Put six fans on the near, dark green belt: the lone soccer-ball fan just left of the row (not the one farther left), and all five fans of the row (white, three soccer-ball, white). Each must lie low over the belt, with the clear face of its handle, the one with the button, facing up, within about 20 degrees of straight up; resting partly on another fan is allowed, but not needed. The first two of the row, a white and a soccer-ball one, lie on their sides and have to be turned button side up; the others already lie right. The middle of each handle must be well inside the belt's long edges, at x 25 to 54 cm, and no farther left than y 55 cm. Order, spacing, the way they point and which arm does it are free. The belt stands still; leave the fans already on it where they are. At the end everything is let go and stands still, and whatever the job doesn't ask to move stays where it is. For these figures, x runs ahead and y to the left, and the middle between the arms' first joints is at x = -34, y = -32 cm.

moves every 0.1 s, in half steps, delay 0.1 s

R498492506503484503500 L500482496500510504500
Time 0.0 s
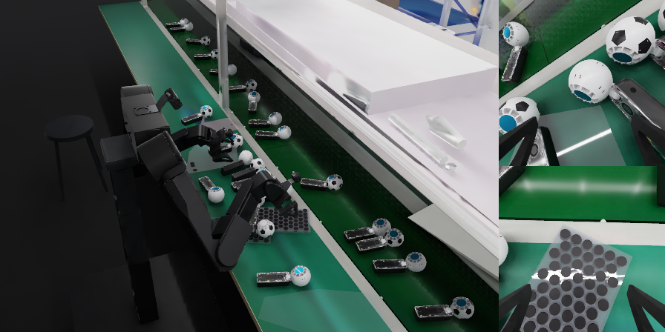C534 R539783595551583524542500409099e484767518 L483784690572565524498536407099e376784686

R495482511507468505500 L502464490503522510500
R506472511507464503500 L517458507509536510500
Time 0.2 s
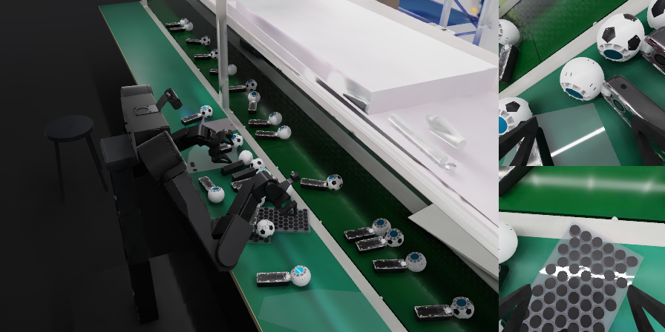C534 R538783596546583530551503414099e484766516 L482783688570569519491535407099e378783690

R511472522507462503500e533448468 L526466511510546513500
R517476548509454504500e548446487 L530488523512552522500
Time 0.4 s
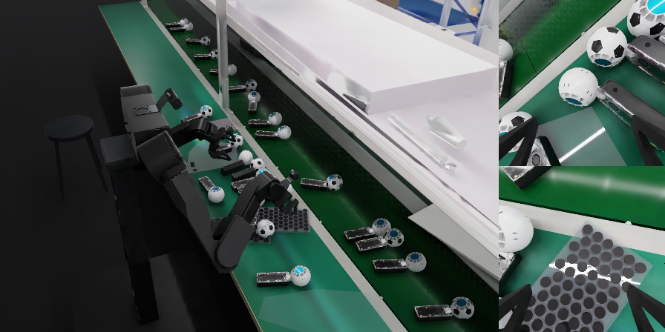C534 R537780600539582542562510423099e486762513 L484778687571570507473536411099e381778700

R521484554507446505500 L534500523512558529500
R523494566510444508500 L538500533514558529500e576392622
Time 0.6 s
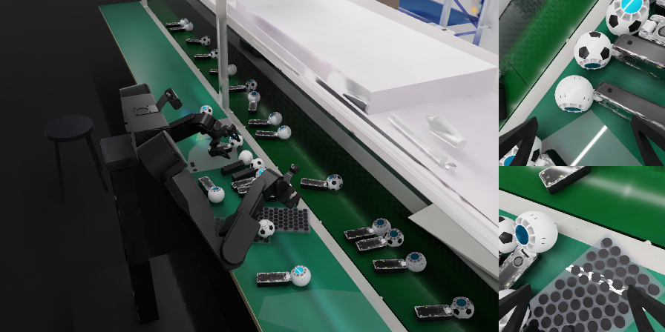C534 R537778606527581552578513439099e491757513 L487777687564576493450534421099e387770711

R524498573509442510500 L537504532511558531500e584386606
R526500573511446511491 L531510534513556531491
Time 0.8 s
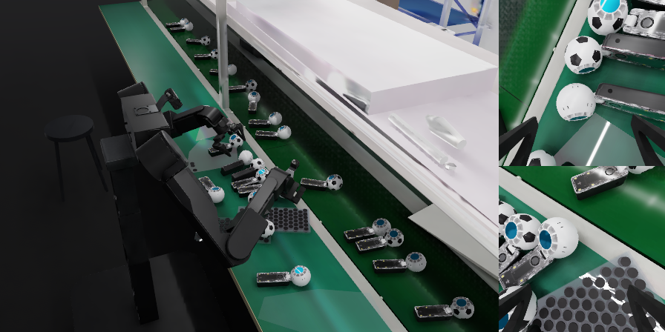C534 R537777615508579561591519464097e497754518 L490777688550584479425530441097e397757723

R524500573511448511491e567462568 L531512530511554531491
R522506552506458511495e558462560 L527512524509544525495
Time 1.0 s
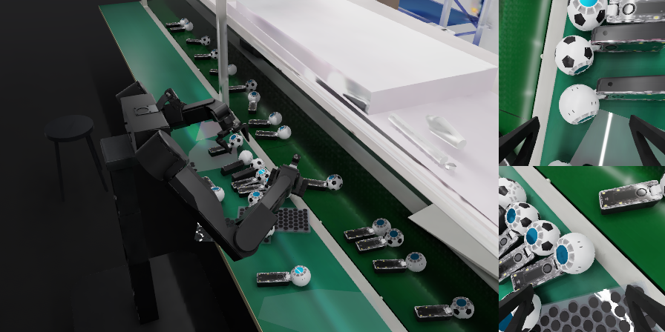C534 R537777620495576565595523480089e501751522 L492777689540588473414525455090e404751727

R524508536501466507500 L522510524506536522500e575418533
R515506526503474508500 L514508514503528519500e558424526
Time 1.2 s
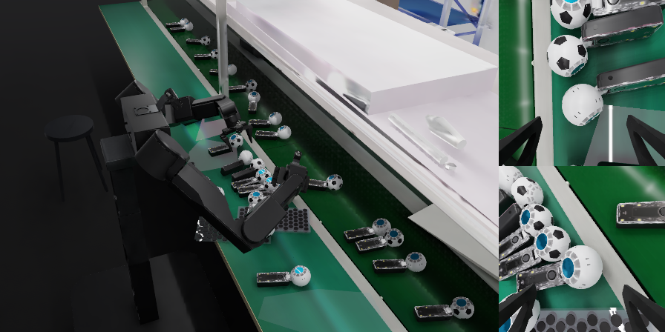C534 R539777624485575565597525493089e506748527 L494777689530590468407520468090e412744730

R512506518502478505500 L505506524511522515500
R509502510501488503500 L503504519505510509500
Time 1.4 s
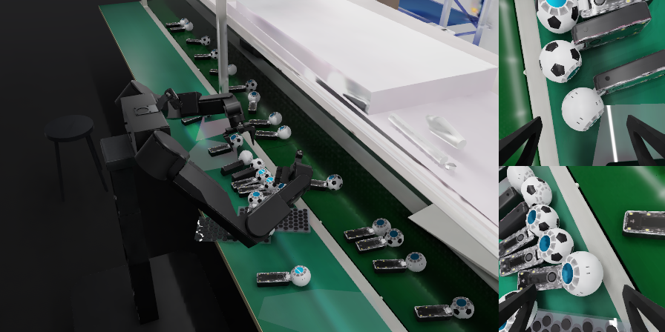C534 R539778625478574564596527502089e508747530 L495777690523592468404516477090e416739732

R510498506e517474507 L503506510502502505500
R502496505e513478501 L501504503e506478507
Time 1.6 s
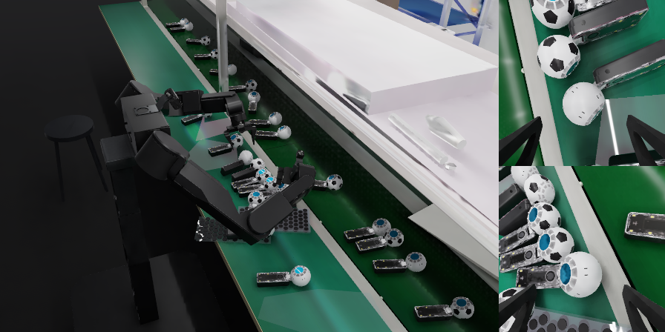C534 R540778627476572565596529503089e509746532 L495778692521592468403514478090e418737732

R503496497 Le503478508
R509494493 L499498513506500500500
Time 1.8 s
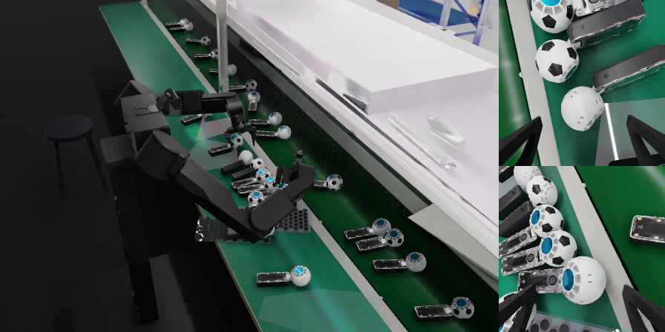C534 R539778627476573564596529503089e510745532 L495779690520592467403513479090e418736732

R508492497 L498498510
R506492500 L501496503
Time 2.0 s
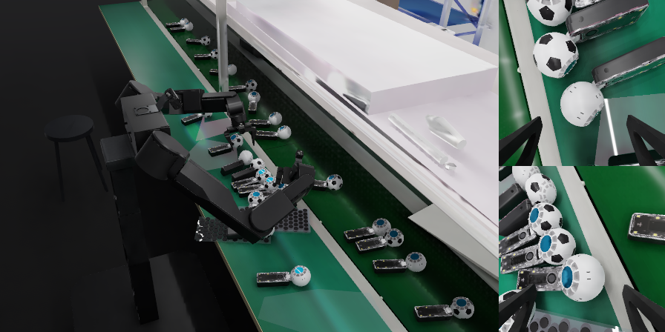C534 R539778626476574563596528503089e510744532 L495779692520593469403513479090e418736733

R504494500
hold
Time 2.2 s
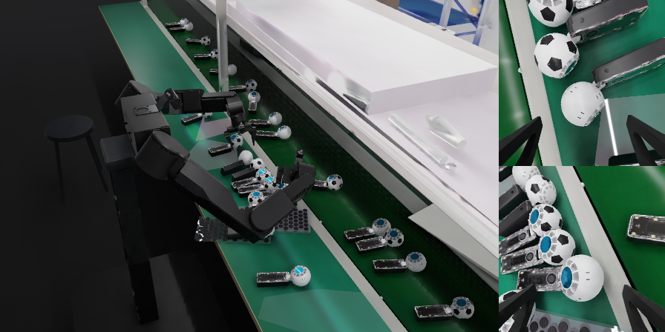C534 R540778626476574563596528503089e510744532 L495778692520593468403514478090e418735733

hold
hold
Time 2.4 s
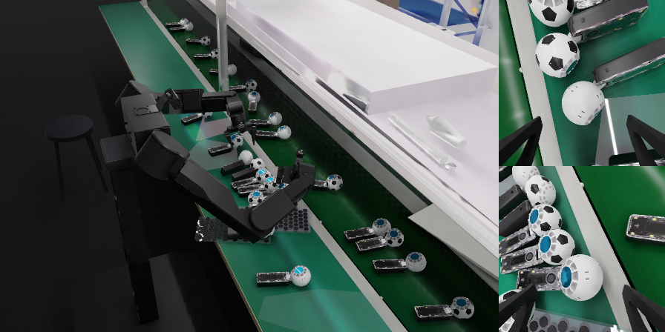C534 R540778626477574563596528503089e510744531 L495778692520593468403514478090e418735733

hold
hold
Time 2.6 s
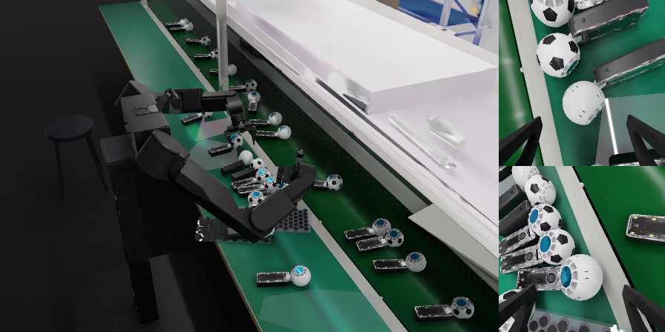C534 R540778626477574563596528503089e510744531 L495778692520593468403514479090e418735733

hold
hold
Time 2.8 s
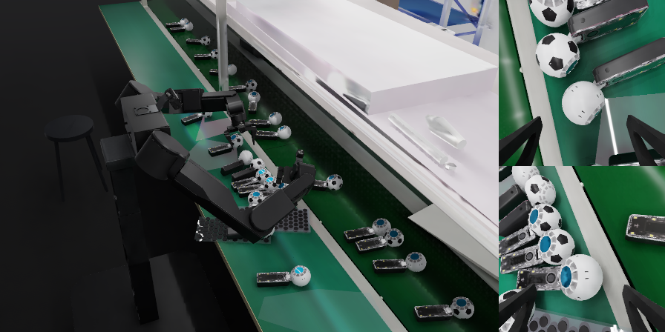C534 R540778626477574563596528503089e510744531 L495778692520593468403514479090e418735733

R498506504514502502500 L501504498486502497500
R498510506528506501500 L501506498471504492500
R489546506524510504500 L509540499469500496500
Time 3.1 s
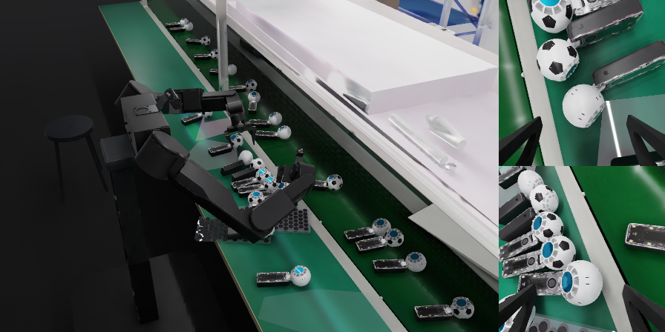C534 R541774629479566572597526505089e509746531 L495776692523589460403517481090e417737732

R474584511517508507500 L509582493476498501500
R468584519506502507500 L515586469483498504500
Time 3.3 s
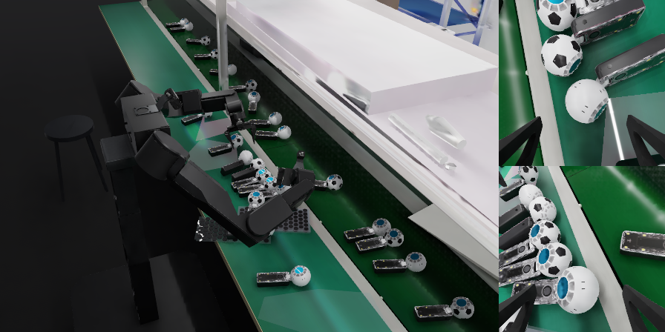C534 R540783628481561577596526503089e506751530 L496785693523586455403516480090e417746728

R471566529496498505500 L513570469492496503500e512546470
R477544530 L508546480e508512490
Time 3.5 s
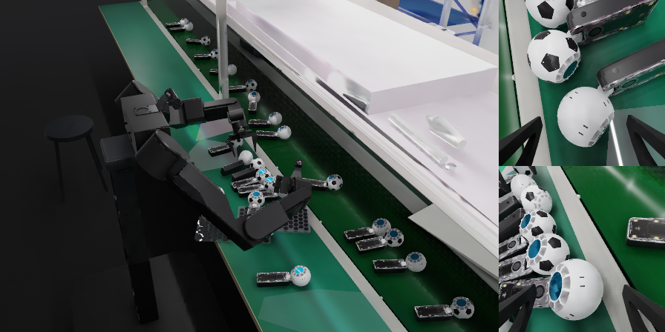C534 R539787630481562576596526503089e505752531 L498790690524585454404516479090e418749726

R479536524 L498534484
R481530514 L499524491
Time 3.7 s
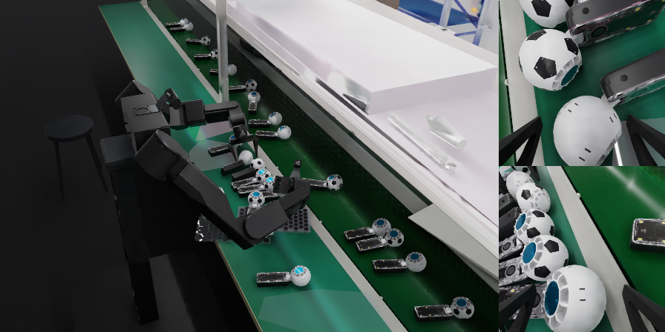C534 R539789632481561577597526503089e505753533 L498793690524586455403516479090e418749726

R480526511 L499516487
R479522509 L498516484e503492503
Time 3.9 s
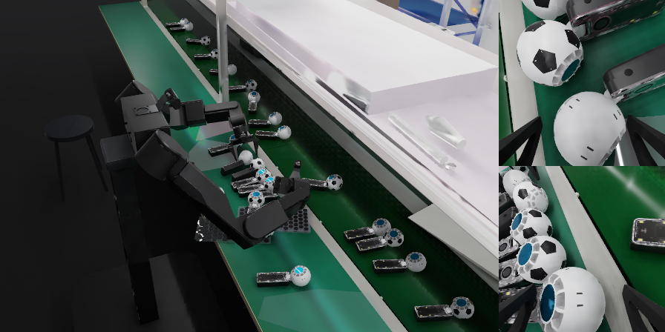C534 R539789632482561577597526502089e505754533 L499793690524586455404516479090e418750725

R480522507 L495514485e502490505
R480522507 L488514497502504505500
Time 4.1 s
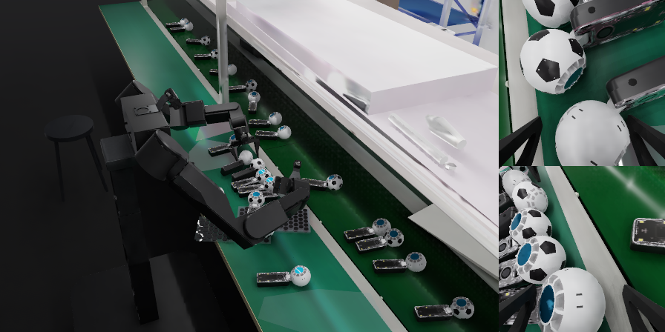C534 R539789632481562577597526502089e505754533 L498796688522585453403513479090e419749726

R480520507 L501496503
R480520507 L504496500
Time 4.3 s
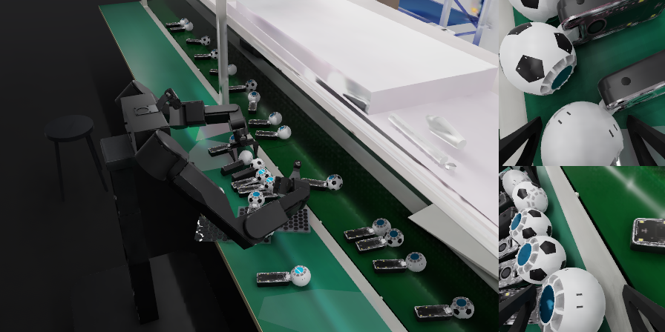C534 R538790632481562576596526503089e505754534 L498796688522586453403514479090e419749726

R485516505 L503498497
R495508502 L502498496
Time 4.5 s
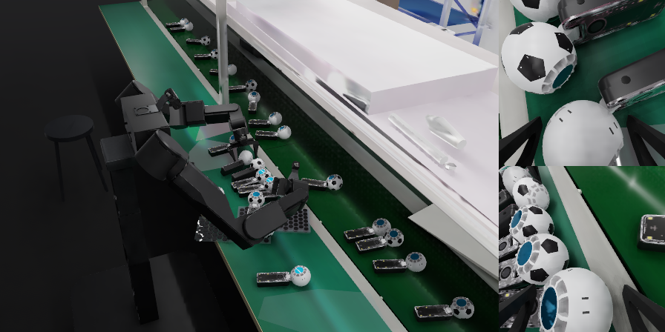C534 R536792633480562576596527503089e504755534 L498796688522586453403514479090e419749726

R500502500
hold
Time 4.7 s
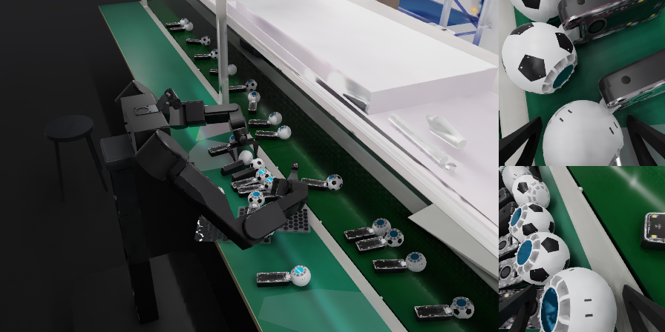C534 R536792633480562576596527503089e504755534 L498796688522586453403514479090e419749726

hold
hold
R499500502500500500460 L500500500500500500460
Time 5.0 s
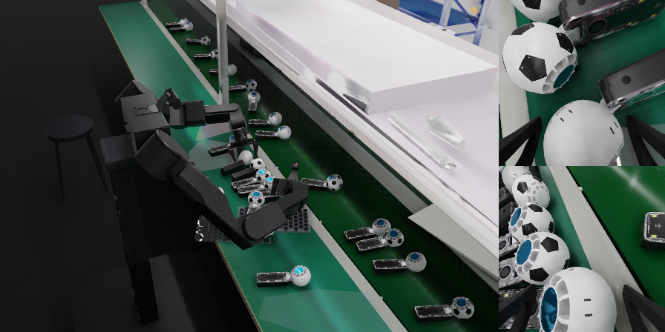C534 R536792633480562576596527503083e504755534 L498796688522585453403514479083e419749726

R499500502500500500460 L500502500500500500460
R498500499500500500472 L500502500500500500471
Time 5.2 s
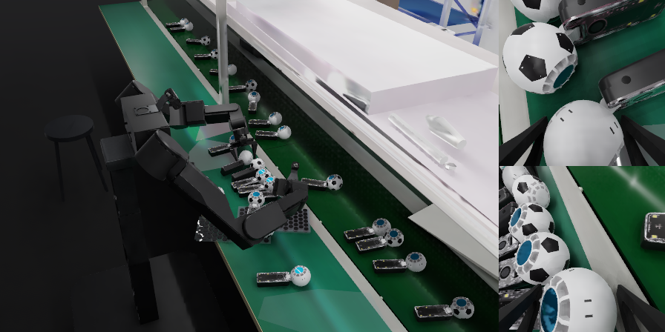C534 R536792633479562576596527504065e504755534 L498795688522585453403514479064e419749726

R501500498500500500484 L500500500500500500484e501484509
R501500498500500500484 L500500500500500500484e501484509
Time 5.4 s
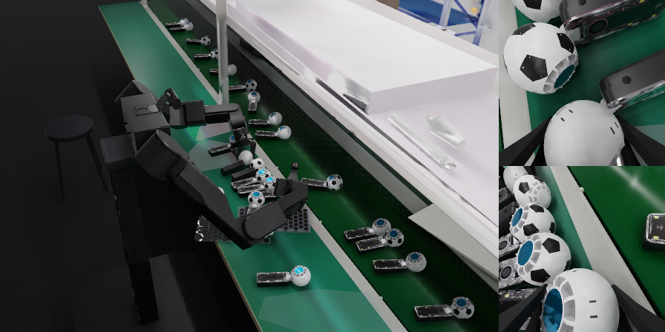C534 R536792633479562576596527504065e504755534 L499795688523585452403514478064e419748726

R501500498500500500484 L496500505504500502484
L497502503
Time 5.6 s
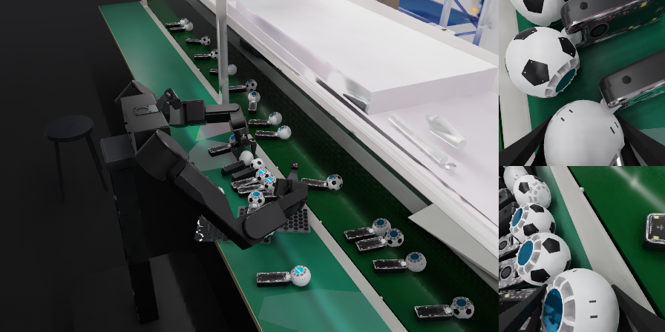C534 R536792633479562576596527504065e504755534 L498795688522586453403514479064e419747727

L496502500
L496502498
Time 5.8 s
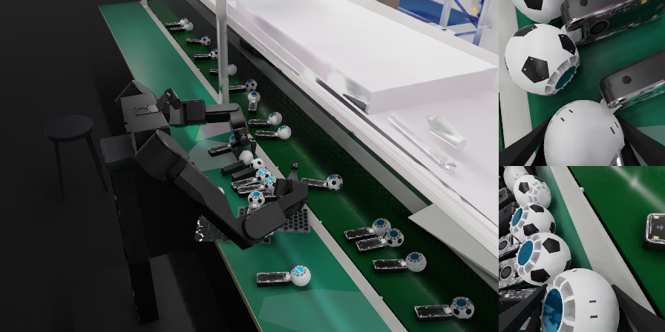C534 R536792633479562576596527504065e504755534 L498795689523586454403514479064e419747727

L497502497
L498502495
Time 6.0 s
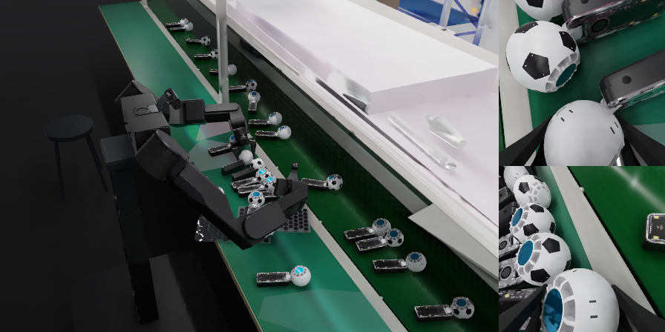C534 R536792633479562576596527504065e504755534 L498795689523586454403514478064e419747727

L499502497
hold
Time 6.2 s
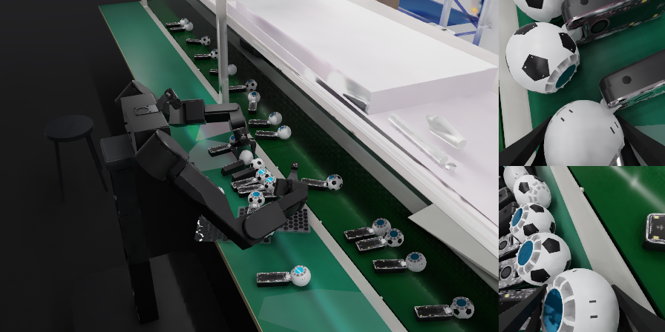C534 R536792633479562576596527504065e504755534 L498795688523586454403514479064e419747727

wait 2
R495482502 L500466511502502501490
R492464503 L501432520503504499490
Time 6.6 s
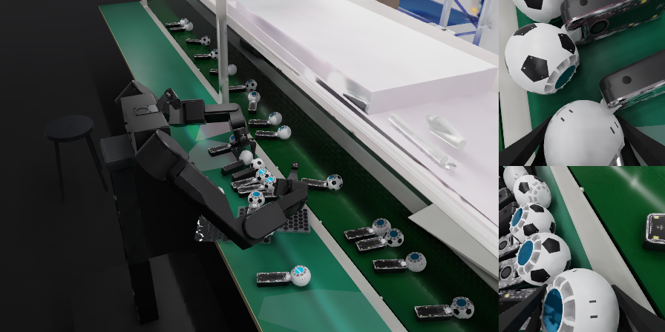C534 R536791633480563575596528502065e504755534 L497793688520586452403512480064e419744728

R494446504503502499490 L519416534520520489490
R499434502505504498490 L528420531531534482490e538432518
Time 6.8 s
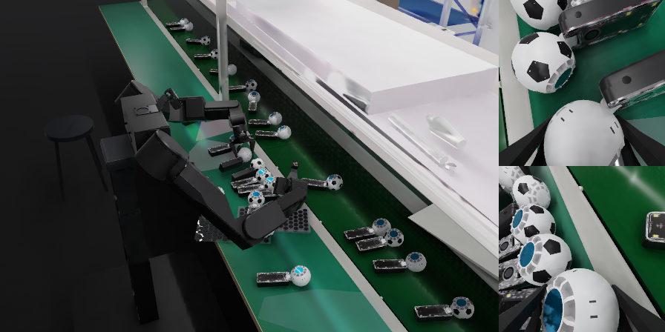C534 R535789633480563575596529501065e504754533 L498786693520589459402516489064e421739730

R519430497506514496490 L538438513534540481490e551454501
R539426490506524496490 L538446502537546483490
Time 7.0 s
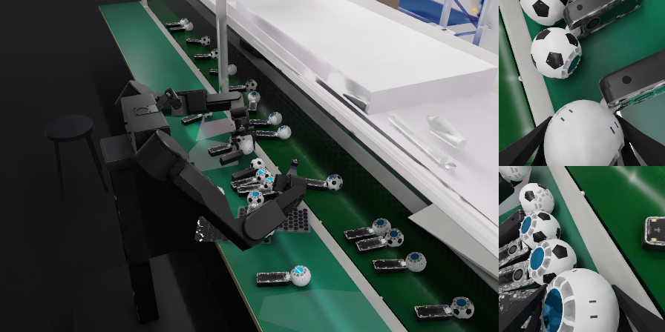C534 R537784632485564576595529494065e504754531 L500783697518593469402521505064e425734731

R559430483506530496490 L550450488534548479490
R567438478504530495490 L552446484539556479490
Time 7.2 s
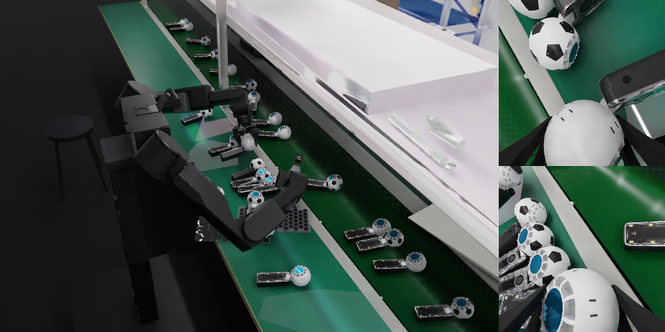C534 R541780631491563577595530486065e504753529 L503780698519595476405524519064e429728731

R579448472502532494490 L554454483541558478490
R588450469503534493490 L550466494548558483490
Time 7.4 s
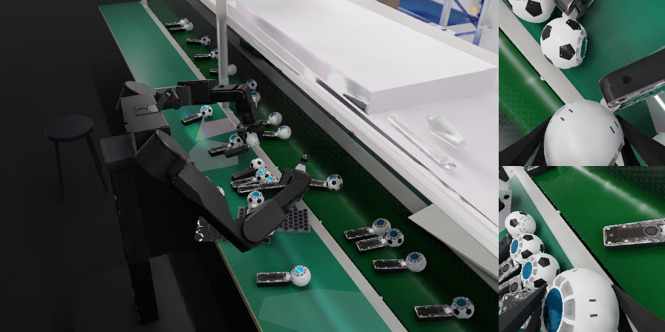C534 R549778628502564577591530473065e504752528 L510775697524596489415527546064e436714731

R597450468503534493490 L550478499547556485490e562384476
R603452469505532493490 L561480494548558483490e561402467
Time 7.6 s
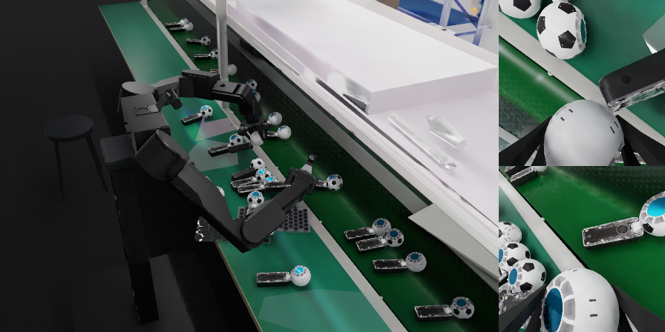C534 R555776626508564577589530466065e504752527 L514774698528596497424524560064e440706730

R609462467503532493490 L565484494550558484490
R607472466502534494490 L568488493545556484490
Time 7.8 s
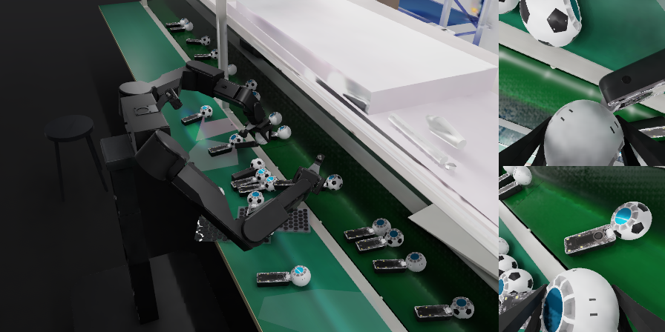C534 R567775621520563575584528454065e505750528 L522773698536593509444514582064e447698726

R603482471503530497490 L571492495548556483490
R599488475503528497490 L575494501548552483490
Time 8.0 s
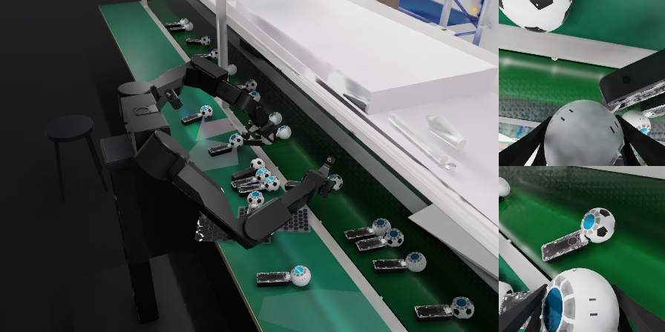C534 R576776617528564572579528445065e507748529 L528773697544588516463502593064e452694722

R588500486503524497490 L585498504548550483490
R575510496503518497490 L593500510547550480490
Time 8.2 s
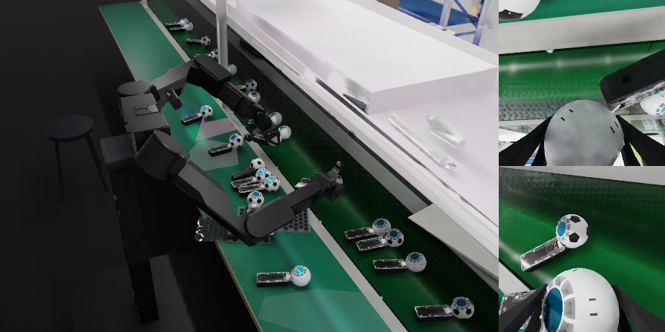C534 R584778615534563570574528439065e508748531 L536775697553582519482488598064e457692717

R555522503503508497490 L604504514548550478490
R542530508501500498490 L610510521548546478490
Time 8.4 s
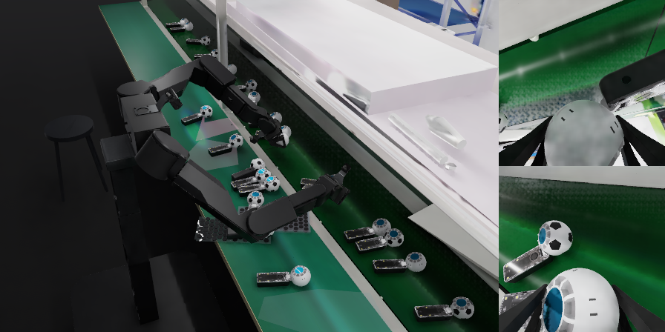C534 R588782615535562570574528438065e510747534 L546776697563575520501473596064e462692712

R523532512 L618528524535528484490e551558449
R515528517 L617546526521512491490e551588445
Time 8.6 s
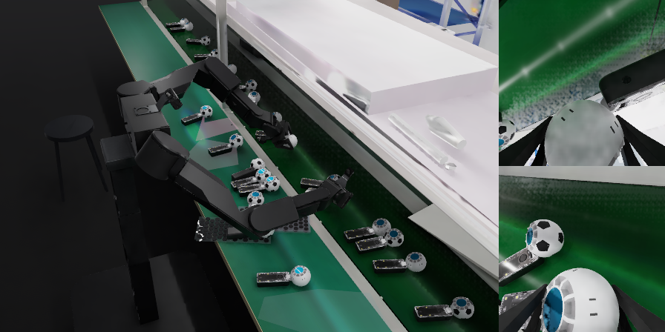C534 R590787615535563569573528438065e510747537 L557778698569569520511462592064e467699708

R505514519 L588566527502496496490
R499512523 L567554532499488497490
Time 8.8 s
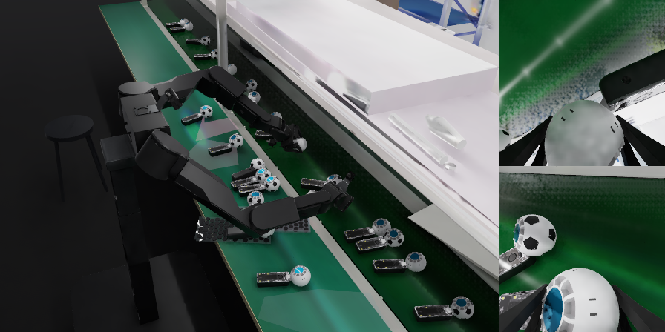C534 R590789615536563569573528437065e511747538 L562786698568570520512462592064e470704704

R496510524 L549528533500488496490
R495510522 L538514528500492494490e509544478
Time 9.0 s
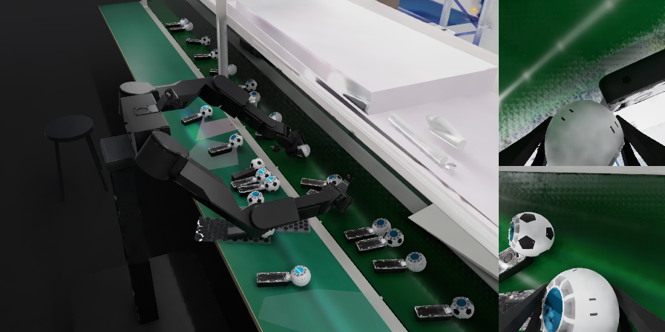C534 R590790617536562569573527437065e511747539 L566791701568571521509463592064e472710700

R497506518 L521508517500496496490e500534494
R498500516 L511510509497494497490
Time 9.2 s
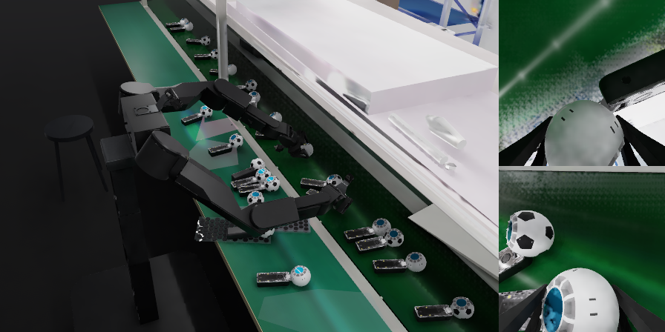C534 R590792617536562569573527437065e511748539 L568792703568569522508462592064e472713699

R498496514 L508502501
R498494516 L512492496
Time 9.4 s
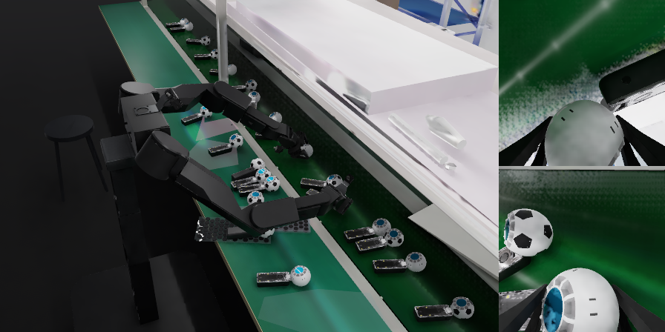C534 R590792617536563569573527437065e511748540 L567793704568570523507462592064e472714699

R498494516 L511492494
R498492516 L511492494
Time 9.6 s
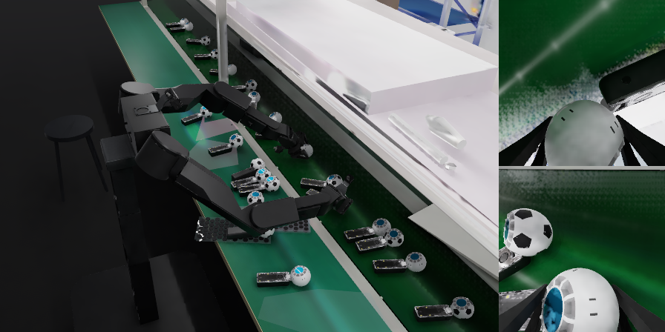C534 R590792617536563569573527437065e511748540 L568792704568570523507463592064e472714699

R498492514 L509494495
R498494510 L505496498
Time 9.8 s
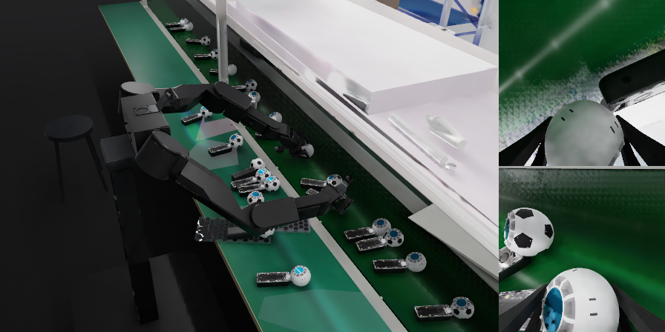C534 R589792618536563569573527438065e511748540 L568792703569569523507463593064e473714698

R499494508
R500494506
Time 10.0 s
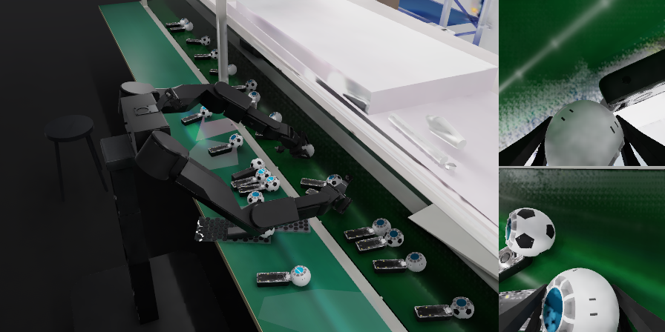C534 R589792618536562569573527438065e511748540 L569792703569569523507463593064e473714698

R500496504
R500496504
R501496503
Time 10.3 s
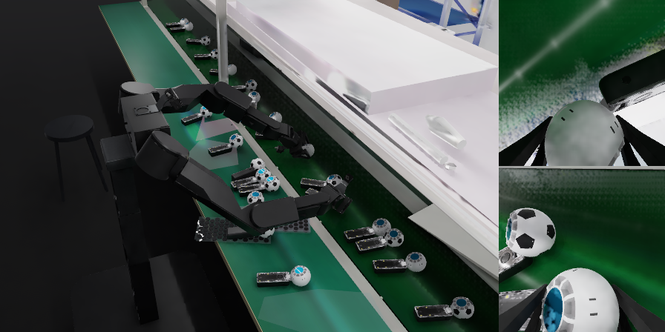C534 R589792619535562570574527438065e511748541 L569791703569569523507463592064e473714698

R503496499
R503496497
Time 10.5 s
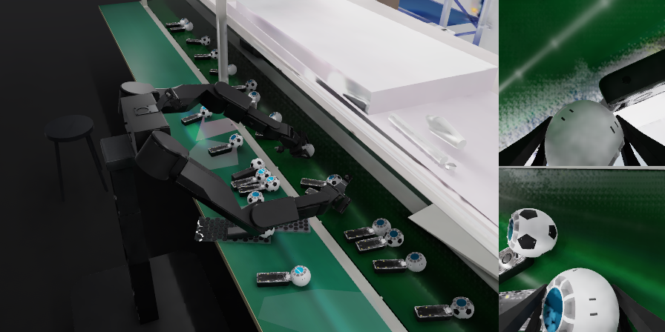C534 R589792619535562570574527438065e511748541 L569791703569569523507463592064e473714698

R503496497
R503496497
R503496497
R503496497
R503496497
R503496497
R503496497
R502498496
hold
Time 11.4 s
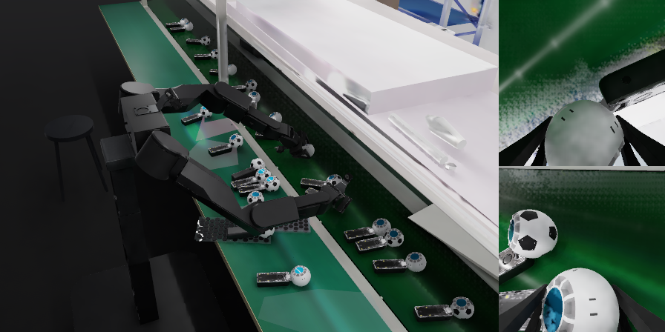C534 R589792619535562570574527438065e511748541 L569791703569569523507463592064e473714698

hold
R500500500502500501514 L500500500500500500514
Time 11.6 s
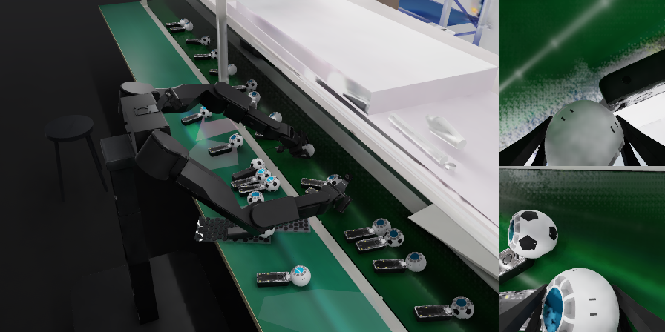C534 R589792619535562570574527438065e511748541 L569791703569569523507463592064e473714698

R499500502502500501512 L500500500500500500512
R501484492500500500511 L486470488500500500510
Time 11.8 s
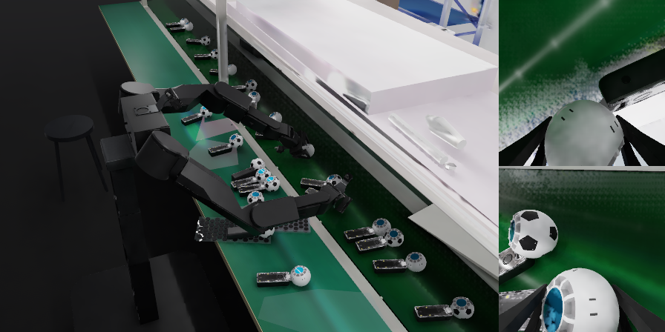C534 R589792619535562570574527438075e511748541 L569791703569569523507462592074e473714698

R503468482 L472442473
R505448478 L444428451497506501500
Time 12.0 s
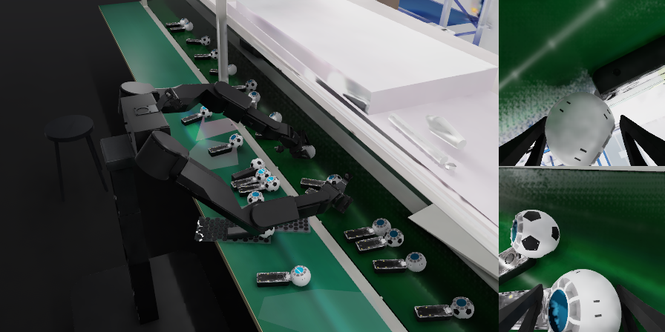C534 R589789618534563570574527439075e511747539 L566785700568569525505462592074e471709702

R509440473 L425428456
R502430484 L387456448491502505500e438464578
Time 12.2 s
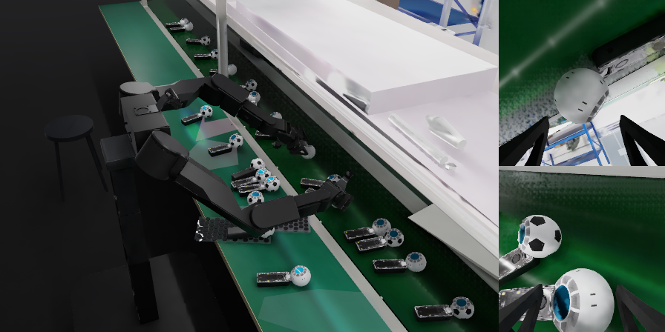C534 R589783616535563569574527438075e511746536 L559778698568568527503461592074e466704708

R495426491503496499500 L364476440485498509500e432480576
R480420511503484499500 L376490443459476516500
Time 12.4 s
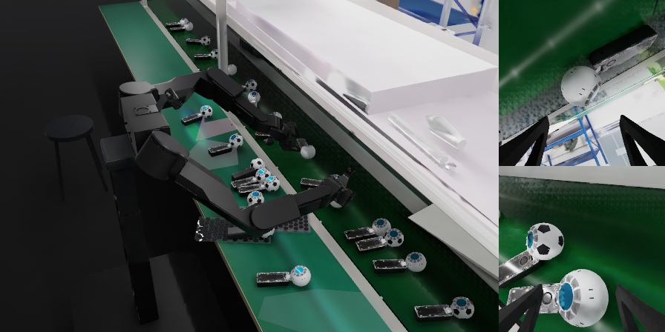C534 R588779616533563570575528439075e511745535 L550776696567569527500464593074e462703713

R474416522502476501500 L395500451442456526500
R461422542504470502500 L431490463444452520500
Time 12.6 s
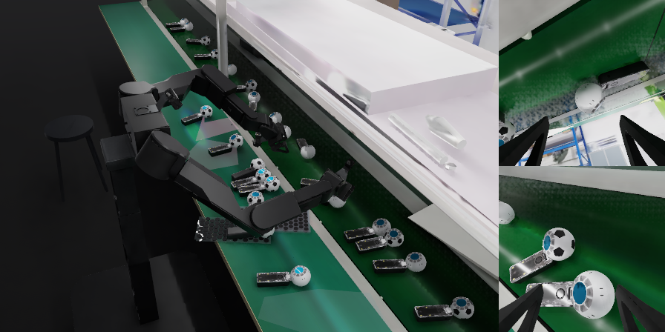C534 R585771618526564573579529446075e512742535 L539775692556580523486482597074e458703717

R453432552504468502500 L432506470448456522500
R442452563502466505500 L431514483450454523500
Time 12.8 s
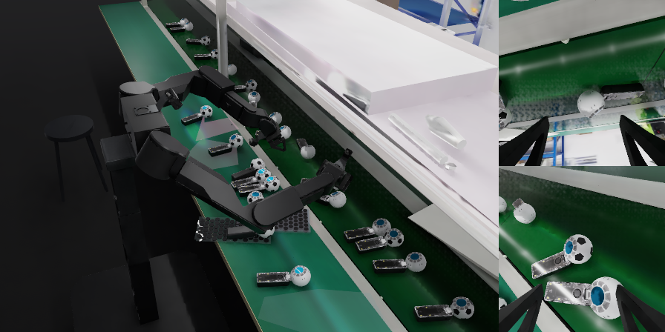C534 R580762623516563576585530457075e514739536 L532775688544589514466502594074e455707720

R435464575502464505500 L437508485450454521500
R430476582502462505500 L446506484453456520515
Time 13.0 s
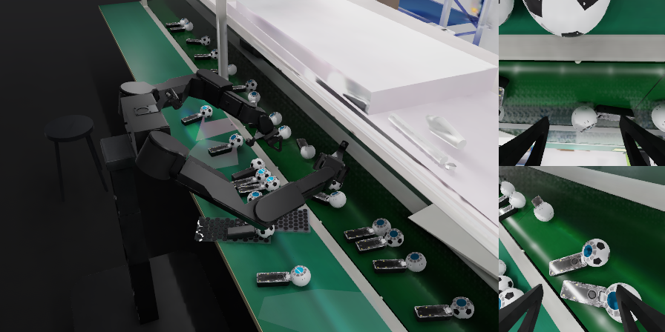C534 R574758630505562578590532469075e516738540 L526775686535593505450514585077e452711722

R430482575501462507500 L450506486453456520515
R431492569500462506500 L454508490456458519509
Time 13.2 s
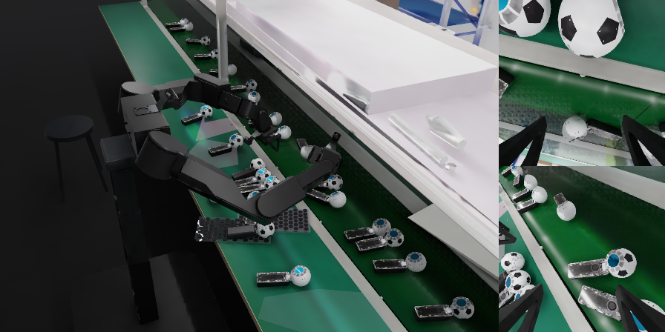C534 R568756636495562579592533479075e517737544 L523775684530595497440522577088e450715723

R430502566500462506500 L458508496458458518500
R425516562501462509500 L465508501463460517500
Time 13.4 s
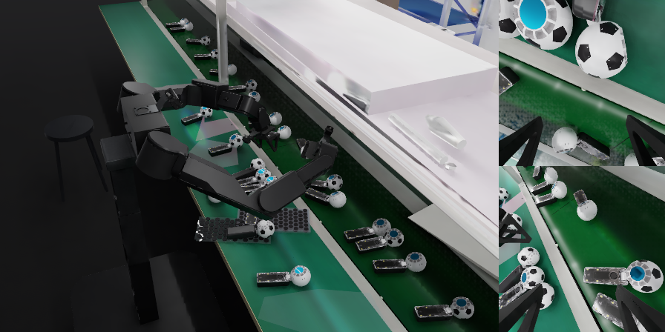C534 R561754642484561577594534493075e518737549 L519775683525596487428528564088e447721724

R421526556501460509500 L470510501465464516500e470552505
R420546538498460510500 L472510495465466516500e472556499
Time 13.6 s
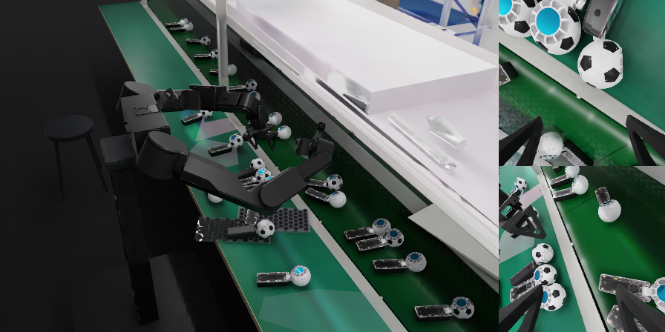C534 R553755647471560574593536507075e518737554 L516776682522595477419531550088e444727724

R423558525498460510500e503492540 L475508503468464515500
R435570501499468508500e501494518 L474510494461462516500
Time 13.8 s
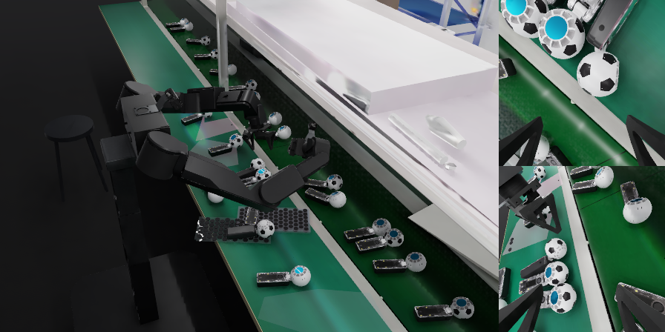C534 R544758650458557571590538523075e518736558 L513775679519592466412532536088e442730724

R451586478490476504500 L482512517469460518500
R463572470496486505500 L478514521463456522500
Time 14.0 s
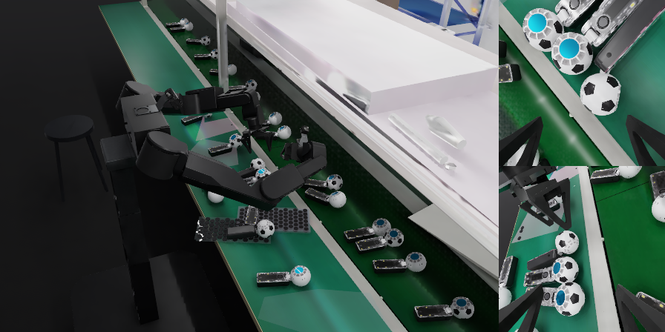C534 R539764649452559565587538531075e518736559 L512774677519588457408531522088e439733725

R468574467497492507500 L478524523467454523500
R469576464495494507500e496508477 L480526518468458521500e454484529
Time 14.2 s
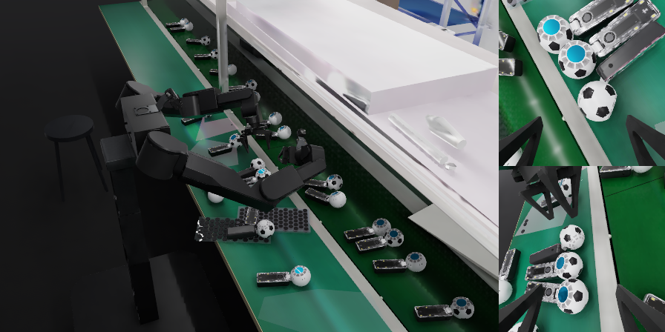C534 R535770647448557564585539535075e518738558 L511774677522581446403526499088e435735726

R476564462496496505500e502496475 L476528522474466522500e456470534
R486554460491498501500 L475524518482474517500
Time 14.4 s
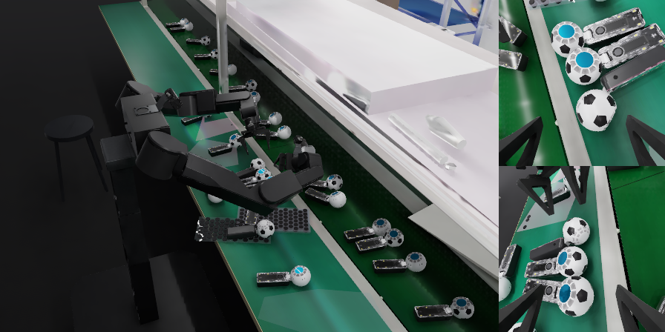C534 R533776644447558561585540535075e518738556 L509777678523577441403518486088e431734729

R493530475 L490510509485478509500
R487526484 L487510499491492507500
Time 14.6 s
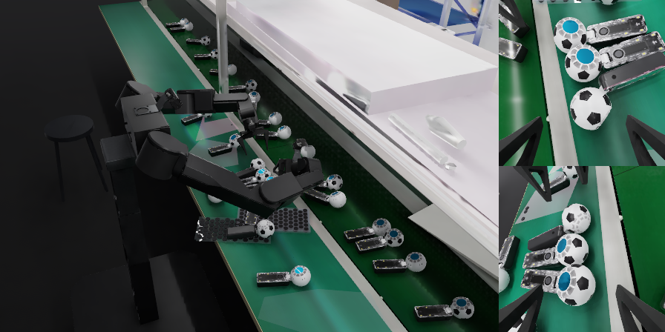C534 R533777642447559561585539535075e518738555 L510776678526574439404516479088e430733730

R486526486 L483524500500500506500
R492520488e499502491 L489518500
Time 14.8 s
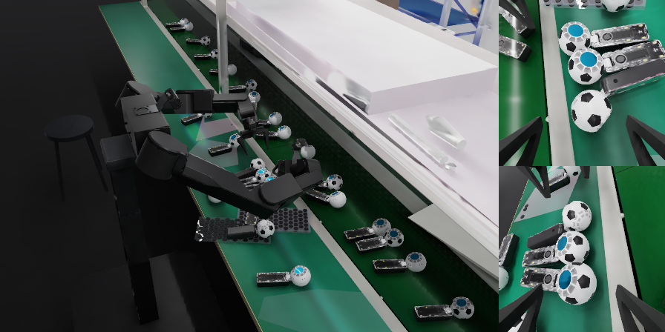C534 R532778642447558562585540535075e517738554 L509777678526575439404516478088e429733730

R496514490e501498492 L491514501e498492504
R496518488 L490512503e496490505
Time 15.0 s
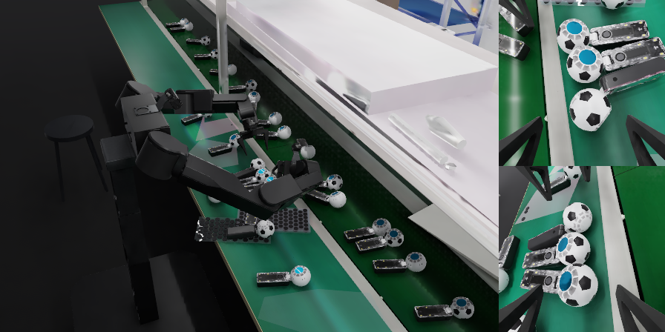C534 R532779642447558562585541535075e517738554 L509777678525574438404515479088e430733730

R500506494 L490510504
R500506496 L495498507
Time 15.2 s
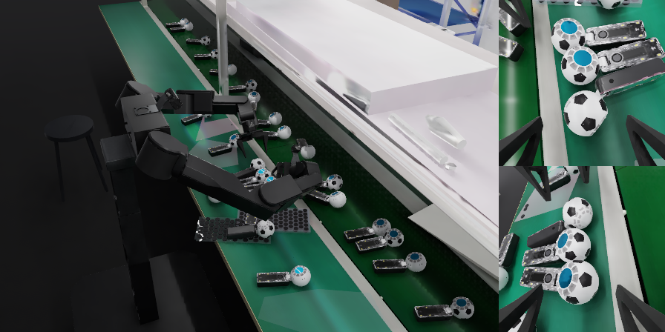C534 R532779642447558562585541535075e517738554 L508779677524575438403514479088e430733730

R500504496 L496498509
R500504496 L498498506
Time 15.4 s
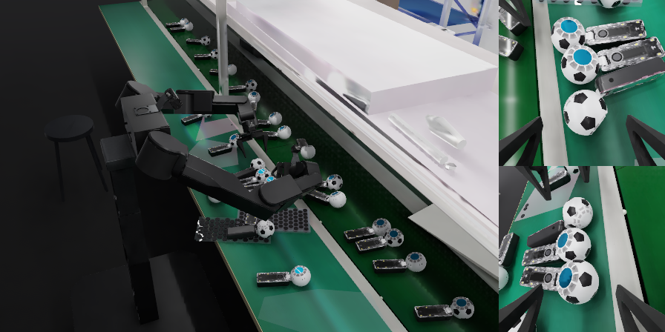C534 R532779641447558562585541534075e517738554 L508779678524575438403514479088e429733730

R500504496
R498504499
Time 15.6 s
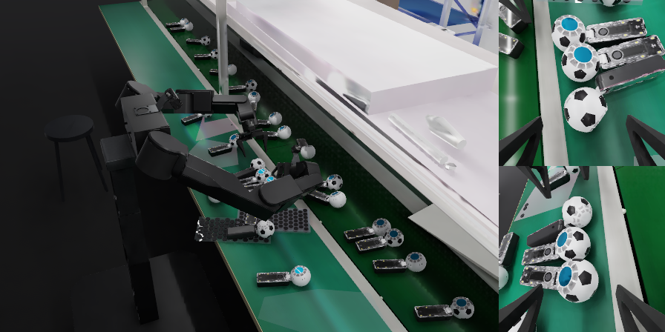C534 R532779641447558562585541534075e517738553 L508779678524575439403514479088e429733730

R498504499
hold
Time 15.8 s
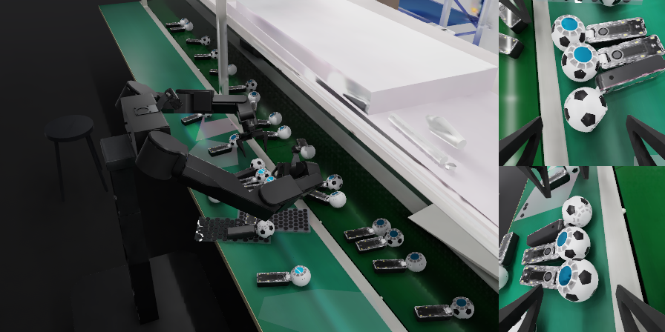C534 R533780641449559563586541531075e517738552 L508779679525576440404516479087e428732730

R502494494500518500500 L484488507503500486492
R506486490500534500500 L469476511506500474492
R470514490504524500500 L481514488503502477495
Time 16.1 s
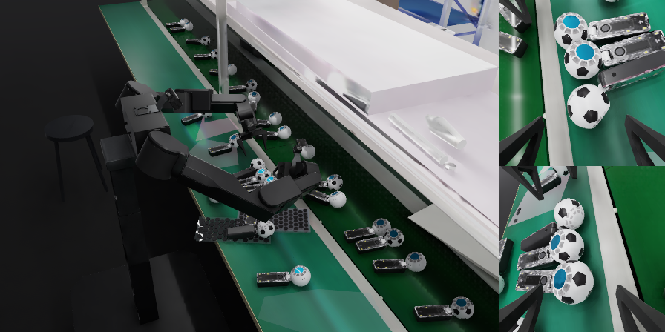C534 R534779640458560568589541520075e515740545 L507776682534575443406526479080e423733732

R441552508503512499500 L504572463503502488500
R429566531503498503500 L522586436492504499500
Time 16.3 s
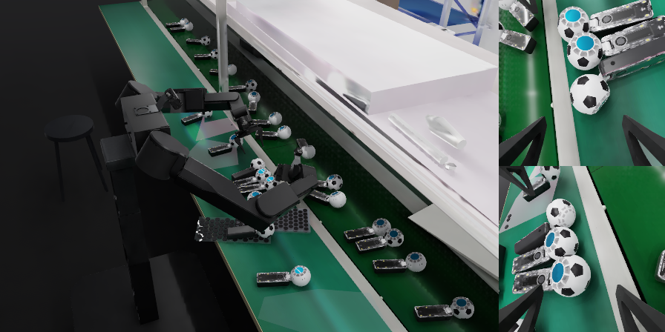C534 R530785640461560570590540516075e513745542 L508783679536574444407530480080e423738730

R441560534503492503500 L523578443491504505500
R469538535 L521558476495498507500
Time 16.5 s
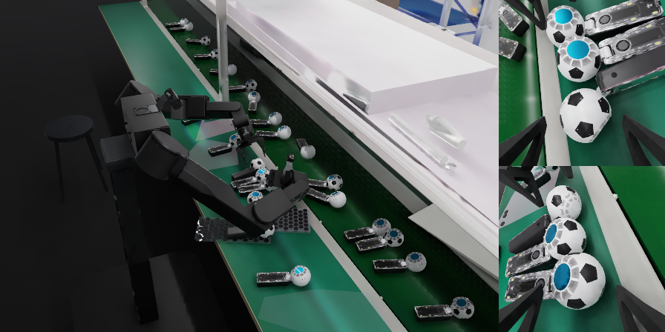C534 R525789642459559570590540518075e512747543 L510787675535573442407530481080e425741728

R480530522 L511550485498496506500
R485526509 L502538486
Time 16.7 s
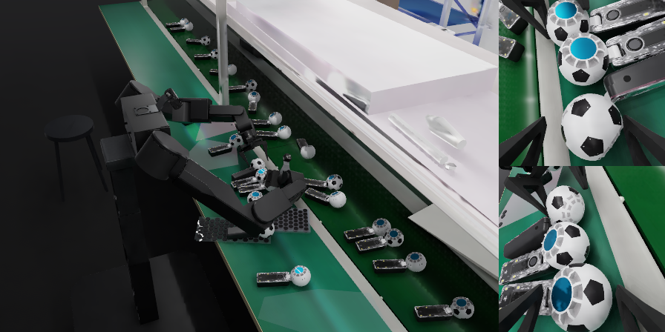C534 R524791645460559570590539519075e511749545 L512790675536574443407530480080e427743726

R486520507 L495530485496500505500
R490510509 L496522488
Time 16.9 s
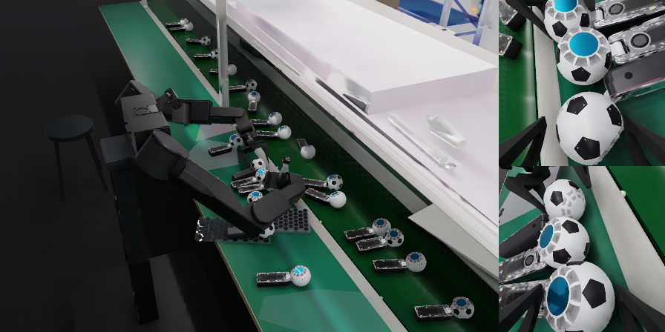C534 R524793644459559570590540518075e511750545 L512792674536573442407530480080e427743726

R493508508 L496520490
R493508508 L494518489
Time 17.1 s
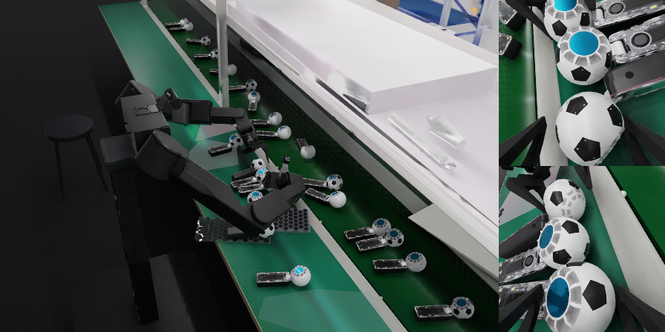C534 R524793645459559570590540519075e511750545 L512792674536573442407530480080e427743726

R493508506 L494518489
R491506505 L494518489
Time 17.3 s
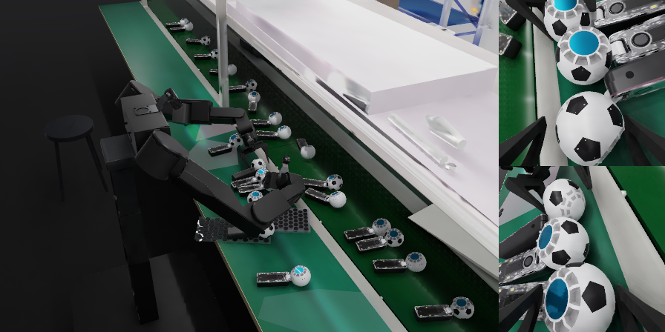C534 R523793645459559570590540519075e510750546 L512792674536573442407529479080e427744726

R497504501 L496514490
L498508495
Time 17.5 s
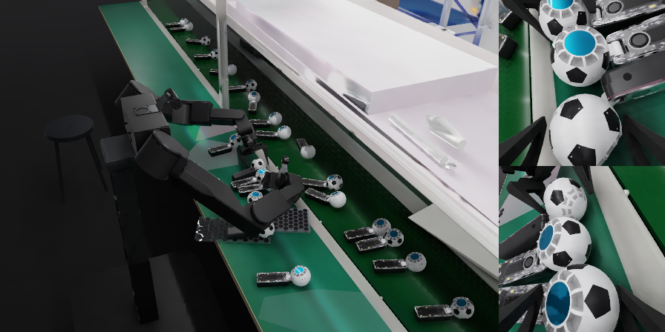C534 R523794645459559570589541519075e510750546 L512794673535573441406528479080e427745725

hold
hold
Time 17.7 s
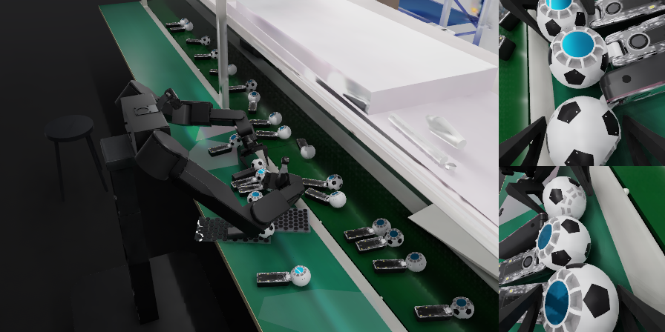C534 R523794645459559570589541519075e510750546 L512794673535573441406528479080e427745725

hold
hold
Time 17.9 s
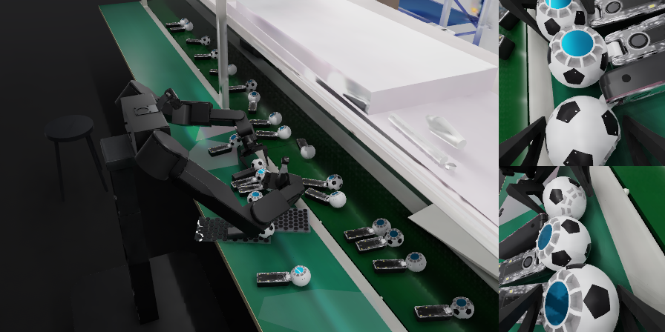C534 R523794645459559570589541519075e510750546 L512794673535573441406528479080e427745725

hold
R500500500500500500473 L500500500500500500467
R500500500500500500473 L500500500500500500467
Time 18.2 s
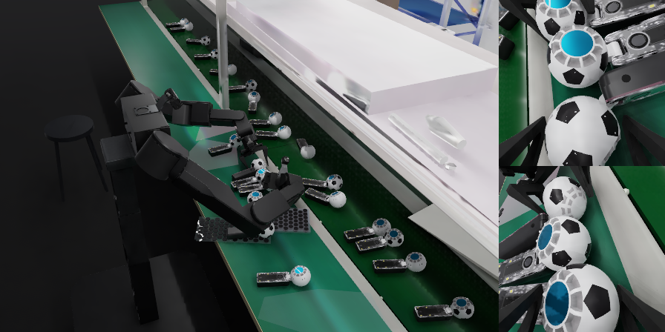C534 R523794645459559570589541519065e510750546 L512794673535573441406528479066e427745725

R500500500500500500483 L500500500500500500480
R500500500500500500484 L500500500500500500483
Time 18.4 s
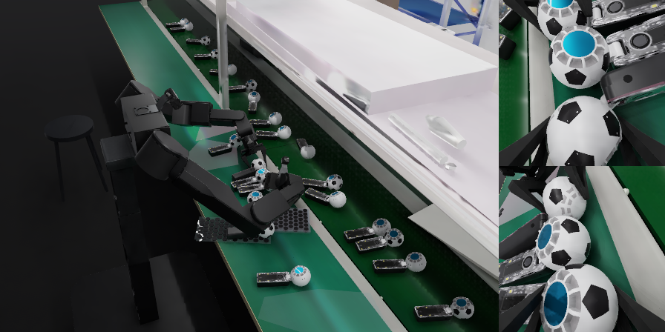C534 R523794645459559570589541519065e510750546 L512794673535573441406528479065e427745725

R500500500500500500484 L500500500500500500484
L500500500500500500484
R502476494 L511472520
R505452489 L523444540
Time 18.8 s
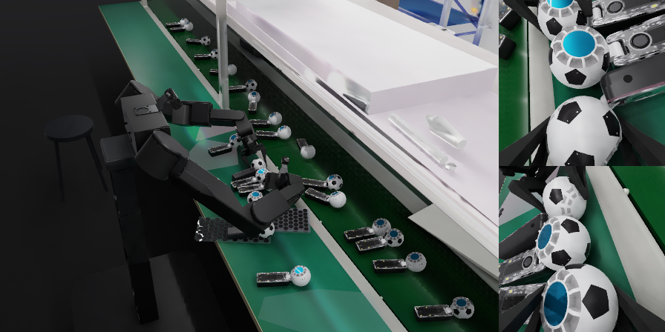C534 R523794645459559569589541518065e510750546 L511794673534573441406527479065e428744725

R510430487 L543418565505500498490
R519418484 L561398579509500493490
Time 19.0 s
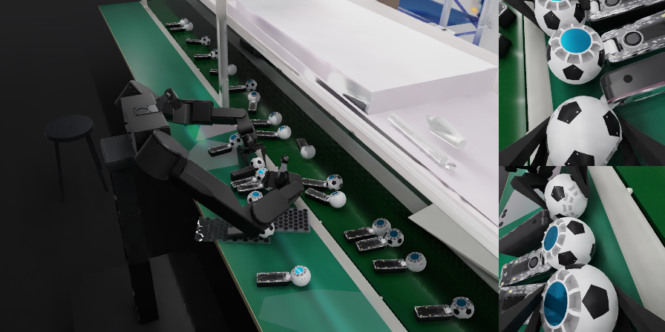C534 R521790644457559568588543518065e511749544 L513790677531575441405525481065e430740726

R539402501504510495490 L571406590535516493490
R546394514504518495490 L573424597560530496490
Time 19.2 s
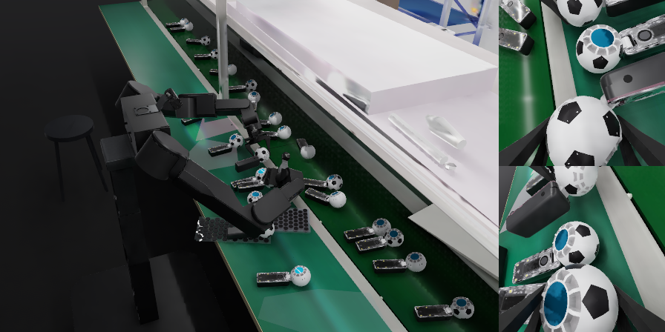C534 R525782644460560570589544513065e512746542 L519782690527584453404528494065e438729727

R557404541507534494490 L573434564561534499490e602350477
R568416562505548493490 L567448547564536498490e592358464
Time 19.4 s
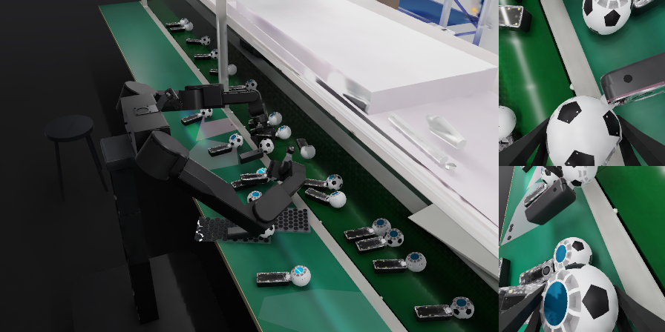C534 R530777647468559574590544503065e513745542 L525778694524590464404528507065e445719725

R566442577505552493490 L549478550566536501490
R556454596507548492490 L542492552562532502490
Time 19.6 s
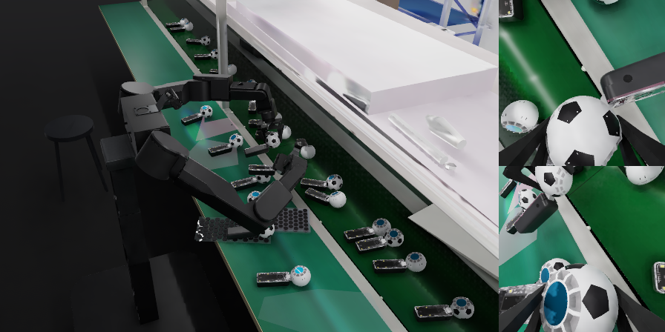C534 R539774652486561578589542483065e513745545 L529777699519597483406523526065e454709721

R550472605506546496490 L546494547563534500490
R556484601506548496490e495518597 L548490541561536499490
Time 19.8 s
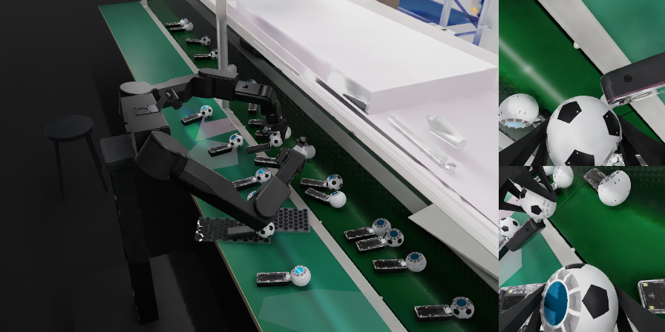C534 R543774662500561579585541468065e513747552 L533779704518598503410515541065e460703715

R564502593505548498490e489518601 L546494540563534500490
R558516584506548500490 L543498543563534500490
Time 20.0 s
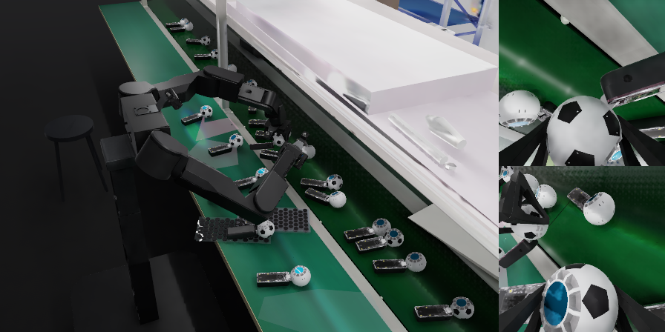C534 R551775674520559578577540451065e512749565 L538780709520594526419501558065e466700708

R548540567500542500490 L542504539562532502490
R537546556501534503490 L541506538560530501490
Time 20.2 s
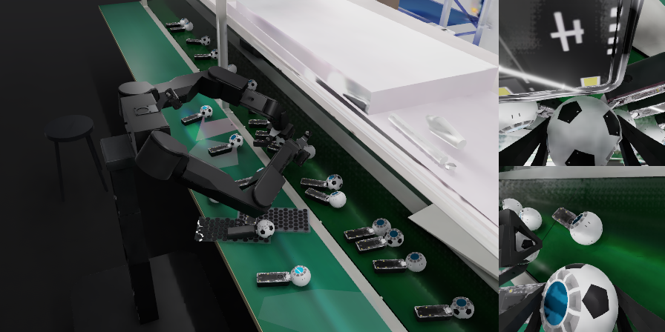C534 R555779681530559575570540441065e510750573 L542782713523587544426486566065e471700702

R530550538499524502490 L538506533555528499490
R523552522499516502490 L527518528548524500490
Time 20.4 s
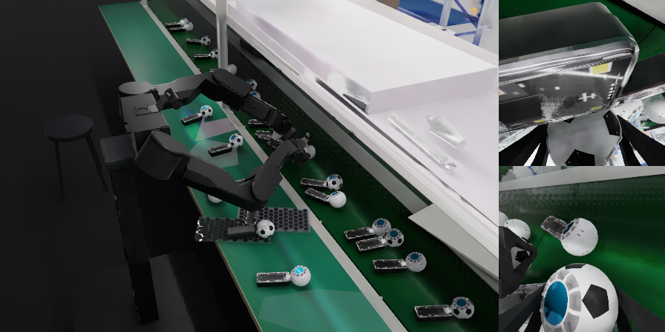C534 R556783684535559573566540436065e508751578 L546782715529579554431477569065e474702698

R519544506499506502490 L514528525538518502490
R513540501 L511530520529514503490
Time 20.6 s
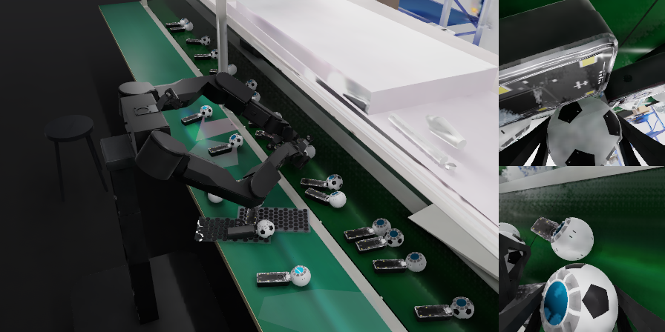C534 R558788685536559572565540435065e507751581 L547785718532571563437466570065e476705694

R510530497 L513524516515508500490e502544490
R503524499 L515522517e496544498
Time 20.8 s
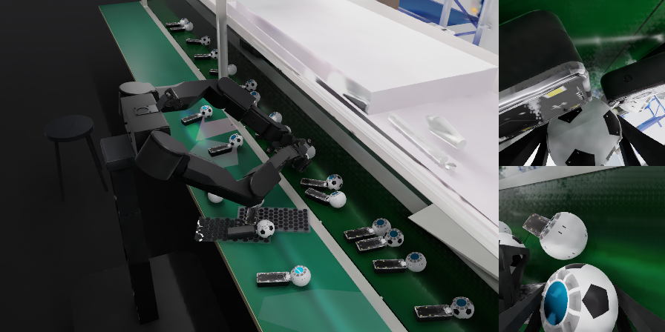C534 R560792684537560571564540434065e507751582 L549788719535565567442459571065e477709692

R497512501 L502522512494494498490
R498504504 L497508512496494498490
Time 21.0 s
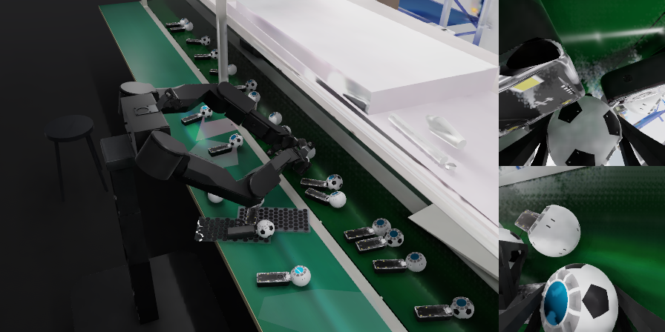C534 R559794684537560571563540434065e506752582 L548793719534567566441461570065e476713692

R500496504 L505490504
R500494506 L507488505
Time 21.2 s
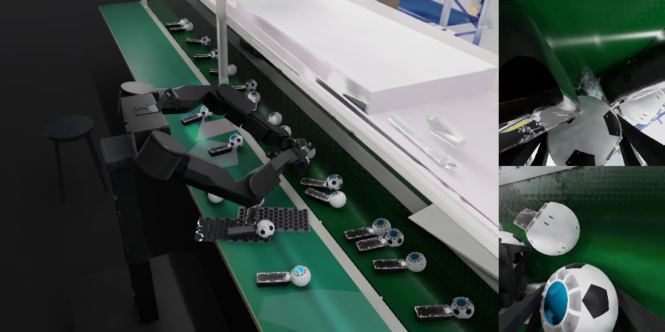C534 R559794684536560572564540434065e506752583 L548792719534567566440461570065e476714692

R500492504 L506488507
R500492504 L504488506
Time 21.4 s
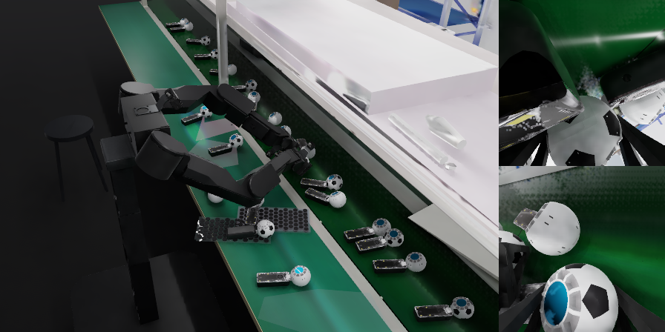C534 R559794684536560572564540434065e506752583 L548792720533567566440461570065e476713692

R500492504 L503492503
R500492504 L503492503
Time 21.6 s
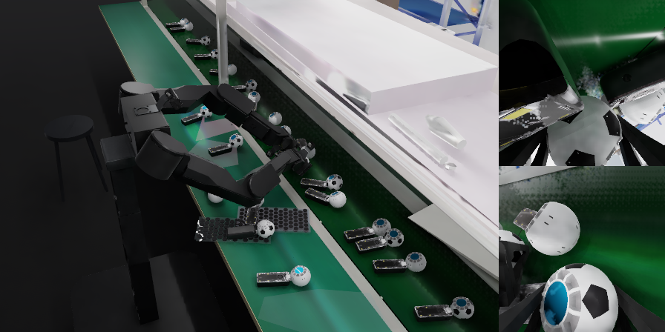C534 R559794685536560572564540434065e506752583 L549792719534567566440462570065e476713692

R500492504 L503492503
R498496504 L503492503
L504492502
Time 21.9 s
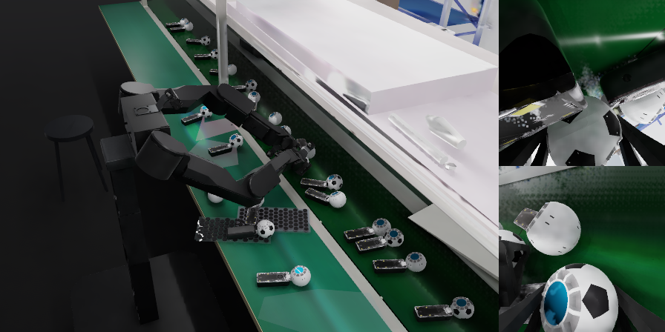C534 R559794685536560572564540434065e506752583 L549792719534567566440462570065e476713692

L504492502
L504494502
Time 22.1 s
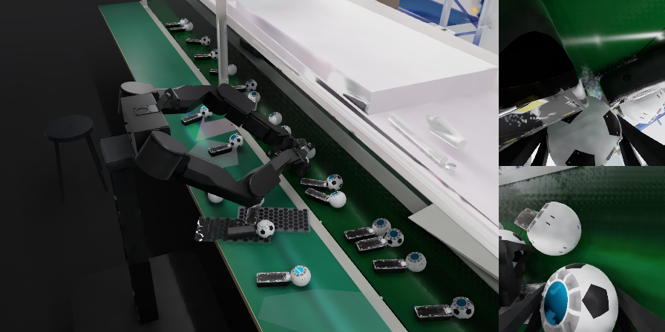C534 R559794685536559572564540434065e506752583 L549792720534567566440462570065e476713692

hold
hold
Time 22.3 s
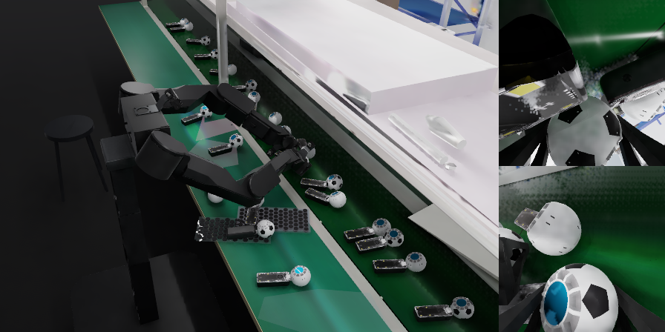C534 R559794685536559572564540434065e506752583 L549791720534567566440462570065e476713692

hold
R500498500500498500514 L499500502500498500514
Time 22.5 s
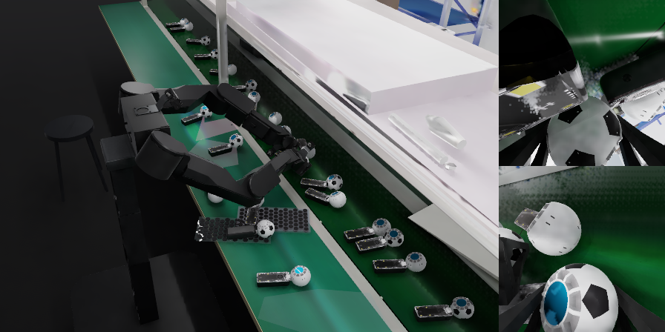C534 R559794685536559572564540434065e506752583 L549791720534567566440462570065e476713692

R500498500500498500512 L499500502502500501512
R514468493500500500511 L500500500500500500510
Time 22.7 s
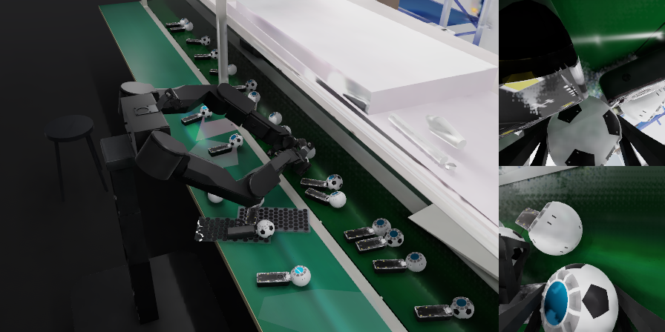C534 R559794685536559572564541435075e506752583 L549791720534567566439462570075e476713692

R524436488
R522402479500498496500 L491480475e494494515
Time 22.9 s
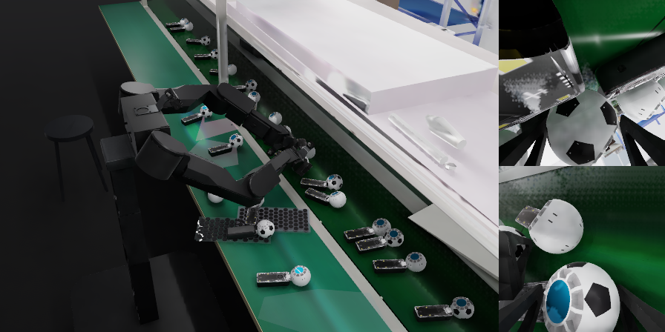C534 R558792685534561572564541435076e507750582 L549791720534567566439462570075e476713692

R520388461499498493500 L484456448e492476519
R470410436491492490500 L476446426494504500500
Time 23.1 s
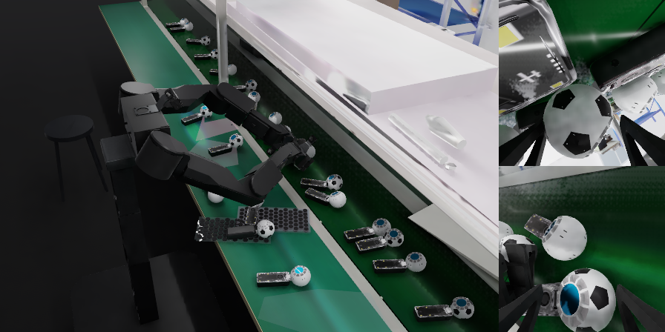C534 R560780680535563569564538433076e510748577 L547784716533566568437461568075e476710694

R423436419481486488500 L469438427497506501500
R382472417477478486500 L440444441497506503500
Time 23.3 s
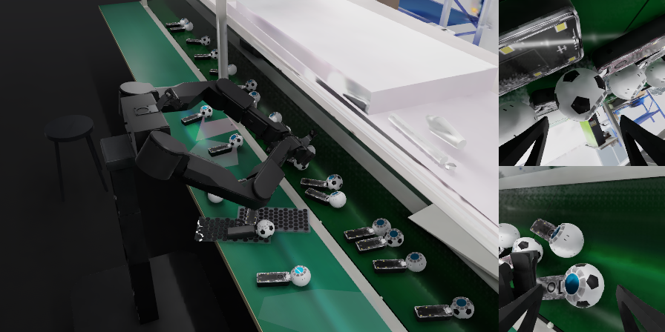C534 R556774674536566567566532433076e512748570 L545779711533565568437461567075e475706695

R359510421478478491500 L418448452497508503500
R360526430479480494514 L398466474494508504500
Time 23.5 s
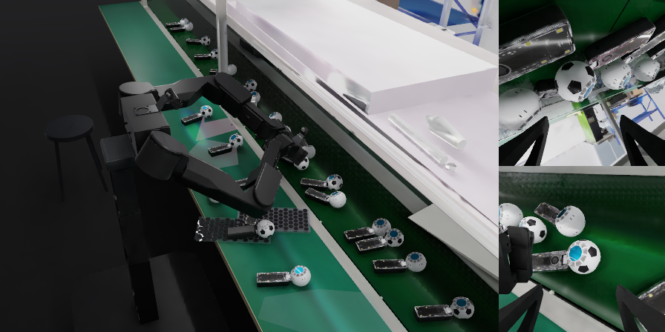C534 R541775664533571562572523435079e511750561 L536772708533565568437461567075e471701702

R373524435481482492514 L391474486495508502500
R396520449487486495509e483524456 L388486495495506502500
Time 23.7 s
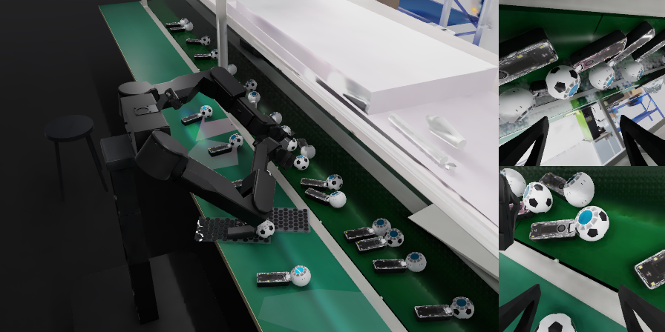C534 R533776660533573559575518436088e511751557 L526772707530568566437462568075e467697706

R406524455488488497500e483526467 L403472506503510499500
R422526468493494501500 L406474520502502496500
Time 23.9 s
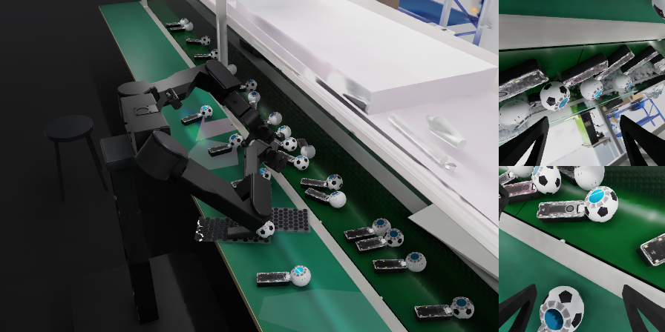C534 R524777656532575558577514438089e509753555 L517768707534567566439463570075e463692711

R438522477 L394494528498496499500
R464514487 L422502527489476485500e445496551
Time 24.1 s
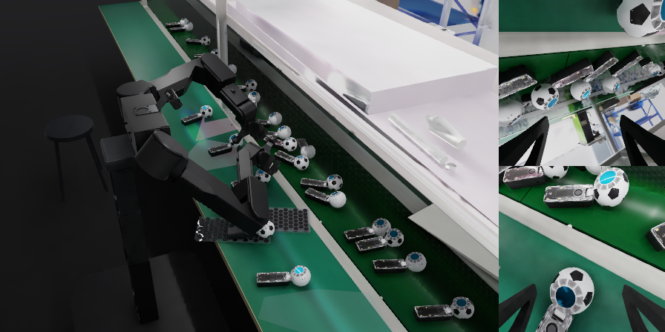C534 R517778655532575558578514439089e508755554 L505767709532569565434467567075e456689718

R479512494 L438510514475452477500
R492510493 L468496526482446471500
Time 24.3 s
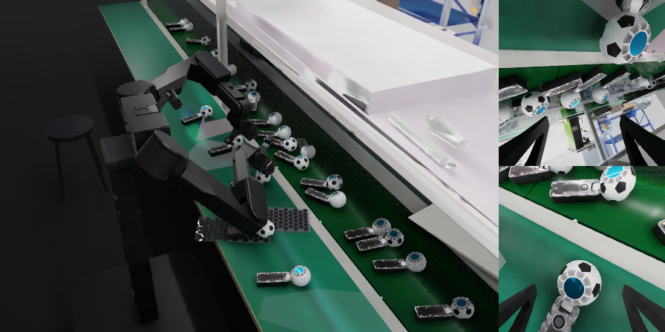C534 R517779655531575558578514439089e508755554 L500768709529571564424477561075e453687720

R494510493 L467496528481444473500
R494510493 L463502526479444472500
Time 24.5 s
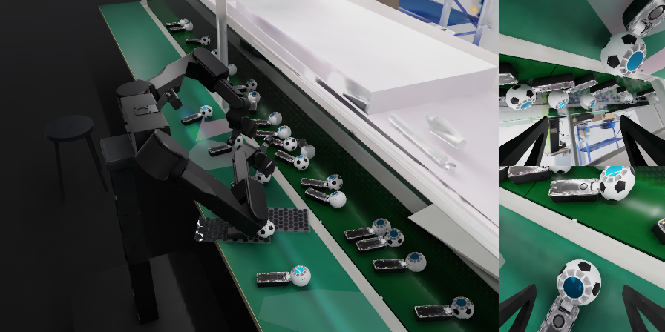C534 R516779654532575558578514439089e508755554 L498767711522574563408494540075e448686723

R497510492 L459508520476446475500
R497510492 L461508512474446474482
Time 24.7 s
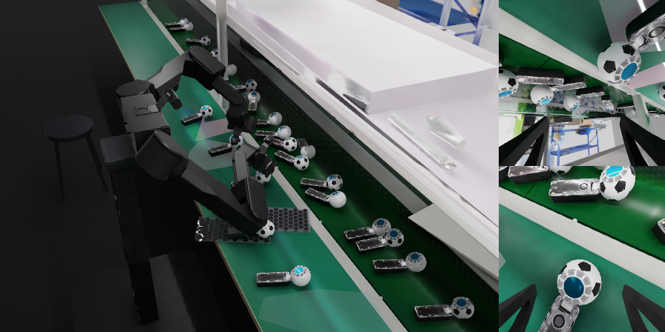C534 R516779654532575558578514439089e508755554 L495768713517577561402506520071e443686727

R497510492 L464506505473446472482
R493508495 L465510501473448472491
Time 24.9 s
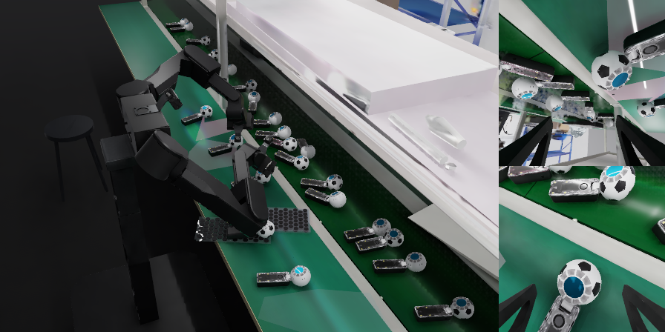C534 R516779654531576557578514439089e508756554 L493766715515581557402520498056e437686730

R495506496 L458520498471448475500e442514530
R500504496 L456522497470448477500e446512527
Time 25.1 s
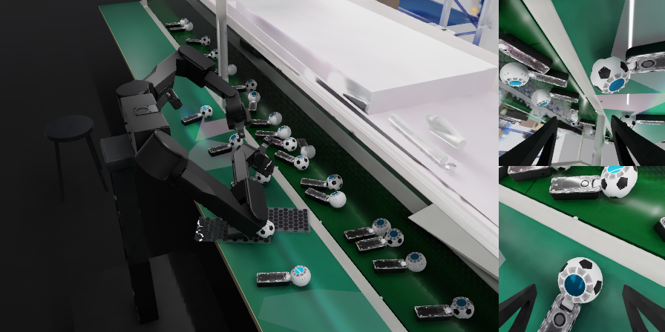C534 R515779654531576557578514439089e507756554 L491767715513584553406527481057e433687732

R503502497 L460516499473448476500
R503502497 L461514499472448473500
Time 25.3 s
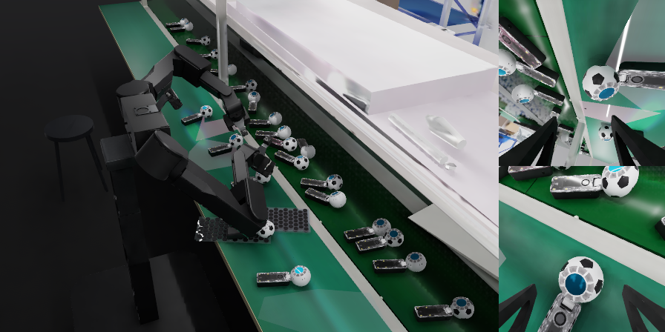C534 R515780654531576557578514439089e507756554 L489767716512587548415534460057e427688735

L463518496470448473500
L460522492469448475500e443520518
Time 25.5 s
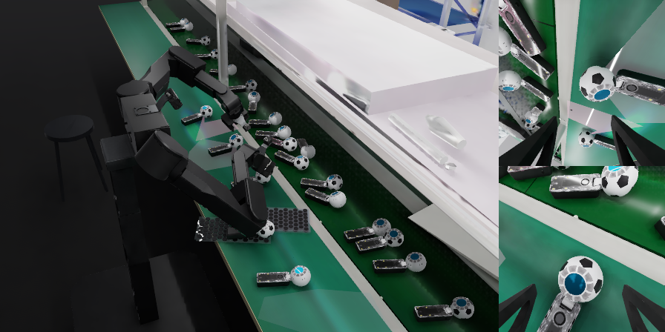C534 R515780654531576557578514439089e507756554 L486768717514591540434539436057e420691738

L462520493471448475500e446516515
L461516495473450476500
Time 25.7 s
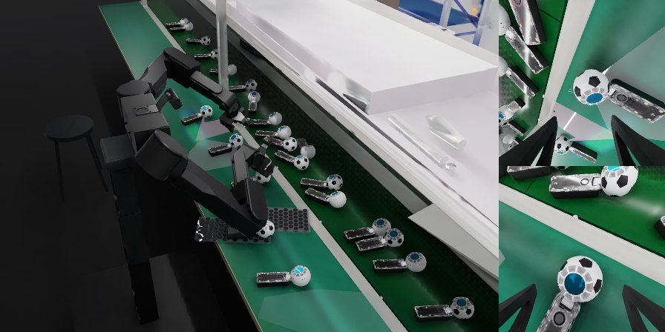C534 R516780654531576557578514439089e507756554 L485768717517592536448539424057e416692739

L460520492471450475500
L463520491471450475500
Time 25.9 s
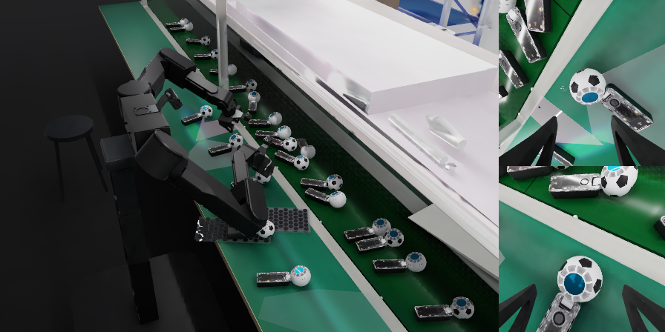C534 R516780654531576557578514439089e507756554 L483768718520593530469535412057e411694740

L465518490471450475500
L465518490472450473500
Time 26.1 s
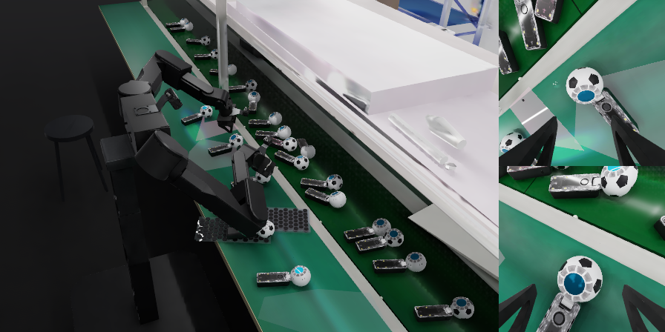C534 R516780654531576557578514439089e507756554 L481769718525593526491529405057e406696741

L463518491472450473500
L461518489471452475500
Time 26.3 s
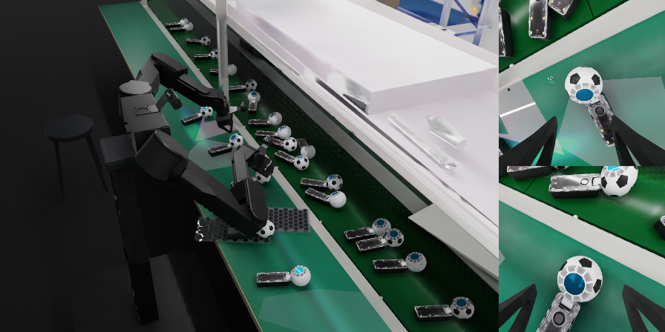C534 R516780654531576557578514439089e507756554 L479770719531593522513519403057e402699741

L463516489473454476500
L463518491480462481500
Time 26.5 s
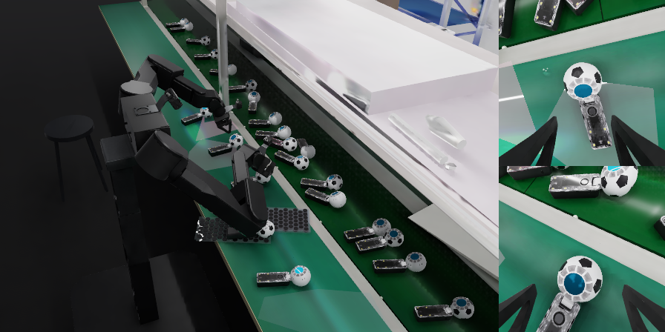C534 R516780654531576557578514439089e507756554 L476771719536591519532507406057e397701742

L458522492482470486500
L448540485491488496500
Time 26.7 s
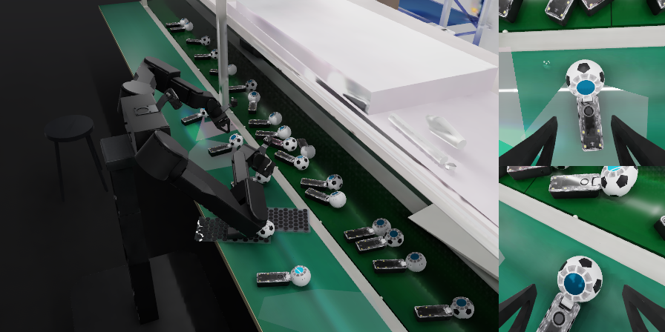C534 R516780654531576557578514439089e507756554 L473773719541589518544499410057e393704742

L441552487500504504500
L456546480499508508500
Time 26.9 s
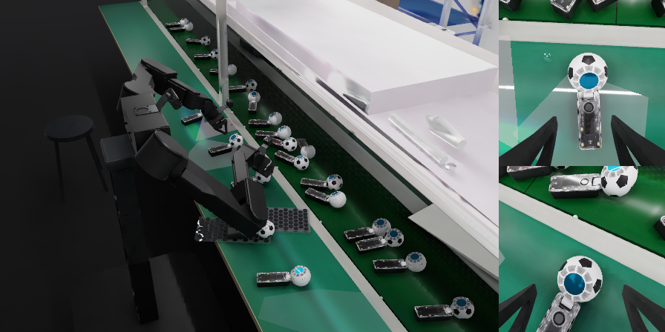C534 R516780654531576557578514439089e507756554 L470775719541589519543499410057e391704742

L475534481499504508500e498520499
L493514486e503518499
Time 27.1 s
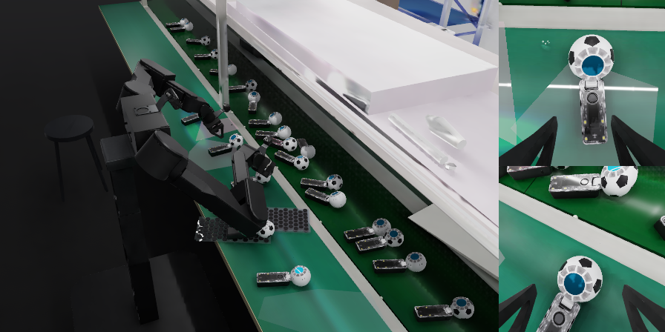C534 R516780654531576557578514439089e507756554 L467778719539590520543501410057e390706742

L492512482
L496508483
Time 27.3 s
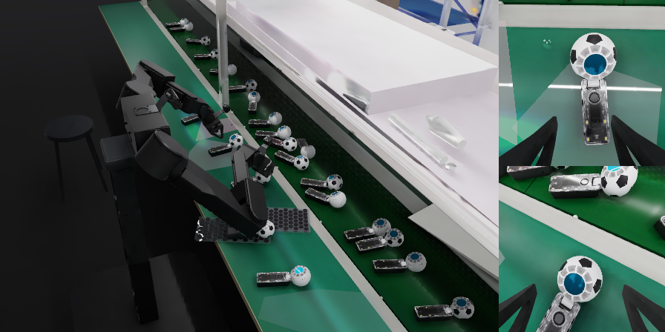C534 R516780654531576557578514439089e507756554 L467779719539590520543501410057e390706742

L496508483
L496510483
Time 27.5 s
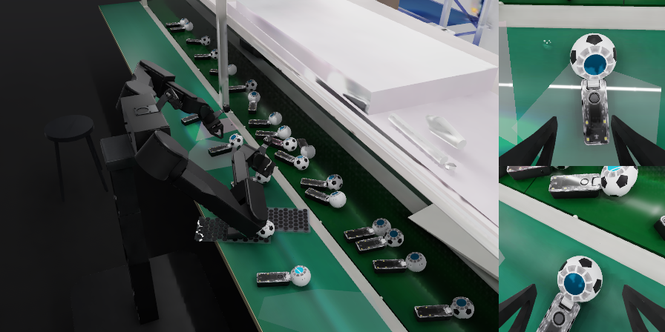C534 R516780654531576557578514439089e507756554 L467779719539590520543501410057e390706742

L493510484
L495506487
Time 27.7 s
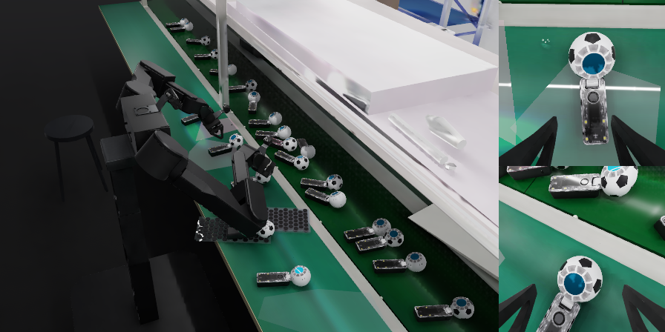C534 R516780654531576557578514439089e507756554 L467779717539590519542501409057e390706742

L496504494
hold
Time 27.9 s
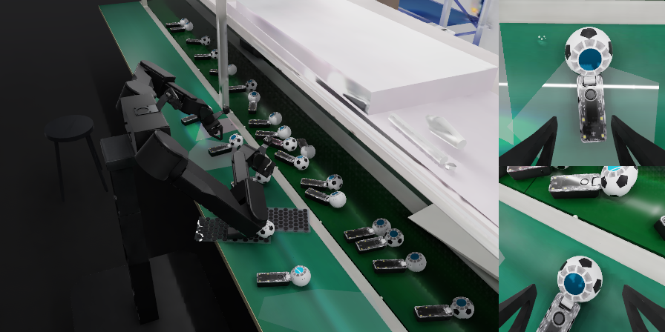C534 R516780654531576557578514439089e507756554 L467779717539590518542500409057e390707742

hold
hold
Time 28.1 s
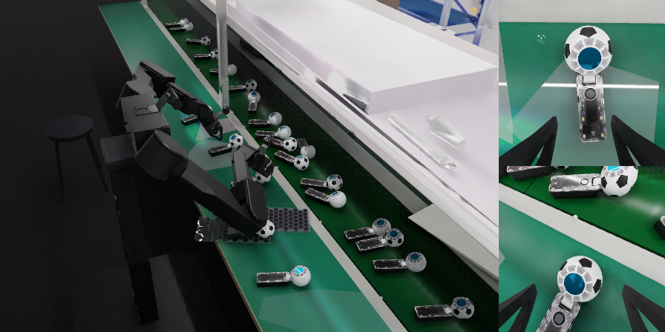C534 R516780654531576557578514439089e507756554 L466780717538591518542500409057e390707742

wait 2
R501520507 L503500499506494485500
R503542514 L507500499513486473500
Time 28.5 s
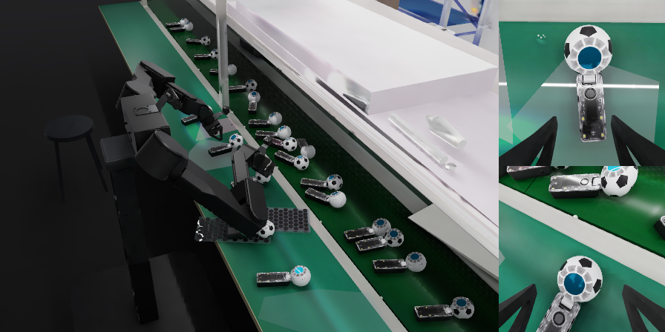C534 R516780654531575558579514440089e507756553 L468779718544587522544501410057e390708741

R504560517 L511532483508490480500
R502564522 L528556475505496483500
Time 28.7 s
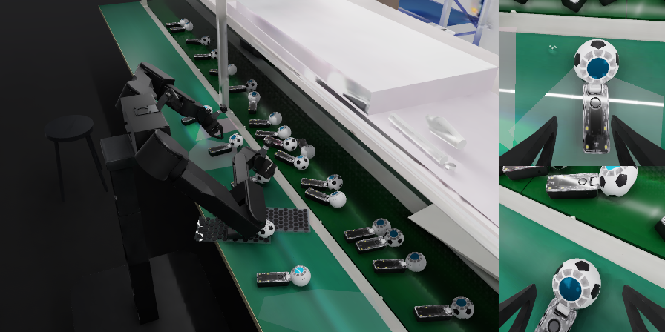C534 R518787655533575557578513439089e505759554 L470782716552581528548500412057e393713741

R498550527 L528572490500498496500
R496542524 L518576514499498508500
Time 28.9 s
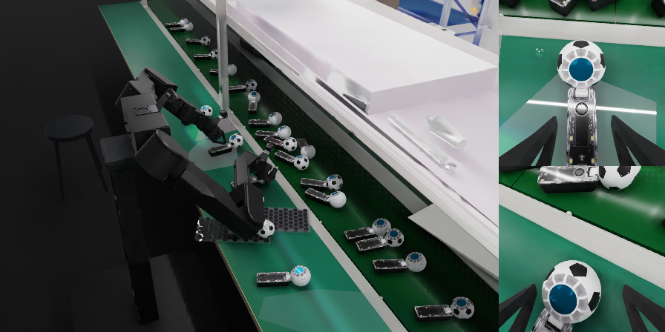C534 R518790657532576557578513439089e504760554 L472787713553580527547498412057e395717741

R497532518 L513554531502496505500
R495528517 L505544524
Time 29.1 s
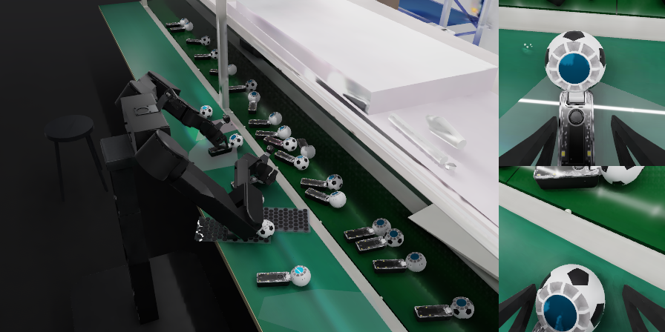C534 R519793658533576557578513438089e504761555 L474792716552581527548499412057e397720740

R492518514 L498530514
R490512513 L500518511
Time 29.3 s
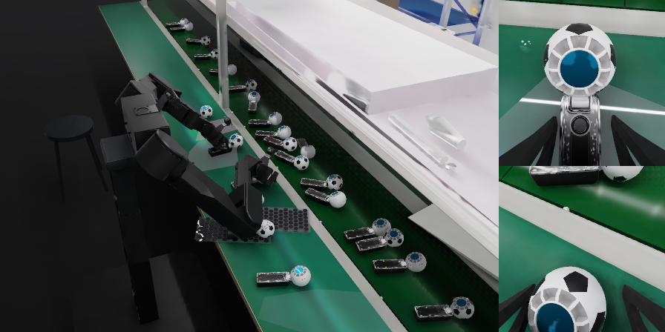C534 R519795658533576556577513438089e503761556 L474795717551581527548499412057e397721740

R489504511 L499510508
R488504513 L498508506
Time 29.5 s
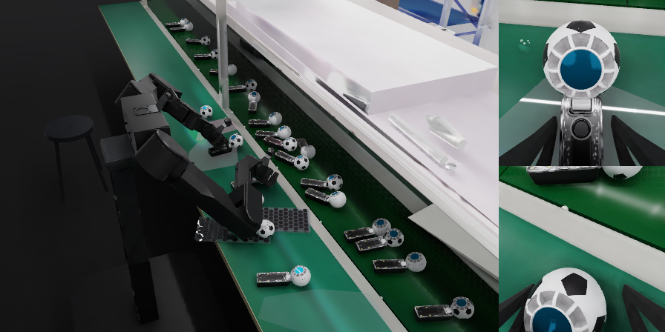C534 R519795658533576556577513438089e503761556 L474795717551581528549499413057e398721740

R487502512 L498508506
R487502512 L498508506
R487502510 L498506506
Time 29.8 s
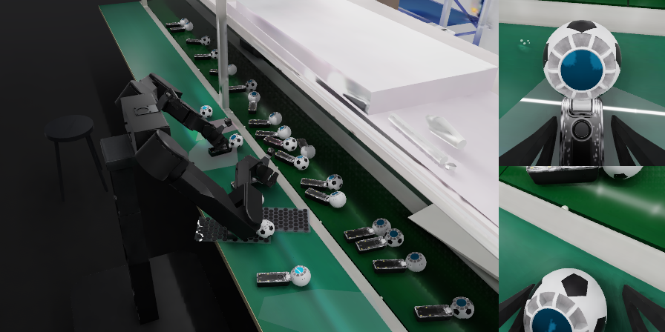C534 R519795658533576556577513438089e503761556 L474796717551581528549499413057e398721740

R487502510 L497502503
R491502507 L499500502
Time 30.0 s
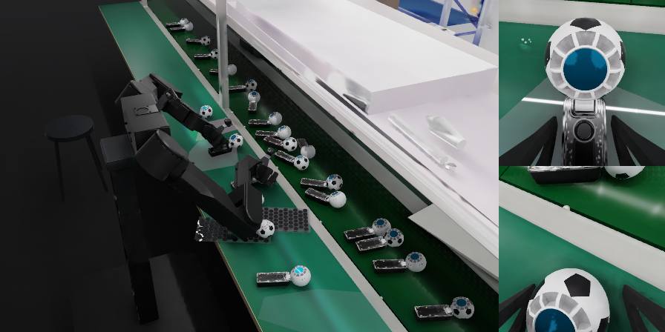C534 R518795659532576557578513439089e503762557 L474796717551582528549500413057e398721740

R497502503 L500500500
hold
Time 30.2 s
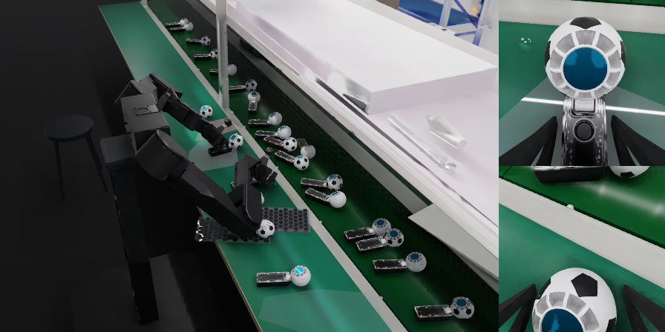C534 R518795659532576557578513439089e503762557 L474796717551582528549500413057e398721740

hold
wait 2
R499500502502500501460 L500500500500500500471
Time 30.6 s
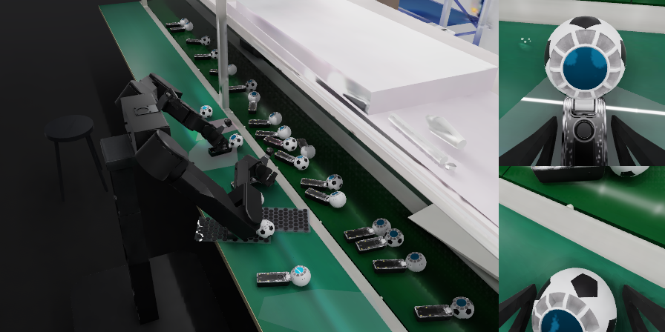C534 R518795659532576557578513439089e503762557 L474796717551582528549500413057e398721740

R499500502500500500460 L500500500500500500471
R500500500500500500472 L500500500500500500482
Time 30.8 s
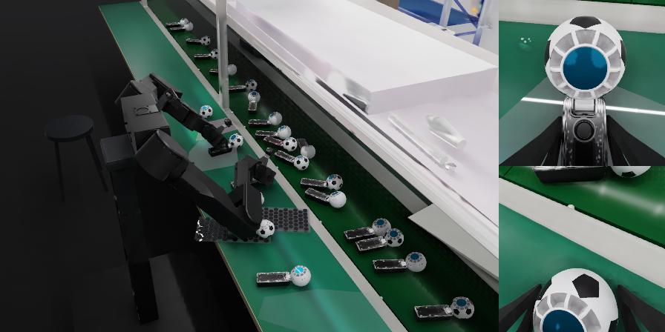C534 R518796660531576557578514439063e503762557 L474796717551582528549500413041e398721740

R503498499500500500486 L500500500500500500487
R503498499500500500486 L500500500500500500487
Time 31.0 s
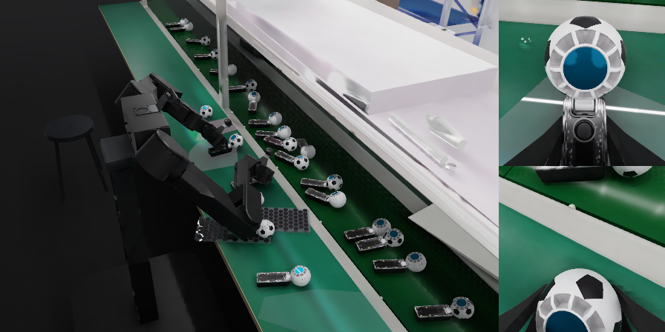C534 R517796659530577556578514439063e503762557 L474796717550582528549500413041e398721740

R503498499500500500486 L500500500500500500487
R503498499
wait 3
R503464499 L506468491
R505430498 L510436480
R514394497504498495490 L531406465499506497490
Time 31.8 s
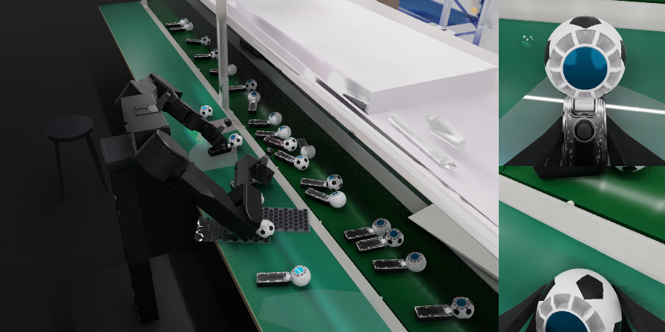C534 R516792659528579554578514439063e505760558 L472792716545584529550502414041e399719740

R524370495507498492490 L556390454499510491490
R558372463507500492490 L586392442501520487490
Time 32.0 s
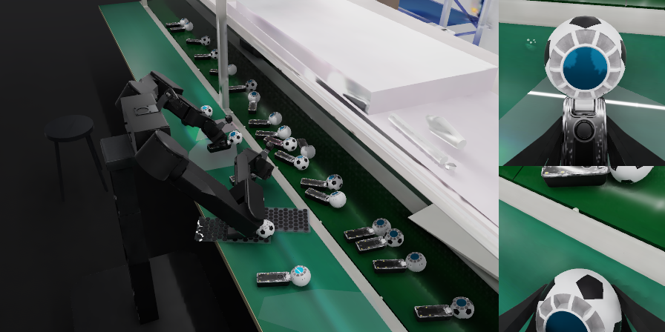C534 R518781657528578555578514440063e508755557 L478783713547584527548502412041e404716740

R581380440507500494490 L601402427499528491490
R612410410505512493490 L616416427500530494490
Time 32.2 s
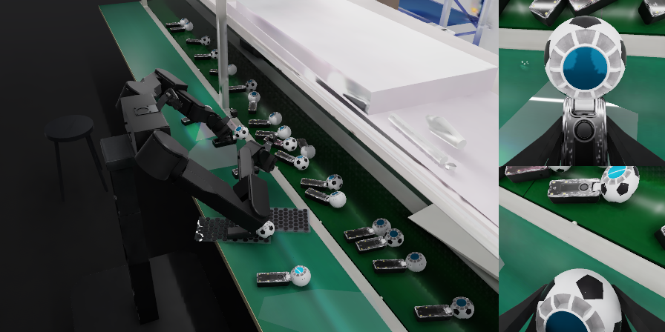C534 R526773650528578555578515439063e511749550 L487775705550584521539500408041e413713739

R623432401506520491490 L630424430501530492490e604480478
R619464399504526495490e495480418 L634444440503524493490e603490469
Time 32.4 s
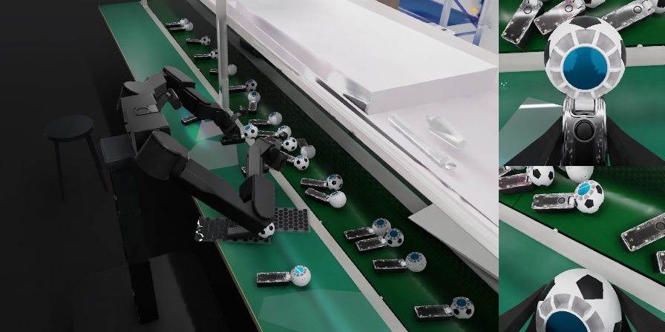C534 R537768641533577554574514435063e512746541 L499771697553584516528500404041e423712737

R619478399502532496490e490488433 L633456444500518494490
R621494400503538497490 L639460446501518492490
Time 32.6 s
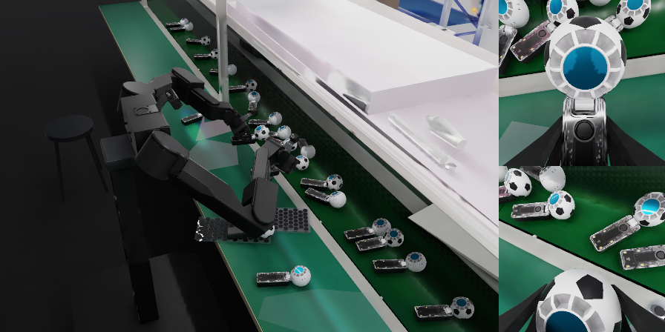C534 R548765632540576552567514427063e511745536 L511768690555583511520500402041e433712733

R616512396500538500490 L637466450500516494490
R614522395499540502490 L634482453502512496490
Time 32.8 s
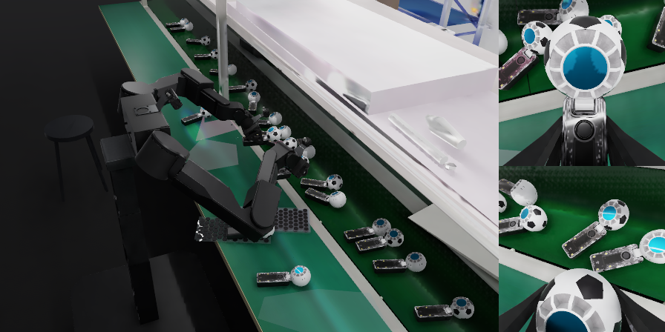C534 R559767623545576546558514420063e510744531 L523767684556583506513499401041e443711728

R617520399501542498490 L638486453502510494490
R616528401500544500490 L638498453502506496490e592516427
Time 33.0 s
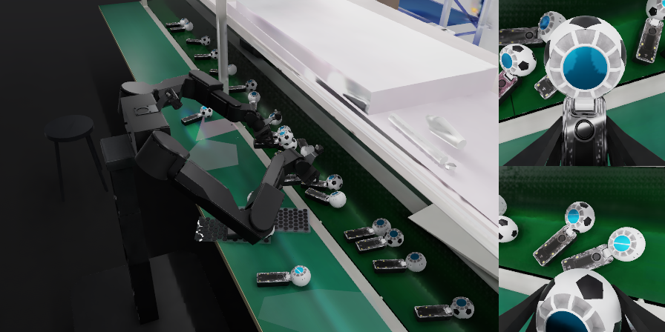C534 R567768617551575542550514414063e510744530 L532768679556583504509499400041e450712723

R616538401499544502490 L637508456502502496490e587524419
R615544404499546502490 L626534461498496495490
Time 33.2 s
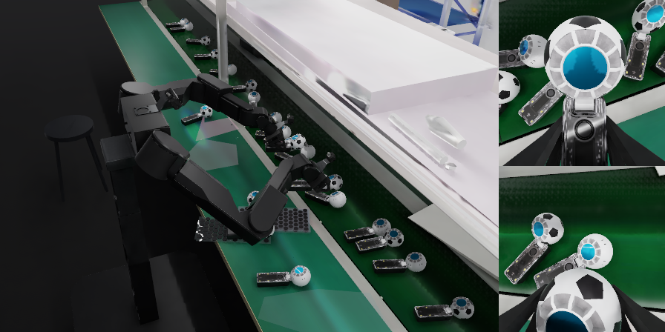C534 R580774605557576532533514407063e509744529 L548769671558582503505500400041e461714713

R614546411500546500490 L609564465498492499490
R598550434500540500490 L578584482499492502490
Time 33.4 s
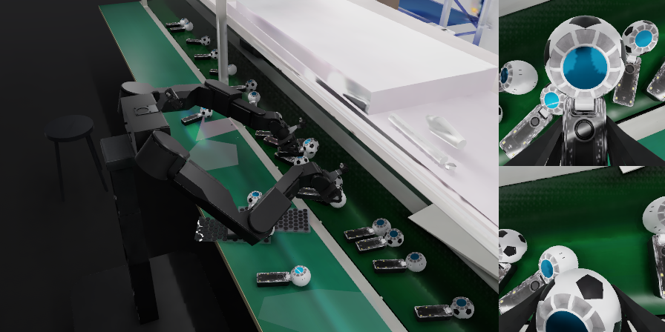C534 R590780596561577522519513403063e510745531 L558776666558582503505499400041e468718704

R586546458502536501490 L556588495500492500490
R569536479503524499490 L526580511500492500490
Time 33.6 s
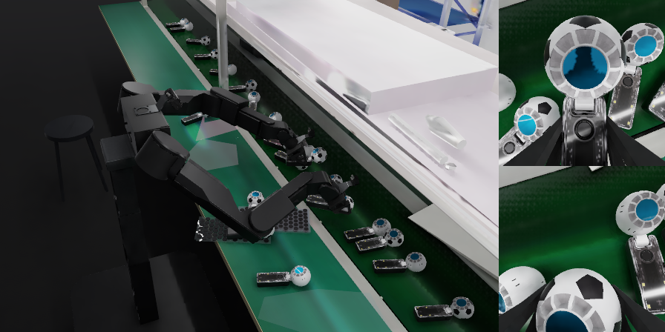C534 R596785593562577516510513401063e510745534 L562782664558581502505499400041e470722699

R557532493503516499490 L508574518501492503490
R539526501501508498490 L501548513
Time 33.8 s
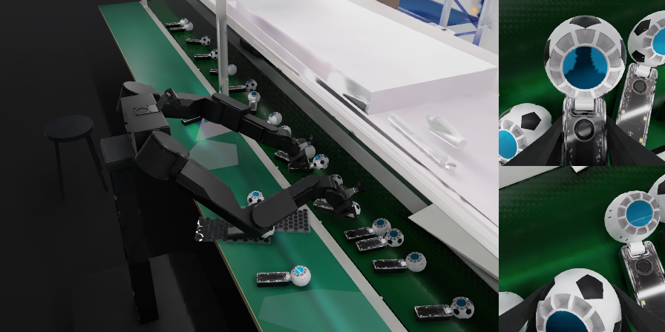C534 R601790592563577513505513401063e511746539 L562791667557582504509499400041e471726697

R529518509503502499490 L504530502e496528490
R520500510 L503514497e496522494
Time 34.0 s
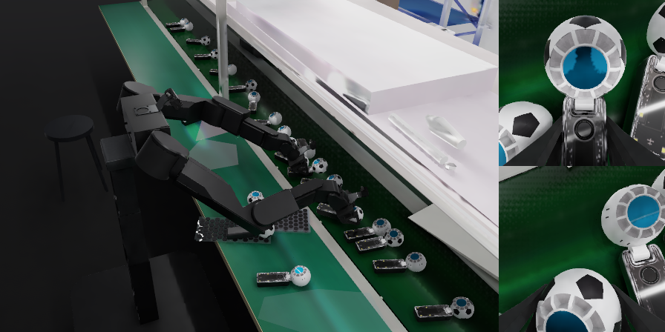C534 R602794592562577513505512401063e512746541 L562794667557582506508502400041e471729696

R516486509 L502510494
R514478508 L505496498
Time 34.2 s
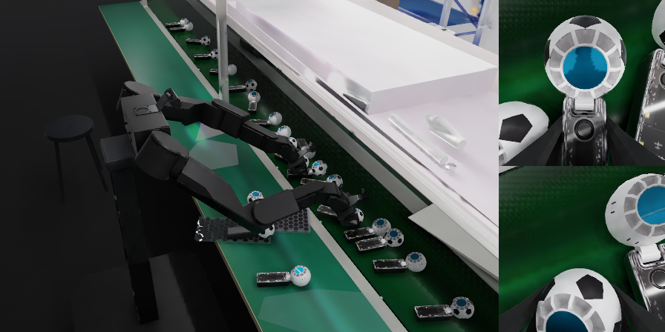C534 R603796591562578512504512401063e512746542 L562796667557582506509501400041e470730695

R513474512 L507492499
R513474512 L505492498
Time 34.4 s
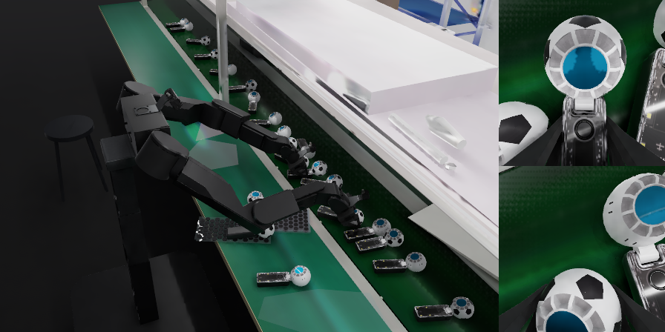C534 R603796591562578512504512401063e512746542 L562796667557582506509501400041e470730695

R513474512 L505492498
R513474512 L505492498
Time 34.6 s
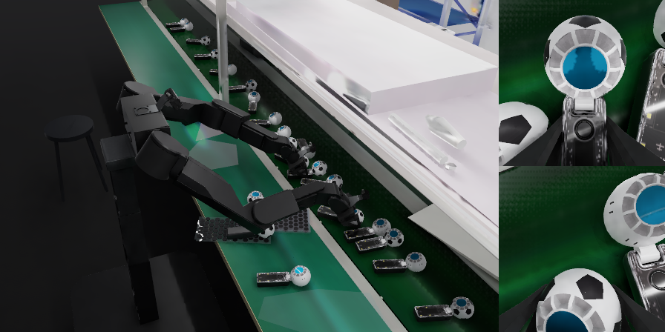C534 R603795592562577512504513401063e512746543 L562796667557582506509501400041e470730695

R509478510 L503494497
R504490506 L503494497
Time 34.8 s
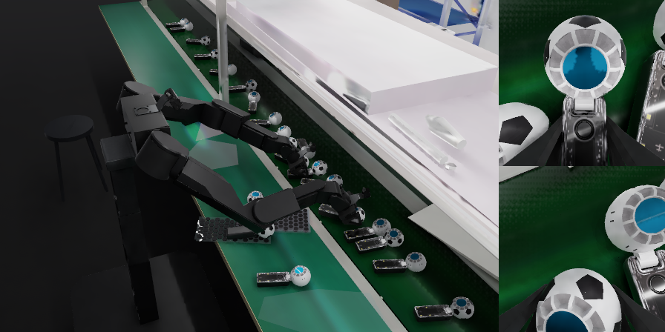C534 R604793592563576513504514401063e513745543 L563796667557582506509500400041e470730695

L501496498
hold
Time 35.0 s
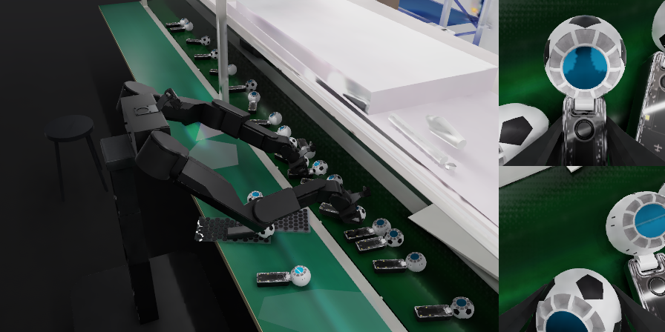C534 R604793593563576513504514401063e513745543 L563796667557582505509500400041e470730695

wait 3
R500500500500500500514 L500500500500500500514
R500500500500500500514 L500500500500502500513
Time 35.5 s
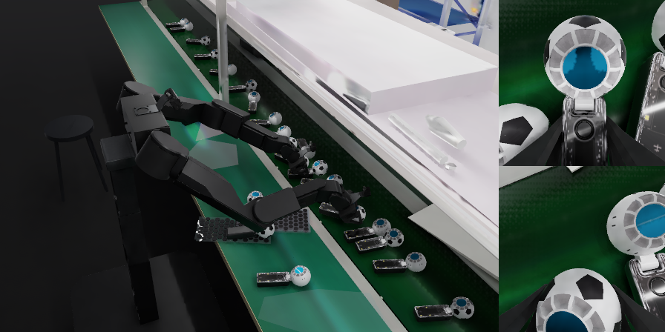C534 R605793593563576513504514401069e513745543 L563796667557582505509500400047e470730695

R487474495500500500512 L489472500500500500511
R474450489 L477448504
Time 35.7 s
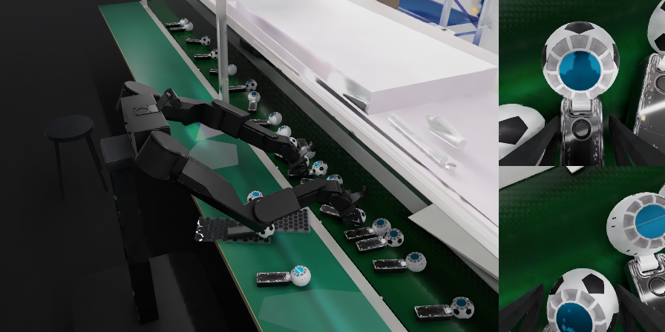C534 R604792593562577513503514401075e513745542 L562795666557582505510500400052e470730696

R464432483 L468424493
R456438471 L467414495
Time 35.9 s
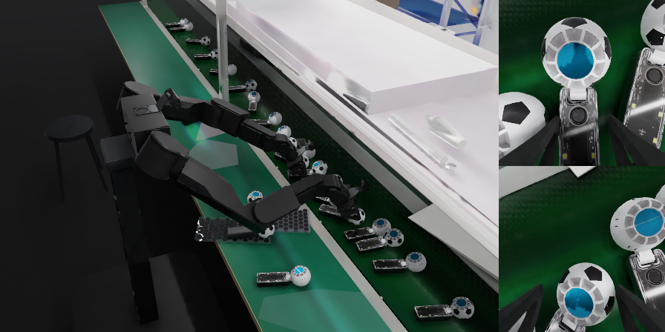C534 R601783593563576515504516401076e512744539 L559789666556583506511500401052e469728699

R454460475496496498500 L466434488500506496500
R457478483 L466452484502506496500
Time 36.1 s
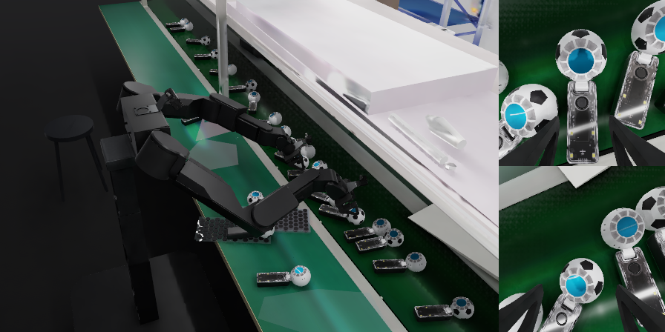C534 R597776591563576516504517402076e511743533 L555782664557582505510499400052e467725703

R472496484 L477474493
R485508485 L490482498e492500510
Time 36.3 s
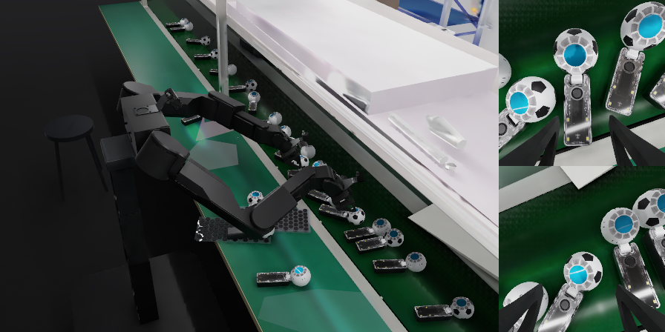C534 R595774591564575517506517402076e511743532 L553780663557582504508499400052e466724704

R489520485493502501500 L499490508e496504505
R492522484493502501500 L497498507
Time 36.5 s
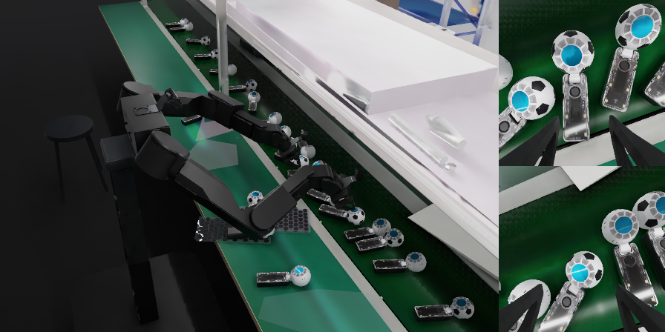C534 R595773591564575516505517402076e511743531 L553778663558581504508500400052e466724704

R490524487 L494506509
R490524487 L494506509
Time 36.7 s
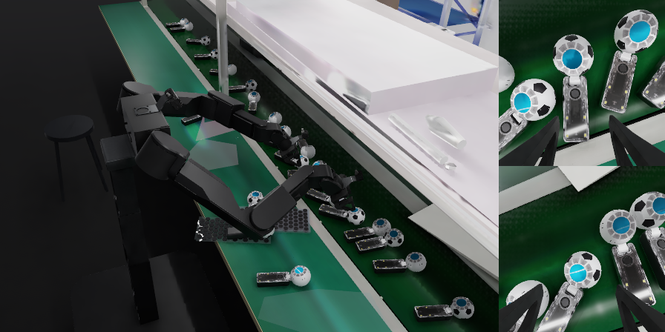C534 R595773591564575516505517401076e511743531 L553778663558581504508500400052e466724704

R490524487 L495506507
R495518487 L497506503
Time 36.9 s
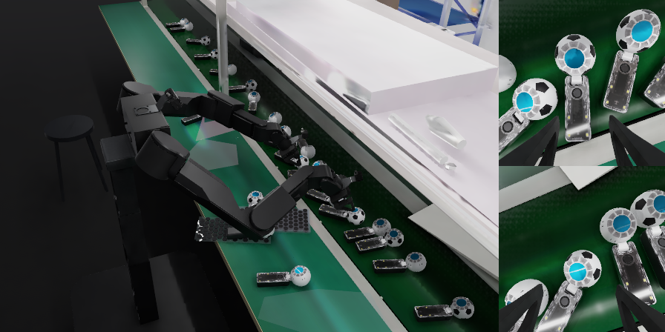C534 R594775590564576515505515401076e511743531 L553778664558581505509500400052e466724705

R497508490 L498504499
R500500496 L497504501
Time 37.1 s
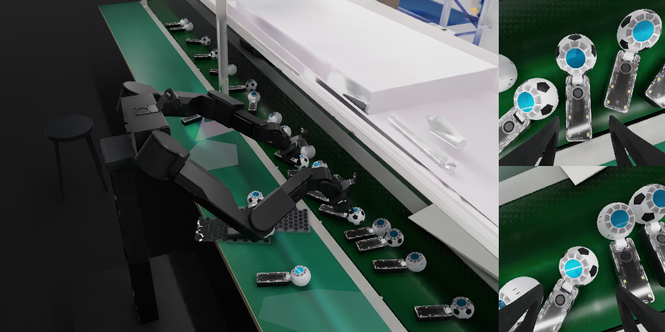C534 R594776589564576514505515401076e510743531 L553778664558581505508500400052e466724705

hold
hold
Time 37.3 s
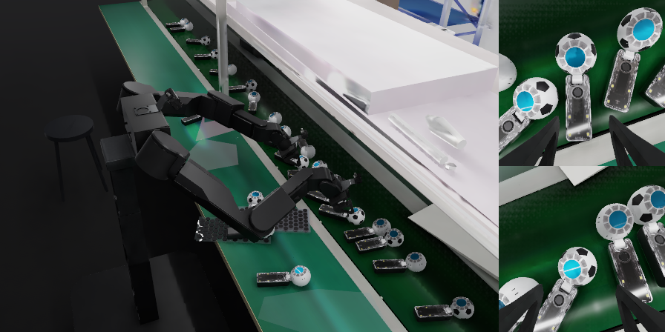C534 R594776589564576514505514401076e510743530 L553778664558581505508500400052e466724705

hold
hold
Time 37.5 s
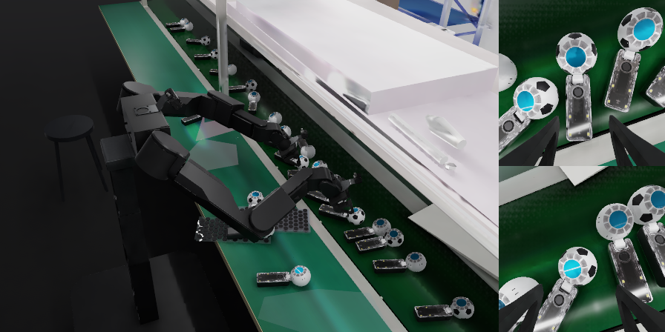C534 R594776589564576514505514401076e510743530 L553779664558581505508500400052e466724705

hold
hold
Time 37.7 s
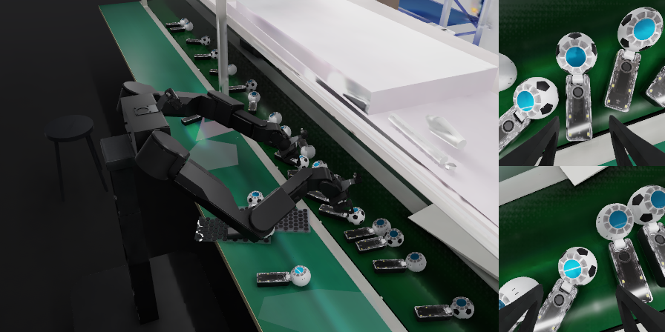C534 R594776589564576514505514401076e510743530 L553779664558581505508500400052e466725705

hold
hold
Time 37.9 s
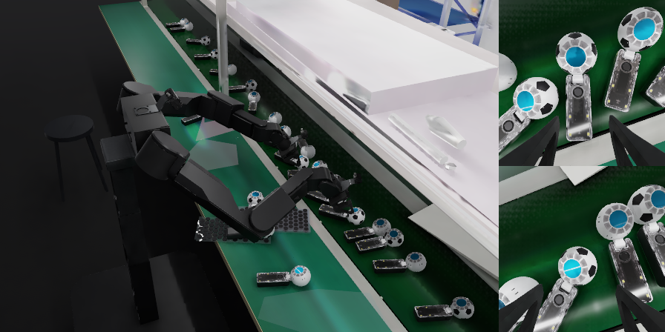C534 R594776589564576514505514401076e510743530 L553779664558581505508500400052e466725705

hold
hold
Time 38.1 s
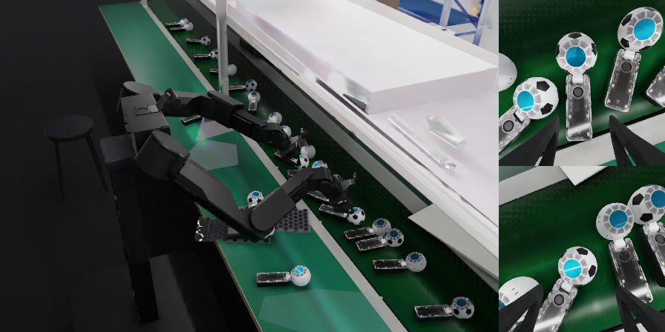C534 R594776589564576514505514401076e510743530 L553779664558581505508500400052e466725705

hold
hold
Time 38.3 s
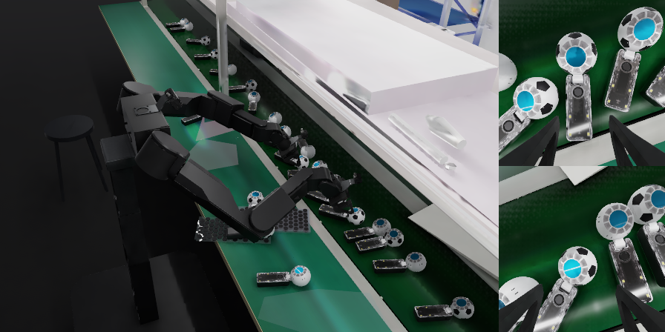C534 R594776589564576514505514401076e510743530 L553779664558581505508500400052e466725705

done
